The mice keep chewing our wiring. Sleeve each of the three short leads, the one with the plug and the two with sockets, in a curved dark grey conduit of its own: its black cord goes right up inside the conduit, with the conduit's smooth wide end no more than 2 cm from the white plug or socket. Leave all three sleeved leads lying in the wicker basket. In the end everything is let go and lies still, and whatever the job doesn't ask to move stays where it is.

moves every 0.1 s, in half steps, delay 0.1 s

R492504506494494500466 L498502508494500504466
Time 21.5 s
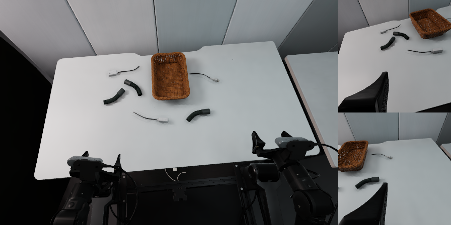C566 R583651297498544590600506500093 L444655282499556583599513492094

R483508509488488499466 L497506516490502507466
R467514520476476497479 L494512532479504515479
R452520527468468496500 L491514544471508518500
R436526536458456495500 L488516561463512522500
R423532539454448495500 L487518575461516522500
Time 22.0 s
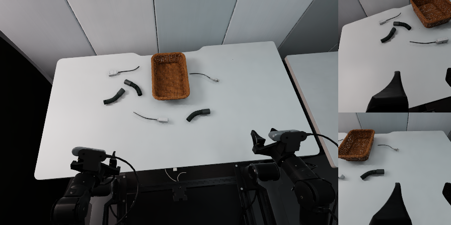C566 R577654301485558580599506514066 L443659288496571571597520486067

R415534543452444493500 L485522585461520520500
R411534545456446491500 L482526591461522518500
R407534544460446492500 L480526595465526512500
R405534544464446492500 L484528599470526506500
R399538548470446492500 L480536605476526501500
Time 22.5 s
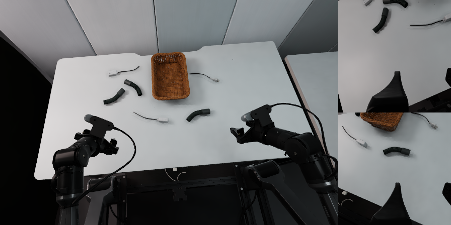C566 R559663308465582545587510548066 L439666304495589546591523465067

R395544550472446492500 L477542611478526497500
R387550551479446491500 L475548619482526493500
R383556553483446491500 L472554623485524489500
R374564556491446491500 L470562630493522486500
R370570558494446492500 L468566634497520482500
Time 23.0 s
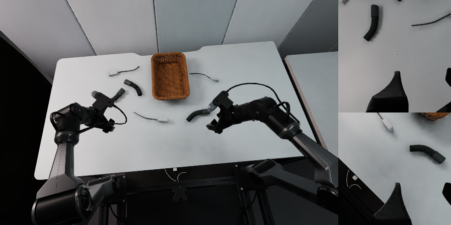C566 R535676319462592512560515578066 L433679329509595529583509445067

R364574558502446494500 L466570638505518480500
R362576558508446494500 L463574640509516479500
R360580556514448497500 L463576640517514479500
R360580554520448499500 L462576638521510479500
R373574548522456501500 L464568624523506481500
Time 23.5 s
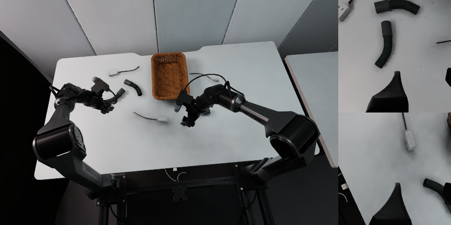C566 R508693330463593503527507596066 L425696355527591533577501436067

R387566543522462503500 L467560610523502483500
R414548533518472503500 L475544583519500487500
R436536524514478503500 L482530563515500491500
R463518514508488502500 L490514537510498495500
R481508509504494502500 L495504522506498496500
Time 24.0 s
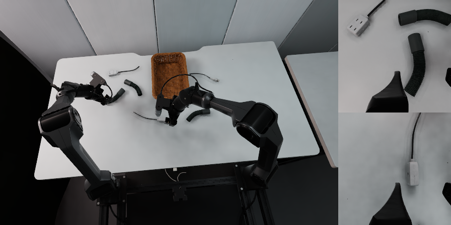C566 R494702335461592505511499599066 L421704368533585541576502435067

R490502503 L497500510
R492502504 L498498508
R494502502 L498498508
R494502502 L498500508
R496500502 L500500506
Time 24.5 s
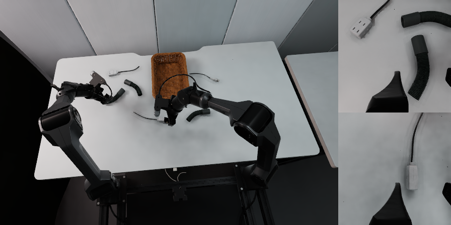C566 R494702335461592506510498600066 L421704369533585542576502435067

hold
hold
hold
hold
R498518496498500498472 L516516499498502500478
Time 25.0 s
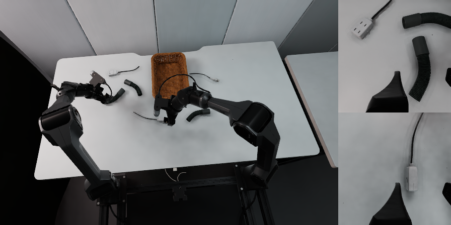C566 R493702335460592506510498600066 L421704370533584542577502436067

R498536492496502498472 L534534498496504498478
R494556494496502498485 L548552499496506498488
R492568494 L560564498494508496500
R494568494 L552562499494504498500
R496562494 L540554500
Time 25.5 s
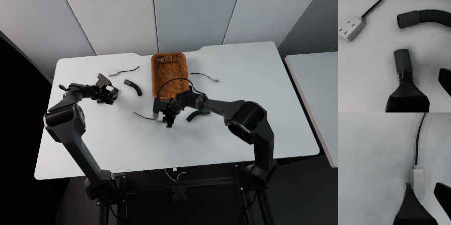C566 R491713335461592505511499599039 L428713371535584540575500434045

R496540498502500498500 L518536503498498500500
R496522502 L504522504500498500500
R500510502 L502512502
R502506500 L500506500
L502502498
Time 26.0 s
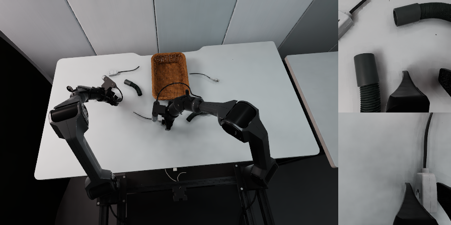C566 R490717335461592505511499599039 L430717372535585540576500435045

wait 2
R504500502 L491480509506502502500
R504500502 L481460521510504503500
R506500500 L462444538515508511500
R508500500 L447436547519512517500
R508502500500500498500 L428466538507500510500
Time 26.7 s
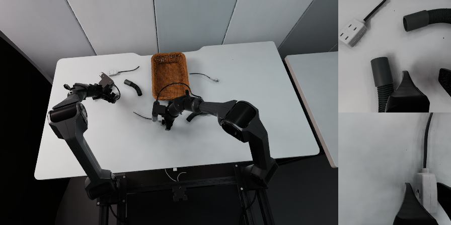C566 R490717335461592506511499599039 L424712378531583546574510433045

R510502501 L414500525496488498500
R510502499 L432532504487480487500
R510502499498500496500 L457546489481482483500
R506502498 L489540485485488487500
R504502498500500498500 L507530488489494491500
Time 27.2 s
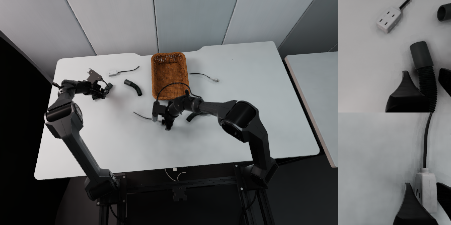C566 R491717335462592506511498599039 L411716381529584546581504442045

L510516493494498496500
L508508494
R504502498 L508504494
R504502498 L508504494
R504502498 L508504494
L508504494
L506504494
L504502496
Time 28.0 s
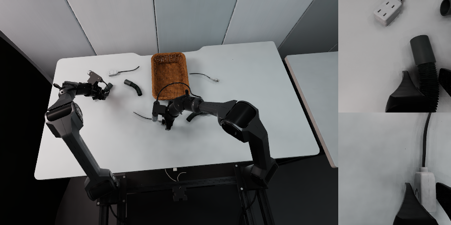C566 R491717335462592506511498599039 L411717381530584545582502442045

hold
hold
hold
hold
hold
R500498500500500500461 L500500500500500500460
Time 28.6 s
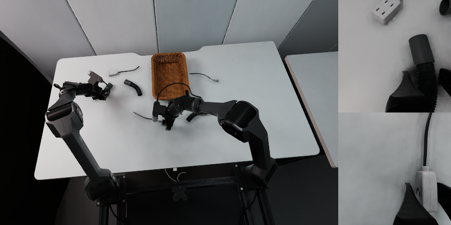C566 R491717335462592506511498599039 L412717380530584545582502442045

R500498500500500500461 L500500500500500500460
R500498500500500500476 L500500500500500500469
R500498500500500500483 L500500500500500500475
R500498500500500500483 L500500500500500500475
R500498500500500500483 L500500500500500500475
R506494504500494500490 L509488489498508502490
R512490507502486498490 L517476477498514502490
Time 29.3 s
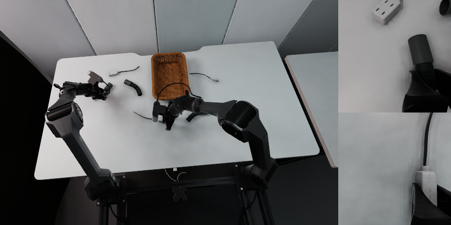C566 R491717335462592506510498599018 L412717380530585544582502442026

R519480513504474498490 L535458446496528506490
R527470522506464498490 L549442421495540510490
R532462530508452498490 L567440386489558515490
R536458532508446498490 L579444361485570517490
R540462532508442500490 L584456341479576517490
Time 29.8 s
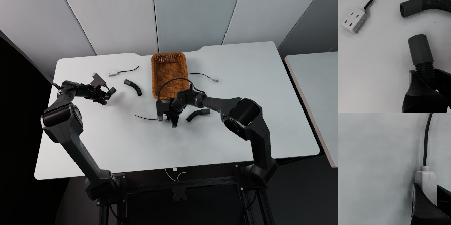C566 R497714338465594499484495599018 L422707363534589530564502423026

R544466531508440500490 L582464331477578515490
R546470531508440502490 L581470329475576511490
R544472529506440502490 L581472329473574508490
R529478520502448506490 L583480355476564503490
R513484509496456508490 L583488381478552499490
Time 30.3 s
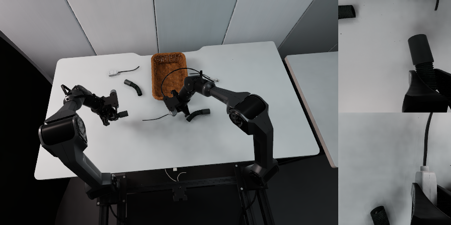C566 R507707345466593490446490584018 L440700329535594497519490402026

R490494493492472507490 L570500436486532497490
R471498482488486507490 L557506477492518498490
R473500484490496505490 L532506498496508498490
R481500489492500504490 L516504503
R487500491494500504490 L504502504
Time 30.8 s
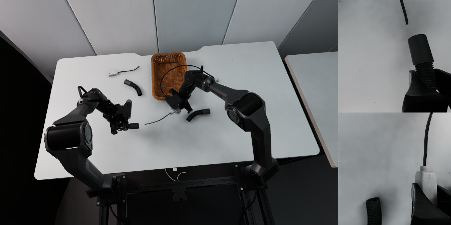C566 R506707344465592482437491577018 L450700321535592486504483401026

R490500493 L500502504
R490500495 L500500504
R490500495 L500500504
R492500498 L500500504
R494500498
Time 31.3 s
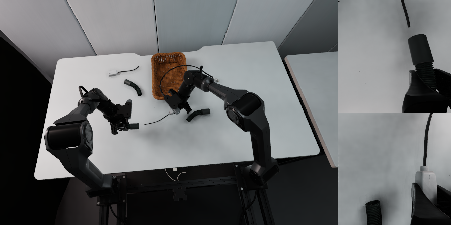C566 R505707344464591480437492578018 L450701322535592485504483402026

hold
hold
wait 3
R496498500500500500506 L502500502
R492498502500502502500 L504500504502498498490
R488500497 L508500504
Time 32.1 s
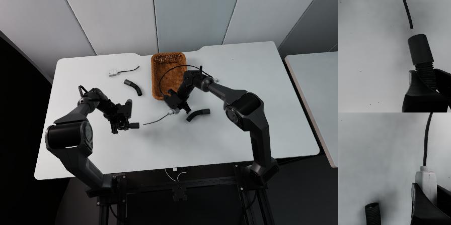C566 R504707344464591480437492577018 L451701322536592486504483401026

R486502495498502504500 L510500505
R484502497496500506500 L512502507
R482502501496500506500 L512502507500498500490
R482500503498500506500 L514502507
R484500501498500506500 L512502507500494500490
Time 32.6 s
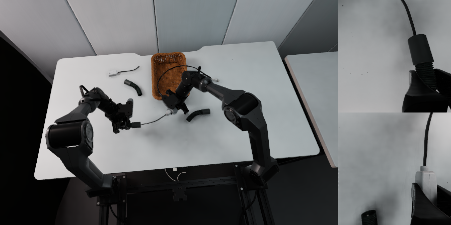C566 R501707343461589478438492578018 L453700323537592486505483402026

R482500499 L512502507
R482500499496498504500 L511502509
R486500499 L507502508
R488500499496500504500 L508502506502496500490
R486500499 L510502505500494498490
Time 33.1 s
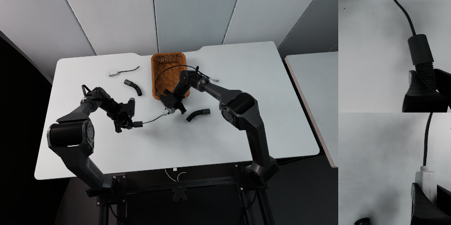C566 R498707343459588476438492578018 L455700323538591486507482402026

R484500499496500504500 L512504505500494498490
R488500499 L510504503
R488498497 L510506501500494500490
R486496497498504502500 L510506499498494500490
R482494497498506502500 L512506497498492500490
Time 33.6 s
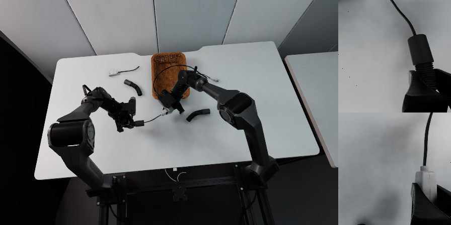C566 R495707343457587474438492578018 L457700324540591487510482402026

R484494493496508500500 L512506497498492498490
R487492491496510500500 L512508497498492498490
R491494489496512498500 L512506499498492498490
R493492488498514496500 L512506497498492498490
R493490488498516496500 L512506497498492498490
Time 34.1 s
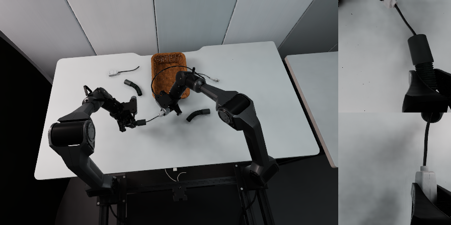C566 R492707340457586473442496581018 L459700325542590488514481403026

R493488490498518496500 L512508497498492498490
R494488492500516496500 L510508497498492500490
R496488494500516494500 L510506497498492500490
R494488494500516494500 L510506497498492498490
R496488494502516494500 L510504497498492498490
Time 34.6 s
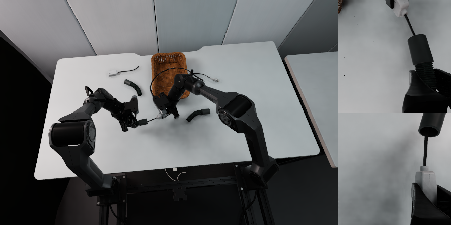C566 R490705337457587475451501587018 L461701325544589490518480404026

R498490494502514492500 L510504497498492498490
R496490494502512492500 L510504497498492498490
R496490496500512492500 L510504497498490498490
R494488496500512492500 L512504497498490498490
R494488496500510492500 L512502497500490498490
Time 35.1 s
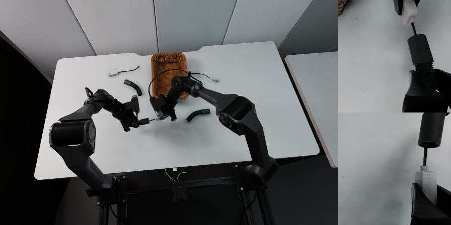C566 R489704334459588476459506591018 L463701325547588491522478405026

R492490498500508492500 L514502497500490498490
R490494497500508492500 L514500499500488498490
R492494500500506492500 L512500503500490498490
R490496499500504496500 L510502505500492498490
R496498502 L506504502
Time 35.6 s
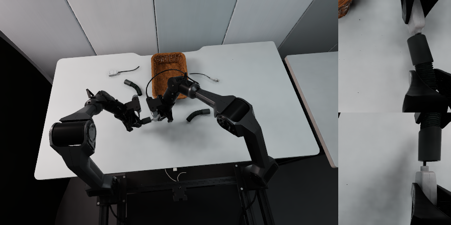C566 R486703333462590477464509593018 L465701326549587493528477407025

L504504500
L502504498
L502504498
L502504498
L502504498
L502504498
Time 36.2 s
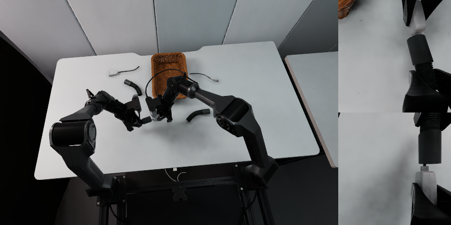C566 R486703333463590477464509593018 L465701326550587494529477407025

hold
hold
hold
hold
R498498500500502500490 L500500498500500500540
L500500498500500500540
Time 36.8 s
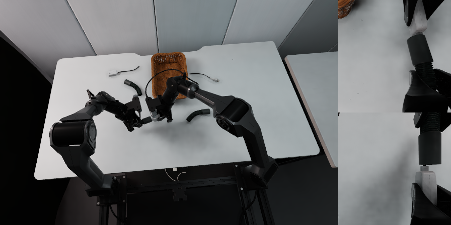C566 R486703333463590477464509593018 L466701326550587494529477407032

L500498500500500500534
L498498502500500500515
R502500504
hold
hold
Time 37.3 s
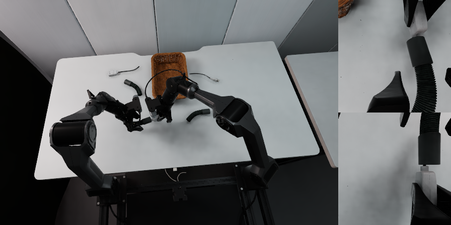C566 R486703332463590477464509593018 L466701326550587494529477407066

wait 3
R504498508502502498490 L497484510502500502500
R507496516502504496490 L495470522504498502500
R512488533504514494490 L487440541507490508500
R517482547506522492490 L481416557509484513500
R520470567507540490490 L472410570499462520500
R519458585509556491490 L465416574489446523500
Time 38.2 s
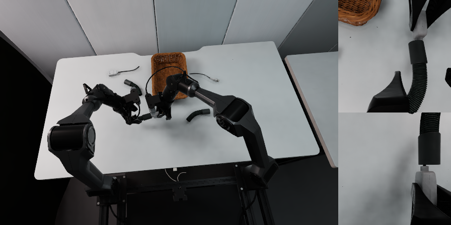C566 R487701339464592484475507597018 L463690336544590503539484409066

R514450593506568494490 L468444570476430525500
R512448593504574498490 L472470562471422522500
R513454585502576500490 L479496557467416520500
R513460581502576500490 L481512555465414520500
R513470577502574500490 L483520555469410518500
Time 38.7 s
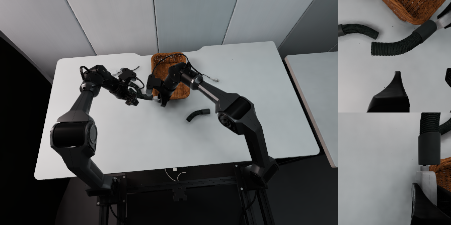C566 R488692355464593505524504597018 L458683351527596505582480447066

R513478575502572502490 L485524555473408518500
R518492571500572502490 L486528559477406517500
R522502569500572502490 L486530561481404517500
R524512568500572502490 L486534563487402515500
R524518566500570504490 L484536565491402517500
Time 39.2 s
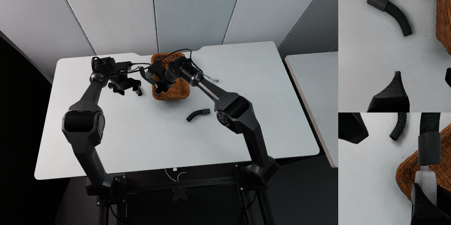C566 R489689368470593521568505574018 L455689364513599502598487512066

R524536564500570506490 L484540573497402516500
R524550562500570508490 L483544579503402516500
R513582551499562510490 L483548583507410514500
R506610540499552514490 L483552585511420515500
R499606524499532512490 L484542567511446511500
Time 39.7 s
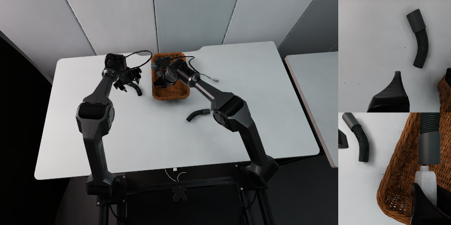C566 R491700379477592532593511536018 L451699380499600506571496570066

R497588512502518508490 L487532547507468508500
R497552510504508504490 L492516528506486506500
R498528508504502502490 L495508520504494504500
R500512506 L497502510
R502508504 L500500506
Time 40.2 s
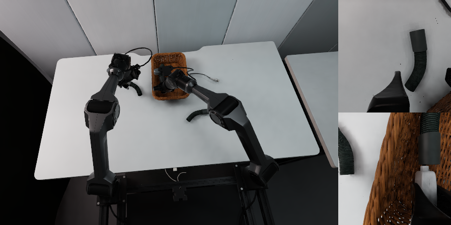C566 R491711380476591533595515528018 L449703386495599509560496580066

R502508502
R502508502
R502508502 L498500504
R502508502
R502506502
R504506502
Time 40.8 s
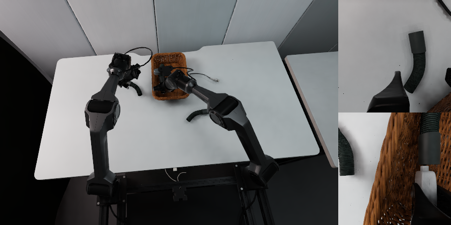C566 R491712380476591533595515528018 L449703387494599509561496579066

hold
hold
hold
hold
R500500500500502500514
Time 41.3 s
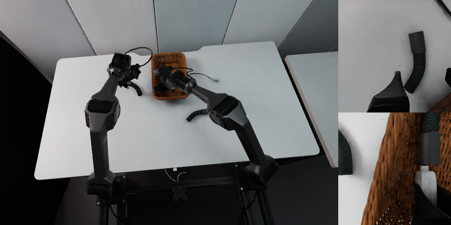C566 R491713380476591534595514529018 L449703387494599510561496579066

R500500500500502500512
R500500500500502500509
hold
hold
hold
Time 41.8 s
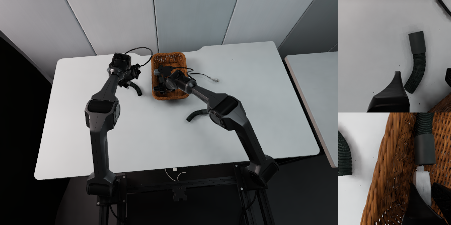C566 R491712380477591534595514529029 L449703387494599510561496579066

hold
hold
R506482498498498502500
R510466499494496504500
R536438504490488501500
R558414508488482501500
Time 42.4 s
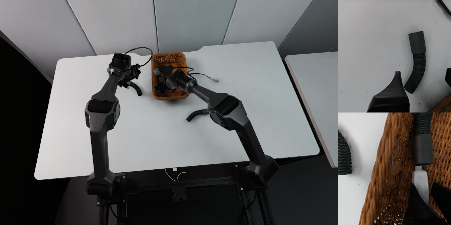C566 R493710380476592531594514530029 L449703387494599509561496579066

R593404518490464497500
R617406523494448494500
R625432522498436496500
R623452518502432498500
R615474515506430502500
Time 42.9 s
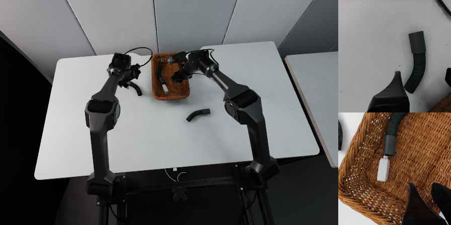C566 R516696386472594520580512558029 L449703387494599509561496579066

R611490513508430506500
R612502511511432511500
R612510511515434513500
R621518515521442517500
R629522520527448520500
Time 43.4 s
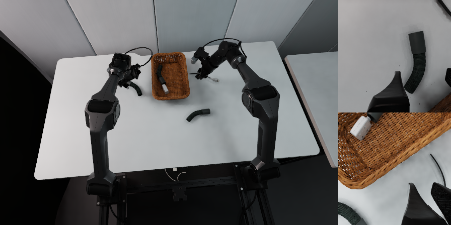C566 R542696390460590513547508588029 L449703387494599509561496579066

R625526520527462518500
R617528519525474516500
R585522513519486513500
R559516512515492511500
R526508506509496509500
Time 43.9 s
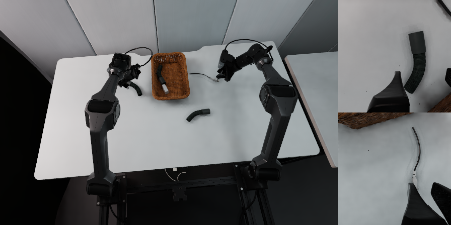C566 R567702394450584519531497595029 L449703387494599509561496579066

R504502502506496506500
R494500500502498506500
R492498500
R492498500
R490498499
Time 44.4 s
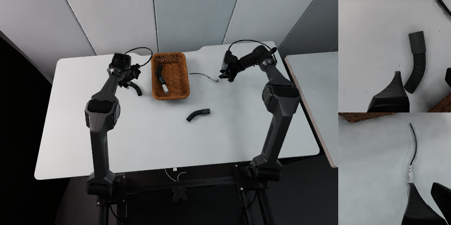C566 R568702394448583520529495595029 L449703387494599509561496579066

R492498500
R496498500
hold
hold
hold
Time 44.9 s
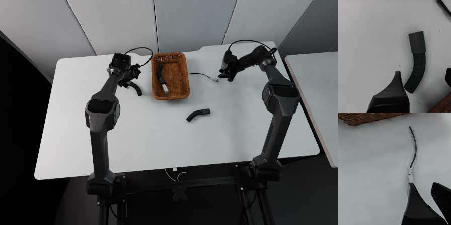C566 R567702394447582521530495595029 L449703387494599509561496579066

R488514499500498500500 L502514506500500500479
R476530499498496500500 L503530510500500500479
R474552500 L507552516500500500488
R470566504 L509566519
R476564505 L509560523
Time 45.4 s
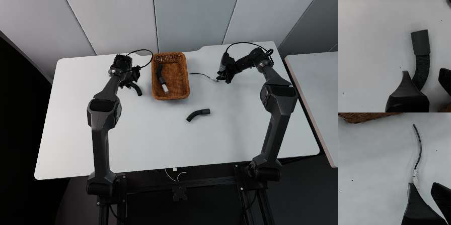C566 R564709394446582518528497596029 L450711387493600507561499580045

R480554505 L509550523
R490536505 L507532518504498498500
R500522506 L503520514
R502512504 L501508510
R502504504 L501502510
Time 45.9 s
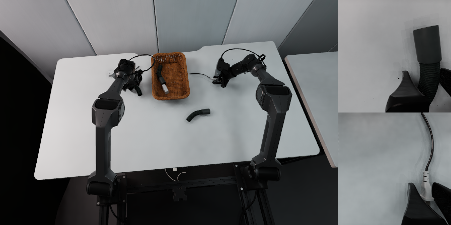C566 R562717394446583518528497596029 L450718389494600506560499580045

R502498506 L502500508
R500496506 L502498508
R500496506 L502498508
R502496506 L502498508
R502498504 L502500506
L502500504
hold
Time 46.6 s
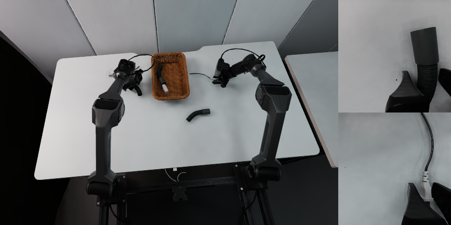C566 R562717395447582519528496596029 L451718390494599508560497580045

hold
hold
hold
R500500500498502500471 L500500500498500502460
R500500500498502500471 L500500500498500502460
R500500500500500500484 L500500498498500502469
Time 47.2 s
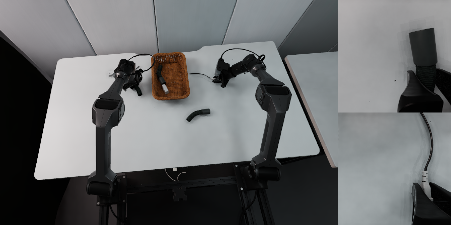C566 R562717395447582519528496596012 L451718391494599509560496580025

R500500500500500500489 L498500494498500502475
R500500500500500500489 L498500496498500500475
R500500498500500500489 L498500496498500500475
R500494498496508504490 L500488504504510504490
R498486498491516509490 L503476512508520506490
R492472494485528517490 L506456530517540513490
R485458491480538525490 L511436547527556518490
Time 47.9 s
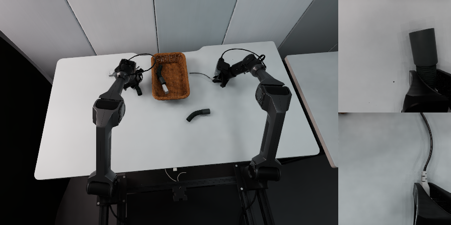C566 R561716395445581519534501594012 L451717391492599510566498575025

R479440491474546530490 L516418571540576529490
R475432490472552534490 L519408587550586537490
R469428488472548534490 L522410596553592547490
R465428486472544534490 L522416596553592553490
R461430486476536533490 L524424594552588559490
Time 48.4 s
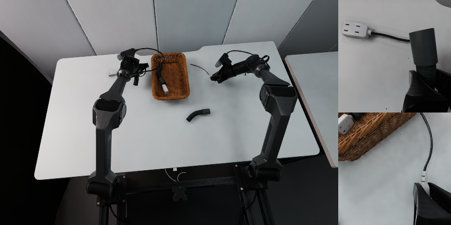C566 R555703393435572524561530574012 L455702408483586548597507522025

R459432483478532531490 L524426592552586561490
R455434481480526529490 L525428588552584563490
R451434479480522529490 L525432584550582567490
R451434479482518527490 L527438576550580571490
R451434477482516527490 L530440570550578573490
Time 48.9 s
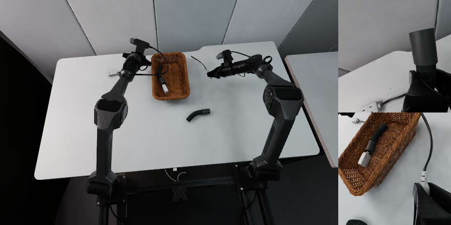C566 R548693391428564528566549557012 L460692422488561578587545478025

R449434475482514527490 L530434564554574573490
R448434473482512527490 L529430558556572574490
R448434471482510529490 L529430548558570574490
R448434471484510529490 L532430538558570574490
R448434469482510529490 L532430526562568574490
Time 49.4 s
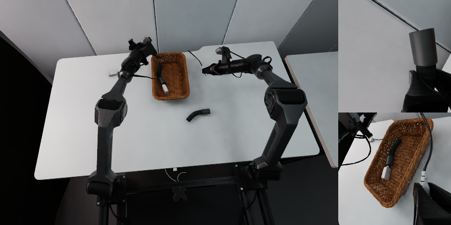C566 R540681387421554529562566543012 L466683433510530595536588468025

R448434469482508529490 L533430516562566572490
R446432467482506529490 L536428502566566572490
R444430465482506529490 L537428492568564570490
R436426460478502531490 L544424471572566565490
R431422456476498531490 L551420453575568559490
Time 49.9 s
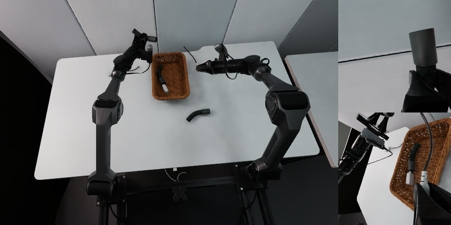C566 R530669383415543529551580530012 L472672434546504589480598505025

R427426449476488529490 L566416434562566536490
R425430447476482525490 L577416421547562515490
R439446454483480517490 L568430430524548495490
R452456465489482511490 L554440443511536487490
R473472476496488506490 L530452464507520488490
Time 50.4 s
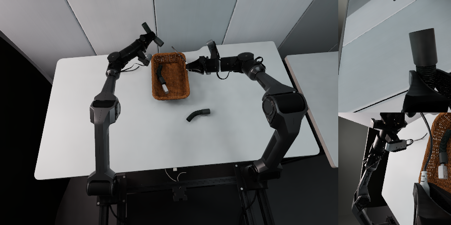C566 R518658376408534517537590521012 L484662423575490565477589539025

R485486485498492502490 L517460479505512490490
R493494490500494500490 L507468488504506492490
R495496490 L502474492502504494490
R495498490 L502474492502504494490
R495498490 L502474492502504494490
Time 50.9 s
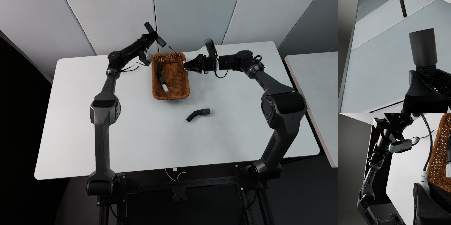C566 R516657375407533516536591520012 L486659421578489562481589540025

R497498490 L502476494504502494490
R498500494 L500480496
L500488498
hold
L500504500
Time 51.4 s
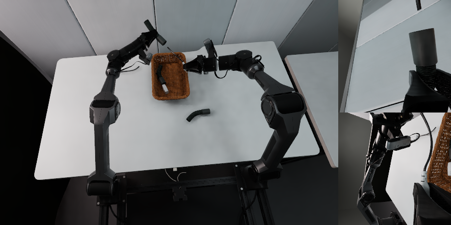C566 R516657374407533514536591521012 L486656421578485561484589542025

L500506500
L500506500
R498496502500500502506 L504504498
R496494504 L508500498
R494490504 L510498495498502500490
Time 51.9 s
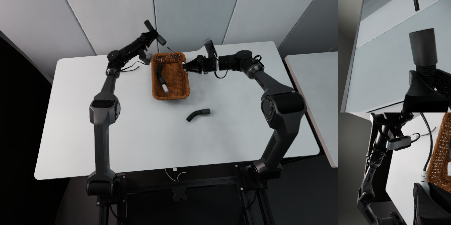C566 R516656374407533514536591522012 L486656421578485561483589542025

R492486506 L510496493
R494488506 L508498494
R494488508 L508498493496502500490
R494490508 L511498491494502498490
R491488509 L513498489492502496490
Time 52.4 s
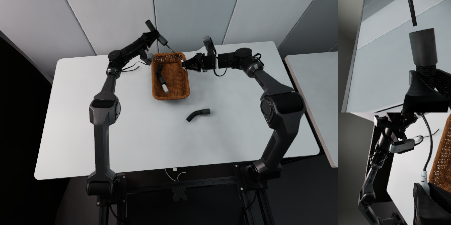C566 R514653375406532514535591522012 L488655419578486561484590541025

R494494508 L511500491494502498490
R494492508 L513500491494504498490
R491492509496500502500 L515500489492504498490
R491490509 L515502489490504495490
R494492508 L513502491492504498490
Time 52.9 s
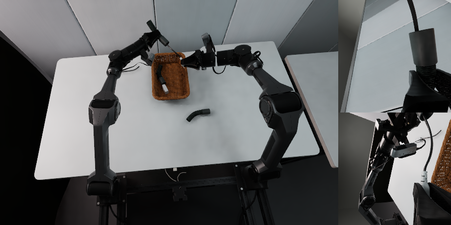C566 R513651376406532513534591522012 L490654417579487560486591538025

R494492508494502500500 L513504491492504498490
R492492507492502500500 L513504491490504497490
R491490509492504500500 L513504489488504497490
R494492508494502500500 L513504491490504497490
R493494510494504502500 L513506491490504497490
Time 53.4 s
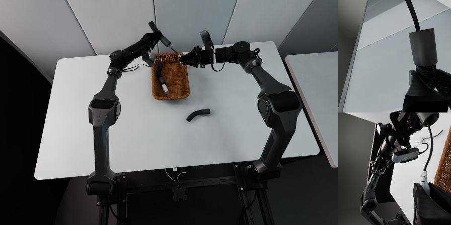C566 R511649377406533513535592519012 L492654416580487559489593535025

R493494514494504502500 L513506491488506497490
R493492516494504502500 L515506489486506495490
R493494516494504502500 L513506491488506497490
R495496516496504502500 L515504489488506497490
R495498518498506504500 L515506489486506495490
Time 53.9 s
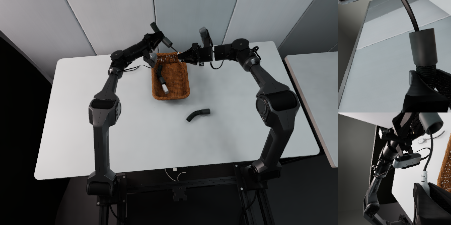C566 R510647379406532513534593516012 L494654414581489558492595529025

R495498520500506504500 L515506487484506495490
R495498520500506504500 L513506491488506497490
R497500522500506506500 L513504491486506495490
R499502522500508508500 L515502489486508495490
R501504522499508510500 L517500489484508493490
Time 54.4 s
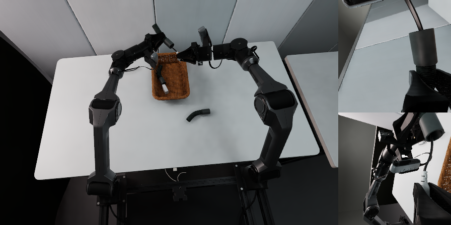C566 R509648381406531513533593516012 L496654412582490556497598521025

R503504524501508510500 L517504489484508495490
R505506524501508510500 L517508491484508495490
R507508524501508510500 L514512493484508495490
R509508525502508508500 L514514493482508495490
R509506523501508510500 L517518491480508493490
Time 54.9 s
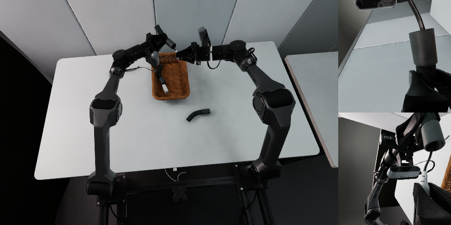C566 R508648383404525515528594519012 L498654410584491553502599512025

R509506521501506510500 L517518491478508493490
R507506518501504510500 L519518489478508493490
R507506516500504508500 L515518491482508495490
R509502517502504508500 L515518491482508495490
R507496518501504510500 L515518491480508495490
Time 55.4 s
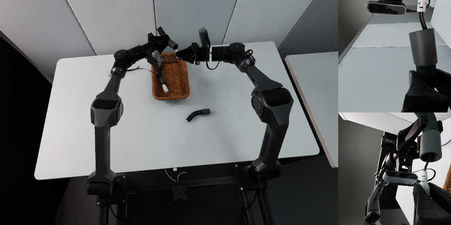C566 R508649385404521516524595520012 L501655408586493550508600501025

R507496518501504510500 L514516493482508495490
R503498514502502508500 L512510493484506495490
R500500508 L511506491484506493490
R500498506 L508506494488504495490
R502498506 L506506496492504498490
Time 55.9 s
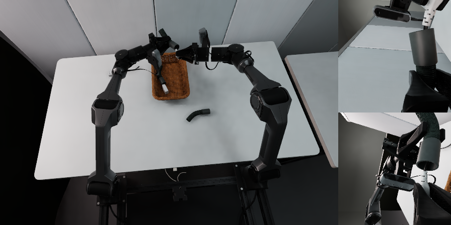C566 R508650386403518517521595522012 L503655406588493548512599492025

R504498506 L506506496494502498490
R504498506 L506506498
R504498506 L506508498
R504498506 L506506498
R504498506 L504506498
R502500504 L504506498
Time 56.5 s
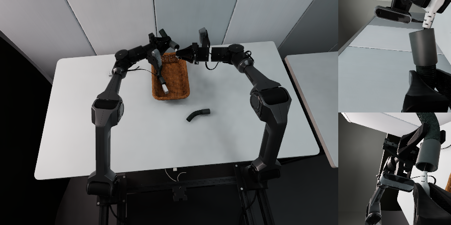C566 R508650386403517516521596521012 L503655406588493548512599491025

L506506498
L504506498
L504506498
L504504498
L504504498
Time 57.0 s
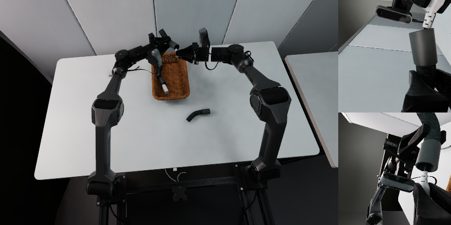C566 R508650386403517517520596521012 L503655406588493548513599490025

R502500502500500498490 L504504498498500500540
L504502498500500500540
L502502500500500502534
L492498506502498502515
L486496507
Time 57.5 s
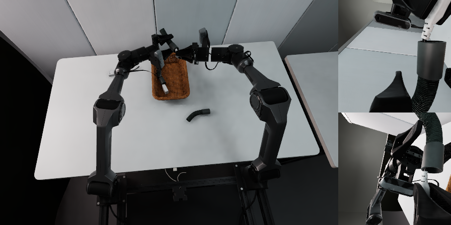C566 R508650386403517517520596521012 L506656405589494546513598488065

L484498507
L486496507
L492498506
L498498502
hold
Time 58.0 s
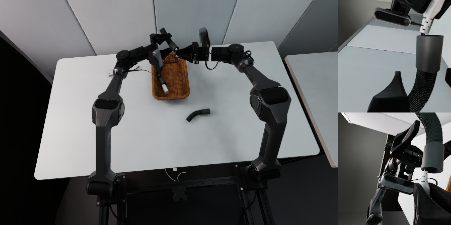C566 R508649386403517517520596521012 L504655406588494547513598488065

R496502502500500492490 L486500507500496500500
R494504506503500484490 L469502514498490500500
R491510511510502467490 L444510527492482496500
R487518515515502453490 L426516536488474493500
R479534517526502435490 L409520547479460483500
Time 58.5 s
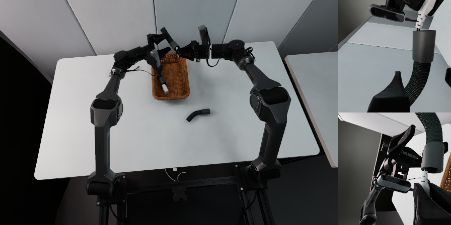C566 R509650389407531519535590525012 L498657408585495552514598487065

R471546516533502426490 L396522556474450474500
R465558520541504420490 L392528556466440466500
R464566524545506419490 L391532551460434462500
R467572520545506421490 L391538541453430457500
R473574518545506425490 L390542533449426455500
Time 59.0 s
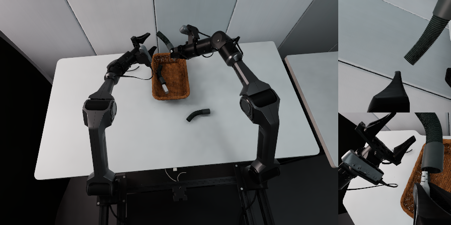C566 R502661391435568533574550544012 L477664418556497582541588475065

R483576511538508428490 L387546519443426450500
R492578507534510432490 L387550509439426446500
R498580500528516442490 L394554494435430442500
R502582496525518447490 L399560484434434438500
R503584490519520457490 L406566470430438436500
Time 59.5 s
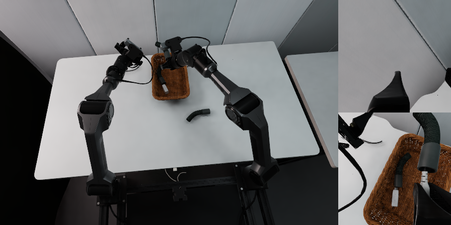C566 R500678391474581552590501544012 L454674421511523597580556478065

R501584488516520467490 L412572461428440433500
R505590484511524477490 L405576448430438436500
R507600482507528482490 L395576442432434438500
R525610483505530486490 L391578441443438446500
R539618484503530488490 L393582443453442457500
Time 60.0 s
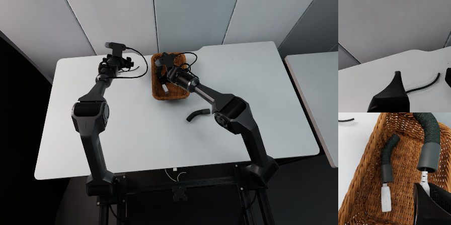C566 R503698388500581559595481526012 L434689411491566574599510503065

R541596490503524490490 L418568459468460474500
R534572494504516494490 L444556473479472483500
R520540499504508496490 L471536484489486491500
R510522501 L485520491494492494500
R502510500 L492510496
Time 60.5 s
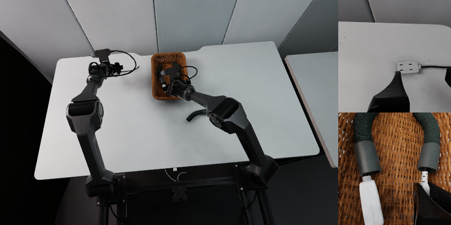C566 R509712387511580559596476514012 L422699406486578561598501521065

R500506498 L496508498
R500506498 L500506498
R500506498 L500506498
R500506498 L500504498
R500506498 L500504498
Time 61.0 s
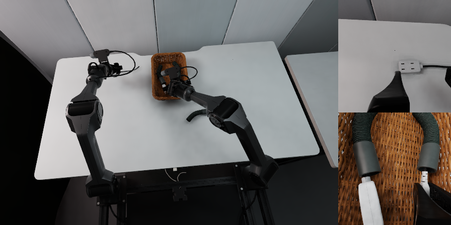C566 R509712387511579560596476514012 L421699406486578561598501522065

R500504498 L500504498
R500504498
hold
hold
hold
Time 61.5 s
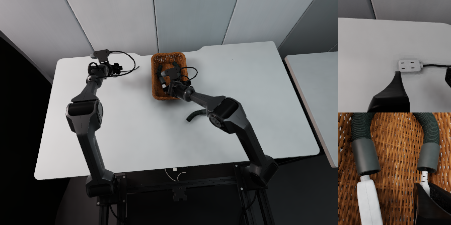C566 R510713387511579560596476514012 L421700405486578560598501522065

hold
R500500498500502500514
R500500500500502500512
R500500500500502500509
hold
hold
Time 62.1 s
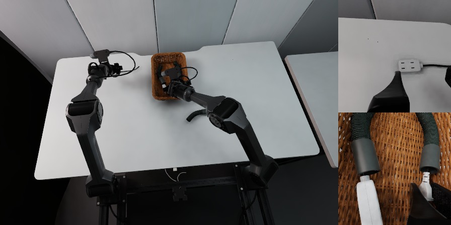C566 R510713387511579560596476514023 L421700405486578560598501522065

hold
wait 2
R500484498498496500500
R500474496494492500500
R505452486489480491500
R507434476485472487500
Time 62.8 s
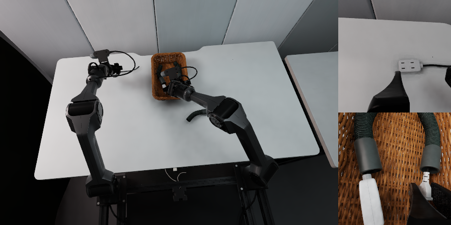C566 R509711386510581558595475519023 L421700405486578560598501522065

R518424463479456475500
R527424450474442464500
R534438436471428456500
R537452426469422452500
R539468424469414454500
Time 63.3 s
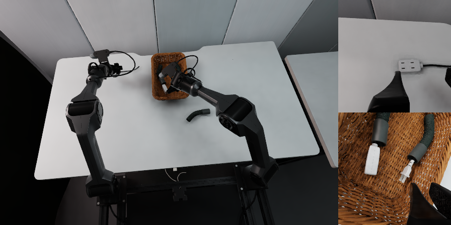C566 R514697375509588547565459564023 L421700405486578560598500522065

R537478424469410456500
R537490422468406460500
R539500422468404462500
R539514416466402466500
R542526410464402468500
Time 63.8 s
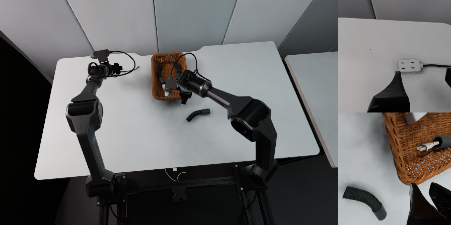C566 R521695361508594534506466594023 L421700405486578560598500522065

R542536406463410476500
R544540406465420482500
R537534422473440490500
R526526437480456497500
R512514465490476501500
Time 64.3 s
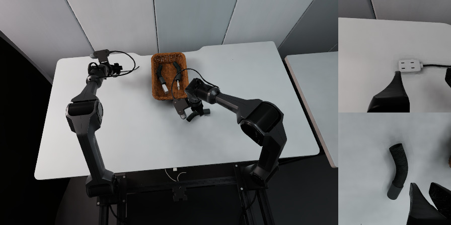C566 R531702344509598516453490588023 L421700405486578560598500522065

R503504482496490504500
R498500494
R498498496
R498498496
R498498496
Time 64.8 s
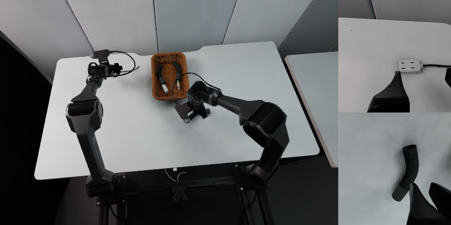C566 R532703342508599515449491586023 L421700405486578560598500522065

hold
hold
hold
hold
hold
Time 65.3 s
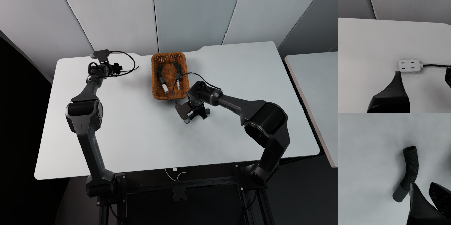C566 R531702342507599515450491586023 L421700405486578560598500522065

hold
L497498512502500500460
L497494524504500500460
L494500540504502502474
L489508547502502502493
L486522557
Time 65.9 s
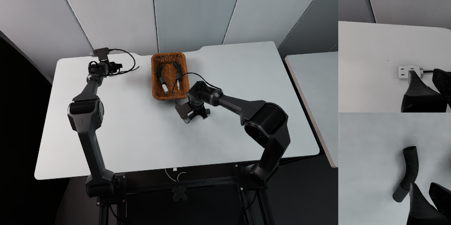C566 R531702342507599515450491586023 L420700411486577562597499523027

L486534561
L486550557
L487560549
L492554536500502502500
L493544524
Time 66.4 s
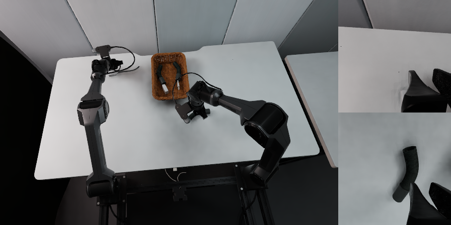C566 R531702342507599515450491586023 L418711422486577562597500522027

L495530510
L496522502498502502500
L498510500
L498502502
L498498504
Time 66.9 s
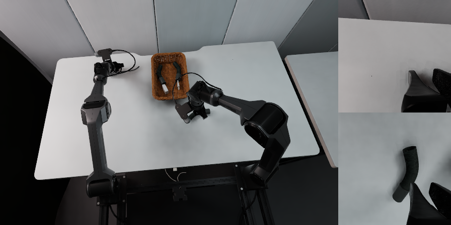C566 R531702342507599515450491586023 L417716423486578561597500522027

L500494504
L500496502
hold
hold
hold
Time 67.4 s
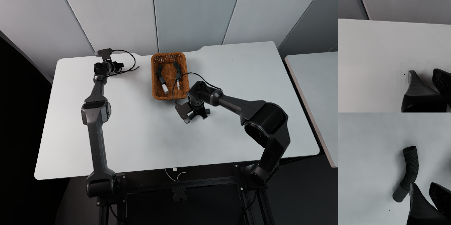C566 R531702342507599515450491586023 L417716423486578561598500522027

hold
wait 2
L506494494498502500500
L515490487496502500500
L518494473492498498500
L520496463488494497500
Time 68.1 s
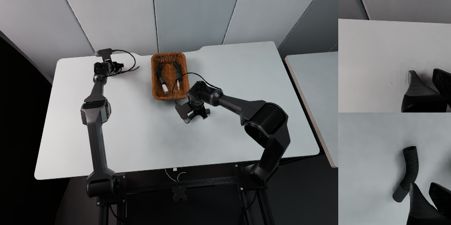C566 R531702342507599515450491586023 L418715421486579559598501522027

L519500453484486495500
L517504445480482495500
L518506437476478493500
L518508431474476492500
L523512425473474490500
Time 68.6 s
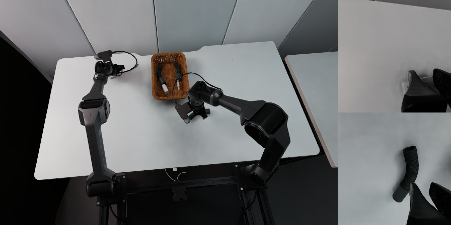C566 R531702342507599515450491586023 L420714412483586548594500533027

L525514423473474490500
L529514424473474488500
L531514424473472486500
L530514430475474486500
L530512436477476487500
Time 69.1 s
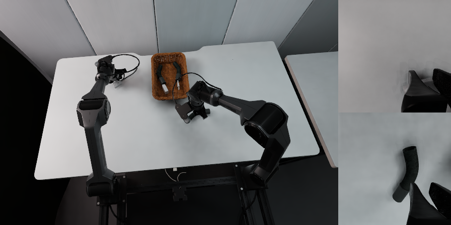C566 R531702342507599515450491586023 L424715398483594530587500549027

L527508450481482491500
L525506459485486491500
L510486475492492496500
L497468484498496498500
L497456488502516498500
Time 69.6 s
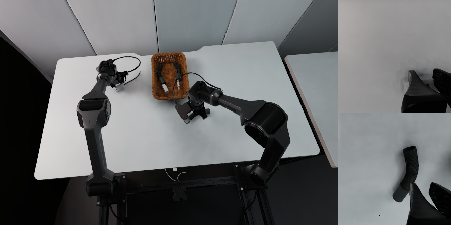C566 R531702342507599515450491586023 L427714392485597521583500556027

L499452488504536500500
L497462486504556502500
L499470488508566502500
L501478486508570500500
L503484482506572500500
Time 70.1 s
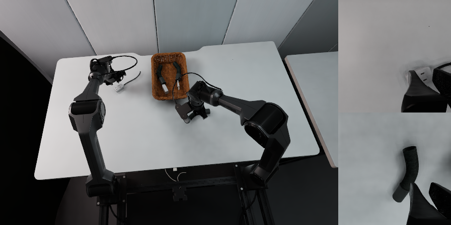C566 R531702342507599515450491586023 L427706390495596528597498525027

L505490486506572500500
L503492490508572500500
L503494488508574500500
L505494484506576498500
L505494480506584498500
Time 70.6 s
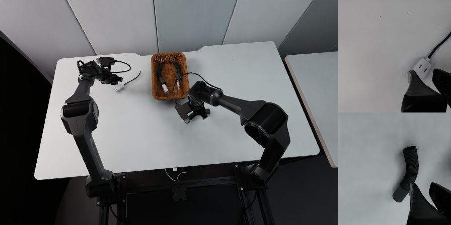C566 R531702342507599515450491586023 L427703387511594532597498474027

L505496478508590498500
L506502474508586498500
L506504472506582498500
L505506476504564498500
L505506480502548498500
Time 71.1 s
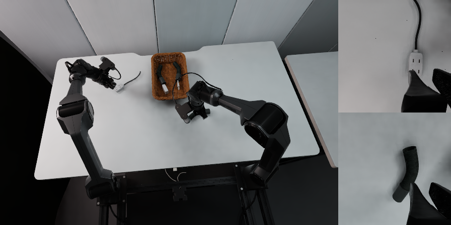C566 R531702342507599515450491586023 L427702383528592527567501426027

L505506486500526498500
L507506490498512496500
L506506494496504496500
L504506494
L504506494
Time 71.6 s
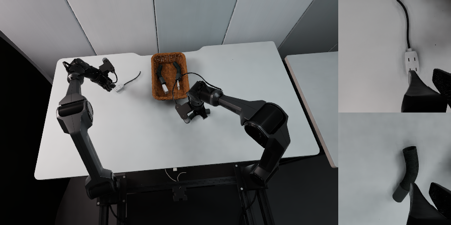C566 R531702342507599515450491586023 L427702382532592525559502419027

L504506494
L504506496
L502504496
hold
hold
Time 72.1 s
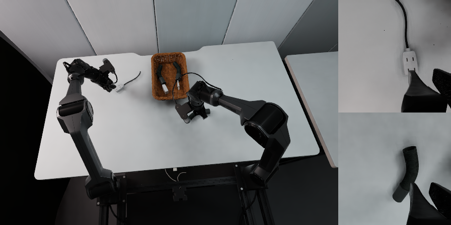C566 R531702342507599515450491586023 L427703382533592523558500419027

hold
R502520502498500498522 L510518505500500502520
R504540502498500496522 L517536511502498502520
R504564502498498496512 L519556517502494502511
R506580502 L519572521502492502500
R506574502 L515570521502492502500
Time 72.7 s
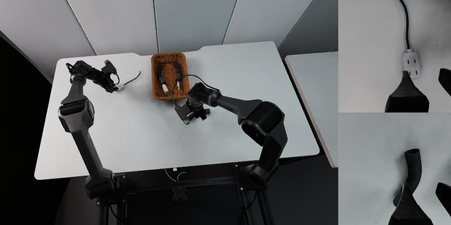C566 R531709342507599513450492586045 L429709383532592524560500420046

R506564504498498498500 L513562517502494504500
R502540506500498500500 L505540512502496502500
R500522506502496502500 L499522510
R500512502 L500510508
R500510500 L500504508
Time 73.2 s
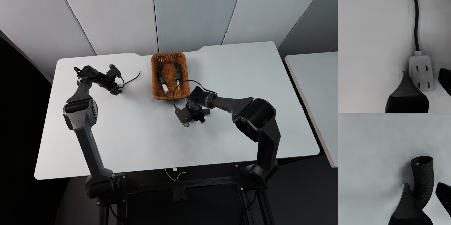C566 R531717342506599514449491586045 L430717385531592524562499422046

R502508500 L500500508
R502506500 L500498508
R502506500 L500498508
R502506500 L500500506
R502506500 L500500506
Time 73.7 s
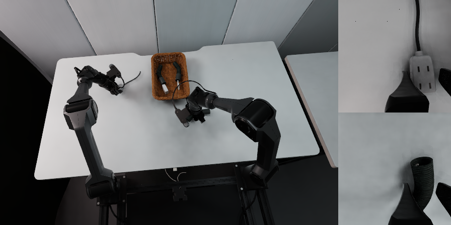C566 R531717342505599514449491586045 L430717385531592524562499422046

R502506500
R502504500
hold
hold
hold
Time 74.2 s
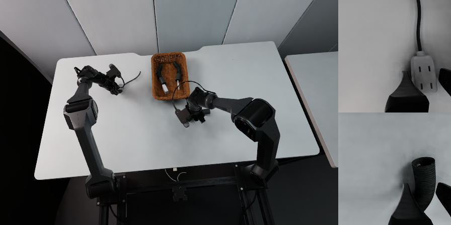C566 R531717342506599514448491585045 L430717385531592525563500422046

hold
R500500500500500500460 L498500500500498500460
R500500500500502500460 L500500500500498500460
R500500500500500500470 L500500498500500500468
R500500498500500500475 L500500498500500500472
R500500500500502500475 L500500498500500500472
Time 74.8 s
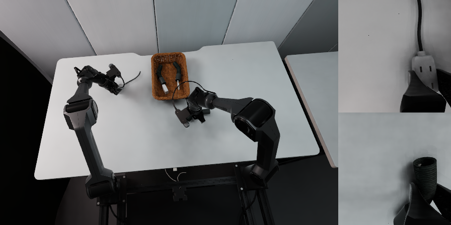C566 R532717343506599514450491586026 L430717386531592526563501422028

R500500500500502500475 L500500498500500500472
R508494502498510500490 L512486495498500496490
R516488505496518500490 L527472492498500492490
R531474512496538502490 L551442487497500486490
R541462519494556504490 L571414482497500480490
R549452525494582508490 L594402472497506480490
R550446529495600512490 L604404464497514482490
R548450527495612516490 L603426458498524492490
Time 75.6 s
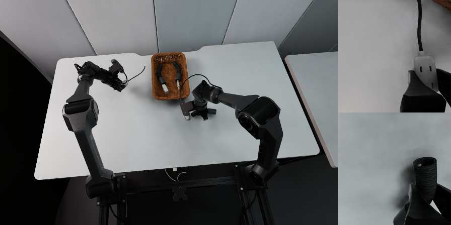C566 R541712347509599506494494600026 L445701383540588525559496420028

R544454527497616518490 L597446454498530498490
R538460526497616520490 L589464449498534504490
R536462526497616520490 L583476449500536508490
R532464526497616520490 L579484447501538510490
R532464526497616520490 L577488447501538510490
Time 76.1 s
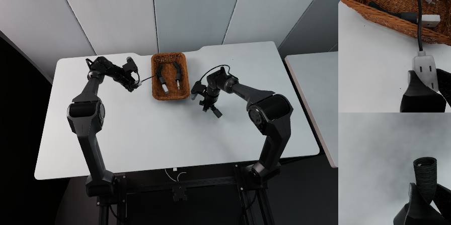C566 R549708352503600500561498579026 L462695375543589518543497410028

R530466528495614522490 L578490445502538508490
R530464530495614522490 L576492444502538508490
R530464530493614524490 L578492443502538508490
R528464530493614524490 L580494443504540506490
R530464534491614523490 L592496439504540506490
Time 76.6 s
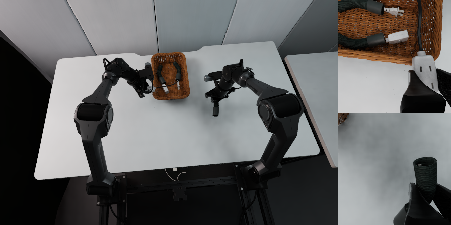C566 R557704359490600498599510512026 L478694365542590510519502402028

R530464538491614523490 L600500436504542504490
R524466538493596518490 L608506438504538506490
R516470535493576510490 L612512445504534506490
R504476526496548502490 L589514461504524506490
R499484520496528498490 L566514476504516506490
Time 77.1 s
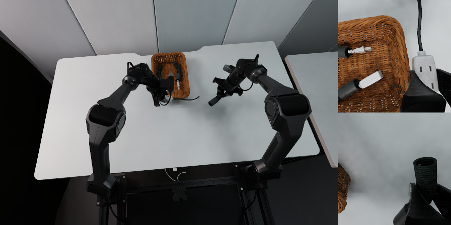C566 R563700366483598503586516451026 L501696352541591500491504400028

R495492510496514498490 L535510492504506504490
R498494504498506498490 L512504503
R496492500 L502500506
R494492500 L498500506
R494492500 L496500506
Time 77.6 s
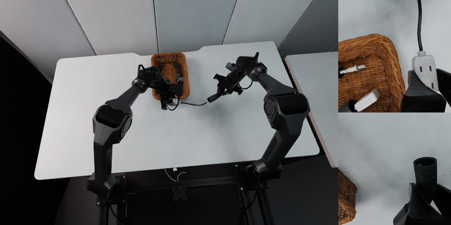C566 R563700368484599502582515445026 L505697351539592500488505401028

R494492502 L498500504
R496492502
R498494502
hold
hold
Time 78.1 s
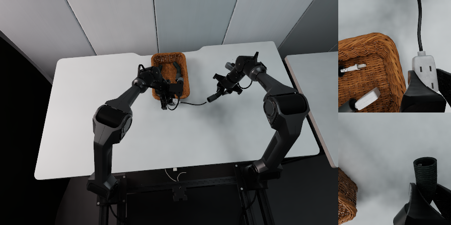C566 R563699368484599502583514446026 L505697352539592500489505401028

R496496502502498500490 L502500498498500502507
R492496504 L502500496496500502500
R490496503 L504498500
R488496503 L506496504496498504500
R492500502 L504496502494500504500
R490500501500502498490 L506498500494498504500
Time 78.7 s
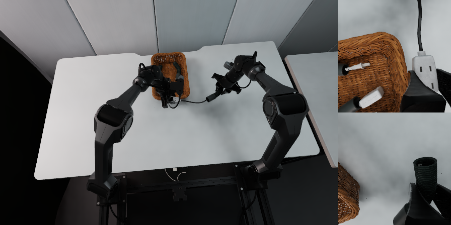C566 R561698368484599503583515447026 L505696354538593501491505401028

R488500501498504498490 L508498498496496502500
R488502501 L508498496
R486504501498506500490 L510498497498496502500
R486506499498506500490 L512498499498496504500
R488506499498506500490 L512498499498496504500
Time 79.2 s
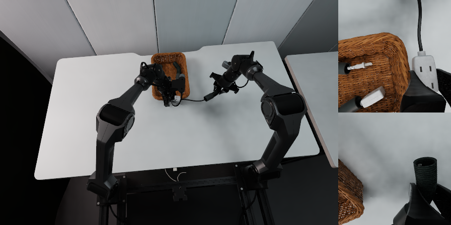C566 R558698368485599503581514444026 L507696355536593502495504400028

R488506499498506500490 L512496499498496504500
R486506499496508500490 L512494499496496506500
R488506499498508500490 L510496497496498504500
R488506499498508500490 L510496495496496504500
R488506499496508500490 L512496495498496506500
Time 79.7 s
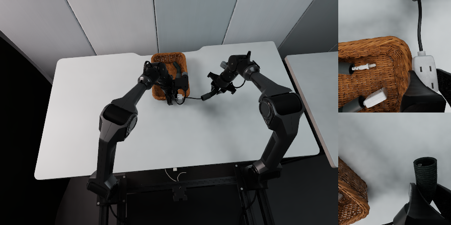C566 R555698368485599503579514440026 L509695357534594504499504400028

R490506499496508500490 L512496497498496506500
R488506497496510500490 L512494493498492504500
R488506495496510500490 L513492489498490504500
R488506495496510500490 L511492489498488502500
R488504495498510500490 L513492487498486502500
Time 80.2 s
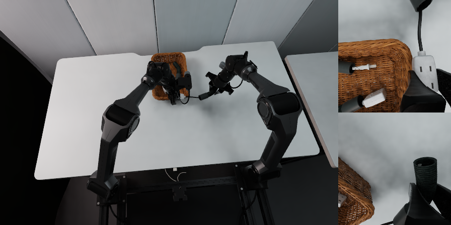C566 R553698368485599502575512435025 L512695357531595504505503400028

R486504497498512500490 L517492487500484500500
R488504497498512500490 L515492487500486498500
R488504497498512500490 L515496487500484498500
R488504495496512500490 L517496489500484498500
R488504495496512500490 L517496489500484498500
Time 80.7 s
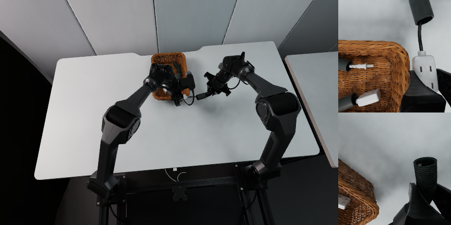C566 R551698367485599501570511429025 L515695355531595507516502401028

R488504493496514500490 L517496489500484496500
R488504493496514500490 L517498491500482496500
R491504491496514500490 L517498491500482496500
R491504489496516500490 L516498493500484496500
R491504487496516500490 L514498493500484496500
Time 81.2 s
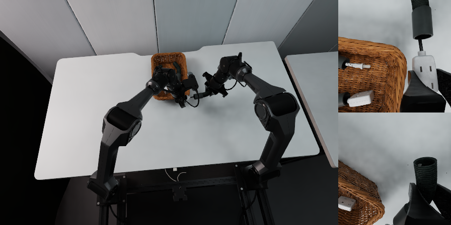C566 R548698366485599501562510422025 L518695354531594511528502404028

R491506491496514500490 L514500497500488496500
R492504496496512500490 L512502501500490496500
R496504498498506500490 L508500500
L504500498
L502500496
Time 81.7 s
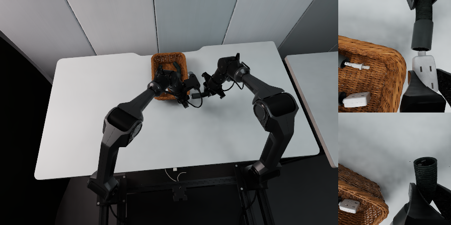C566 R547698365485599500556509418025 L520696355532594513534501406028

L502500496
L502500496
hold
hold
hold
hold
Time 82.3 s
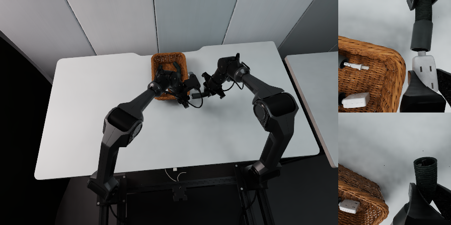C566 R547698365485599500556508418025 L520696354532594513535501406028

hold
hold
hold
R500500500500500500540 L500498500500500500490
R500500500500500500540
R500500500500500500534
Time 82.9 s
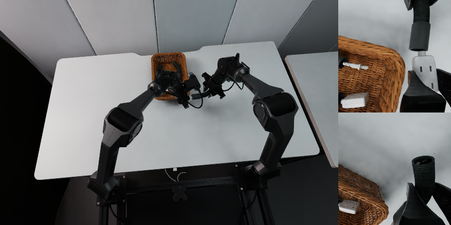C566 R547698365485599500556508418052 L520696354532594513535501406028

R500500500500500500514
hold
hold
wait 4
R502484504504500502500 L500496504500498500490
R506466508506502502500 L497492510500496500490
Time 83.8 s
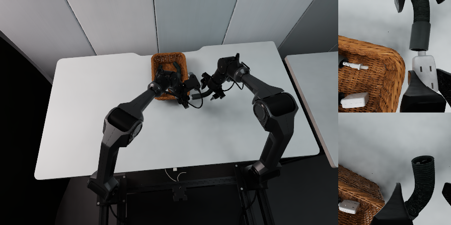C566 R547698365485599500557508418065 L520696354532594513535501406028

R511432515514502505500 L496482526498480500490
R517400521520502507500 L494474540498466500490
R527408520520502505500 L480476563494438498490
R535430512516502503500 L467484578492418496490
R540464502508502500500 L453496585491402491490
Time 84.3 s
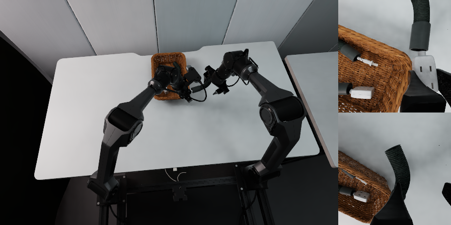C566 R550685368483598510556518419065 L519690364528593522565499424028

R542482497 L443502585491398489490
R545494491500502496500 L439524586493396488490
R547496489 L437544588495396486490
R545496489500502496500 L443582577497410482490
R545494489 L448610565499426480490
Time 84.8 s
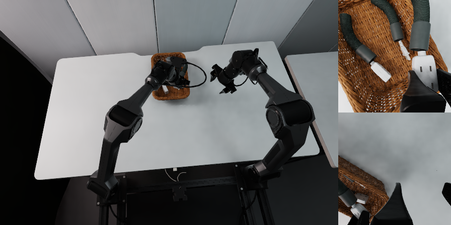C566 R557684367484598510555517418065 L508695379516593532597491478028

R535492492500502498500 L463604544501454486490
R526492494 L476588527503474490490
R516492495 L487556515502490494490
R512492497 L493532512504496496490
R510490499 L495518510
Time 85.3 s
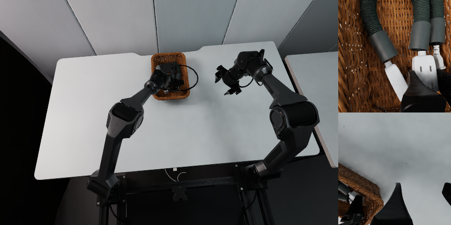C566 R561685365485598509555516418065 L504710384516592535599484499028

R508490498 L494514508
R508492498 L494512506
R508492500 L494512504
R506494500 L492514504
R504496500 L492514504
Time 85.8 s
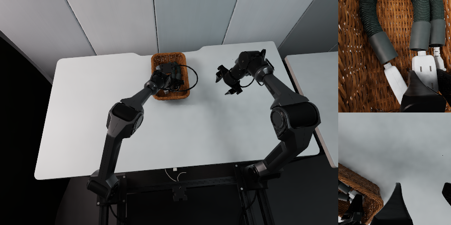C566 R562684365485598510555517418065 L504710384516592536599483499028

L494512504
L496506504
L496502502
hold
hold
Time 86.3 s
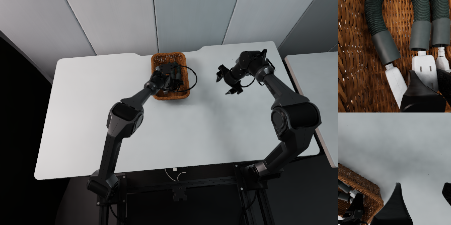C566 R562683365485598511555517418065 L503712384516592536599483500028

hold
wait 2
L500500500500500500514
L500500500500500500512
L500500500500500500508
hold
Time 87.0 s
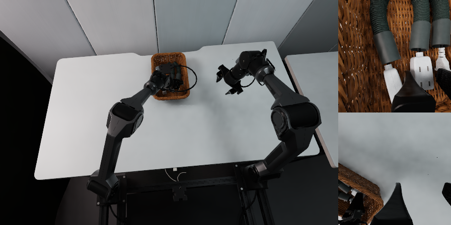C566 R562683365485598510555517418065 L503712384516592536599483500039

hold
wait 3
L498488494
L495474488498502502500
L478450473494502504500
L462426462492502507500
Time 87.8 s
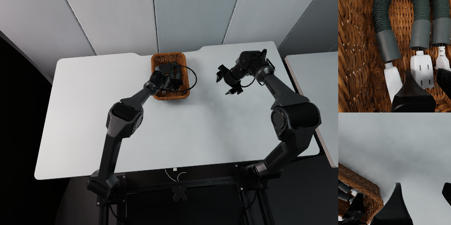C566 R562683365485598510555517418065 L502709383515592536599484500039

L431414448489500509500
L410412436487498511500
L388426431489498509500
L378438430491496509500
L372450428494496508500
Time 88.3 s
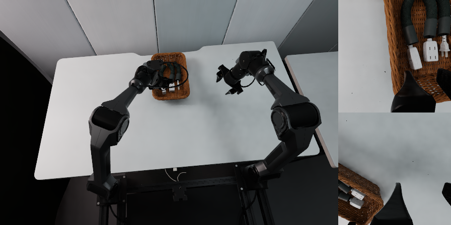C566 R562683365485598510555517418065 L481692371508595531600491502039

L372456426494494508500
L386464431494494506500
L400470438496492504500
L429478452496494504500
L448482461496494502500
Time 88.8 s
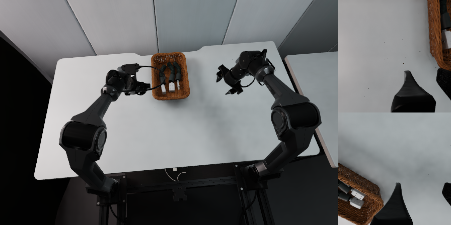C566 R562683365485598510555517418065 L459685360502595530600495508039

L476488474
L491494483
L501498488
L503498490
L503498490
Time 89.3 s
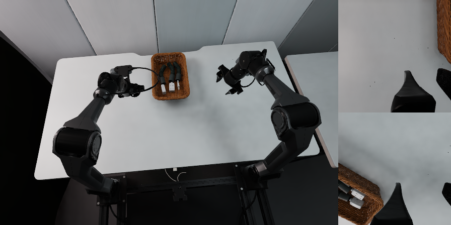C566 R562683365485598510555517418065 L456684359501595530600496509039

L503498490
L502498492
L502498496
hold
hold
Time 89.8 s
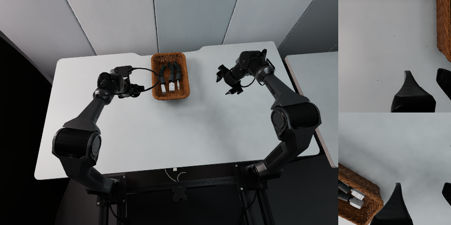C566 R562683365485598510555517418065 L457684358502596528600496509039

hold
hold
hold
hold
hold
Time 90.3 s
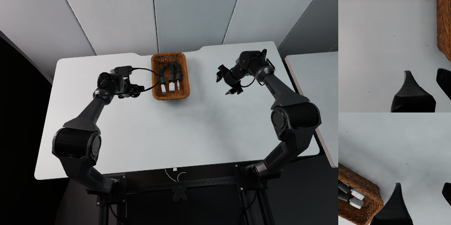C566 R562683365485598510555517418065 L457684358502596528600496509039

hold
hold
hold
hold
hold
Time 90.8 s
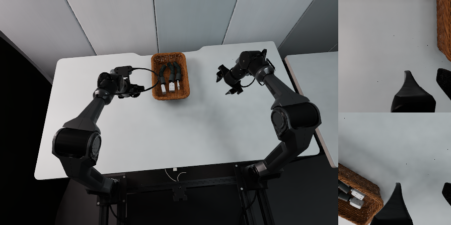C566 R562683365485598510555517418065 L457684358502596528600496509039

hold
hold
hold
hold
hold
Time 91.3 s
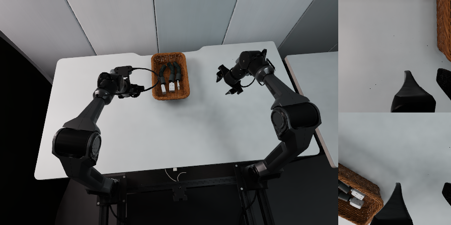C566 R562683365485598510555517418065 L457684358502596528600496509039

done
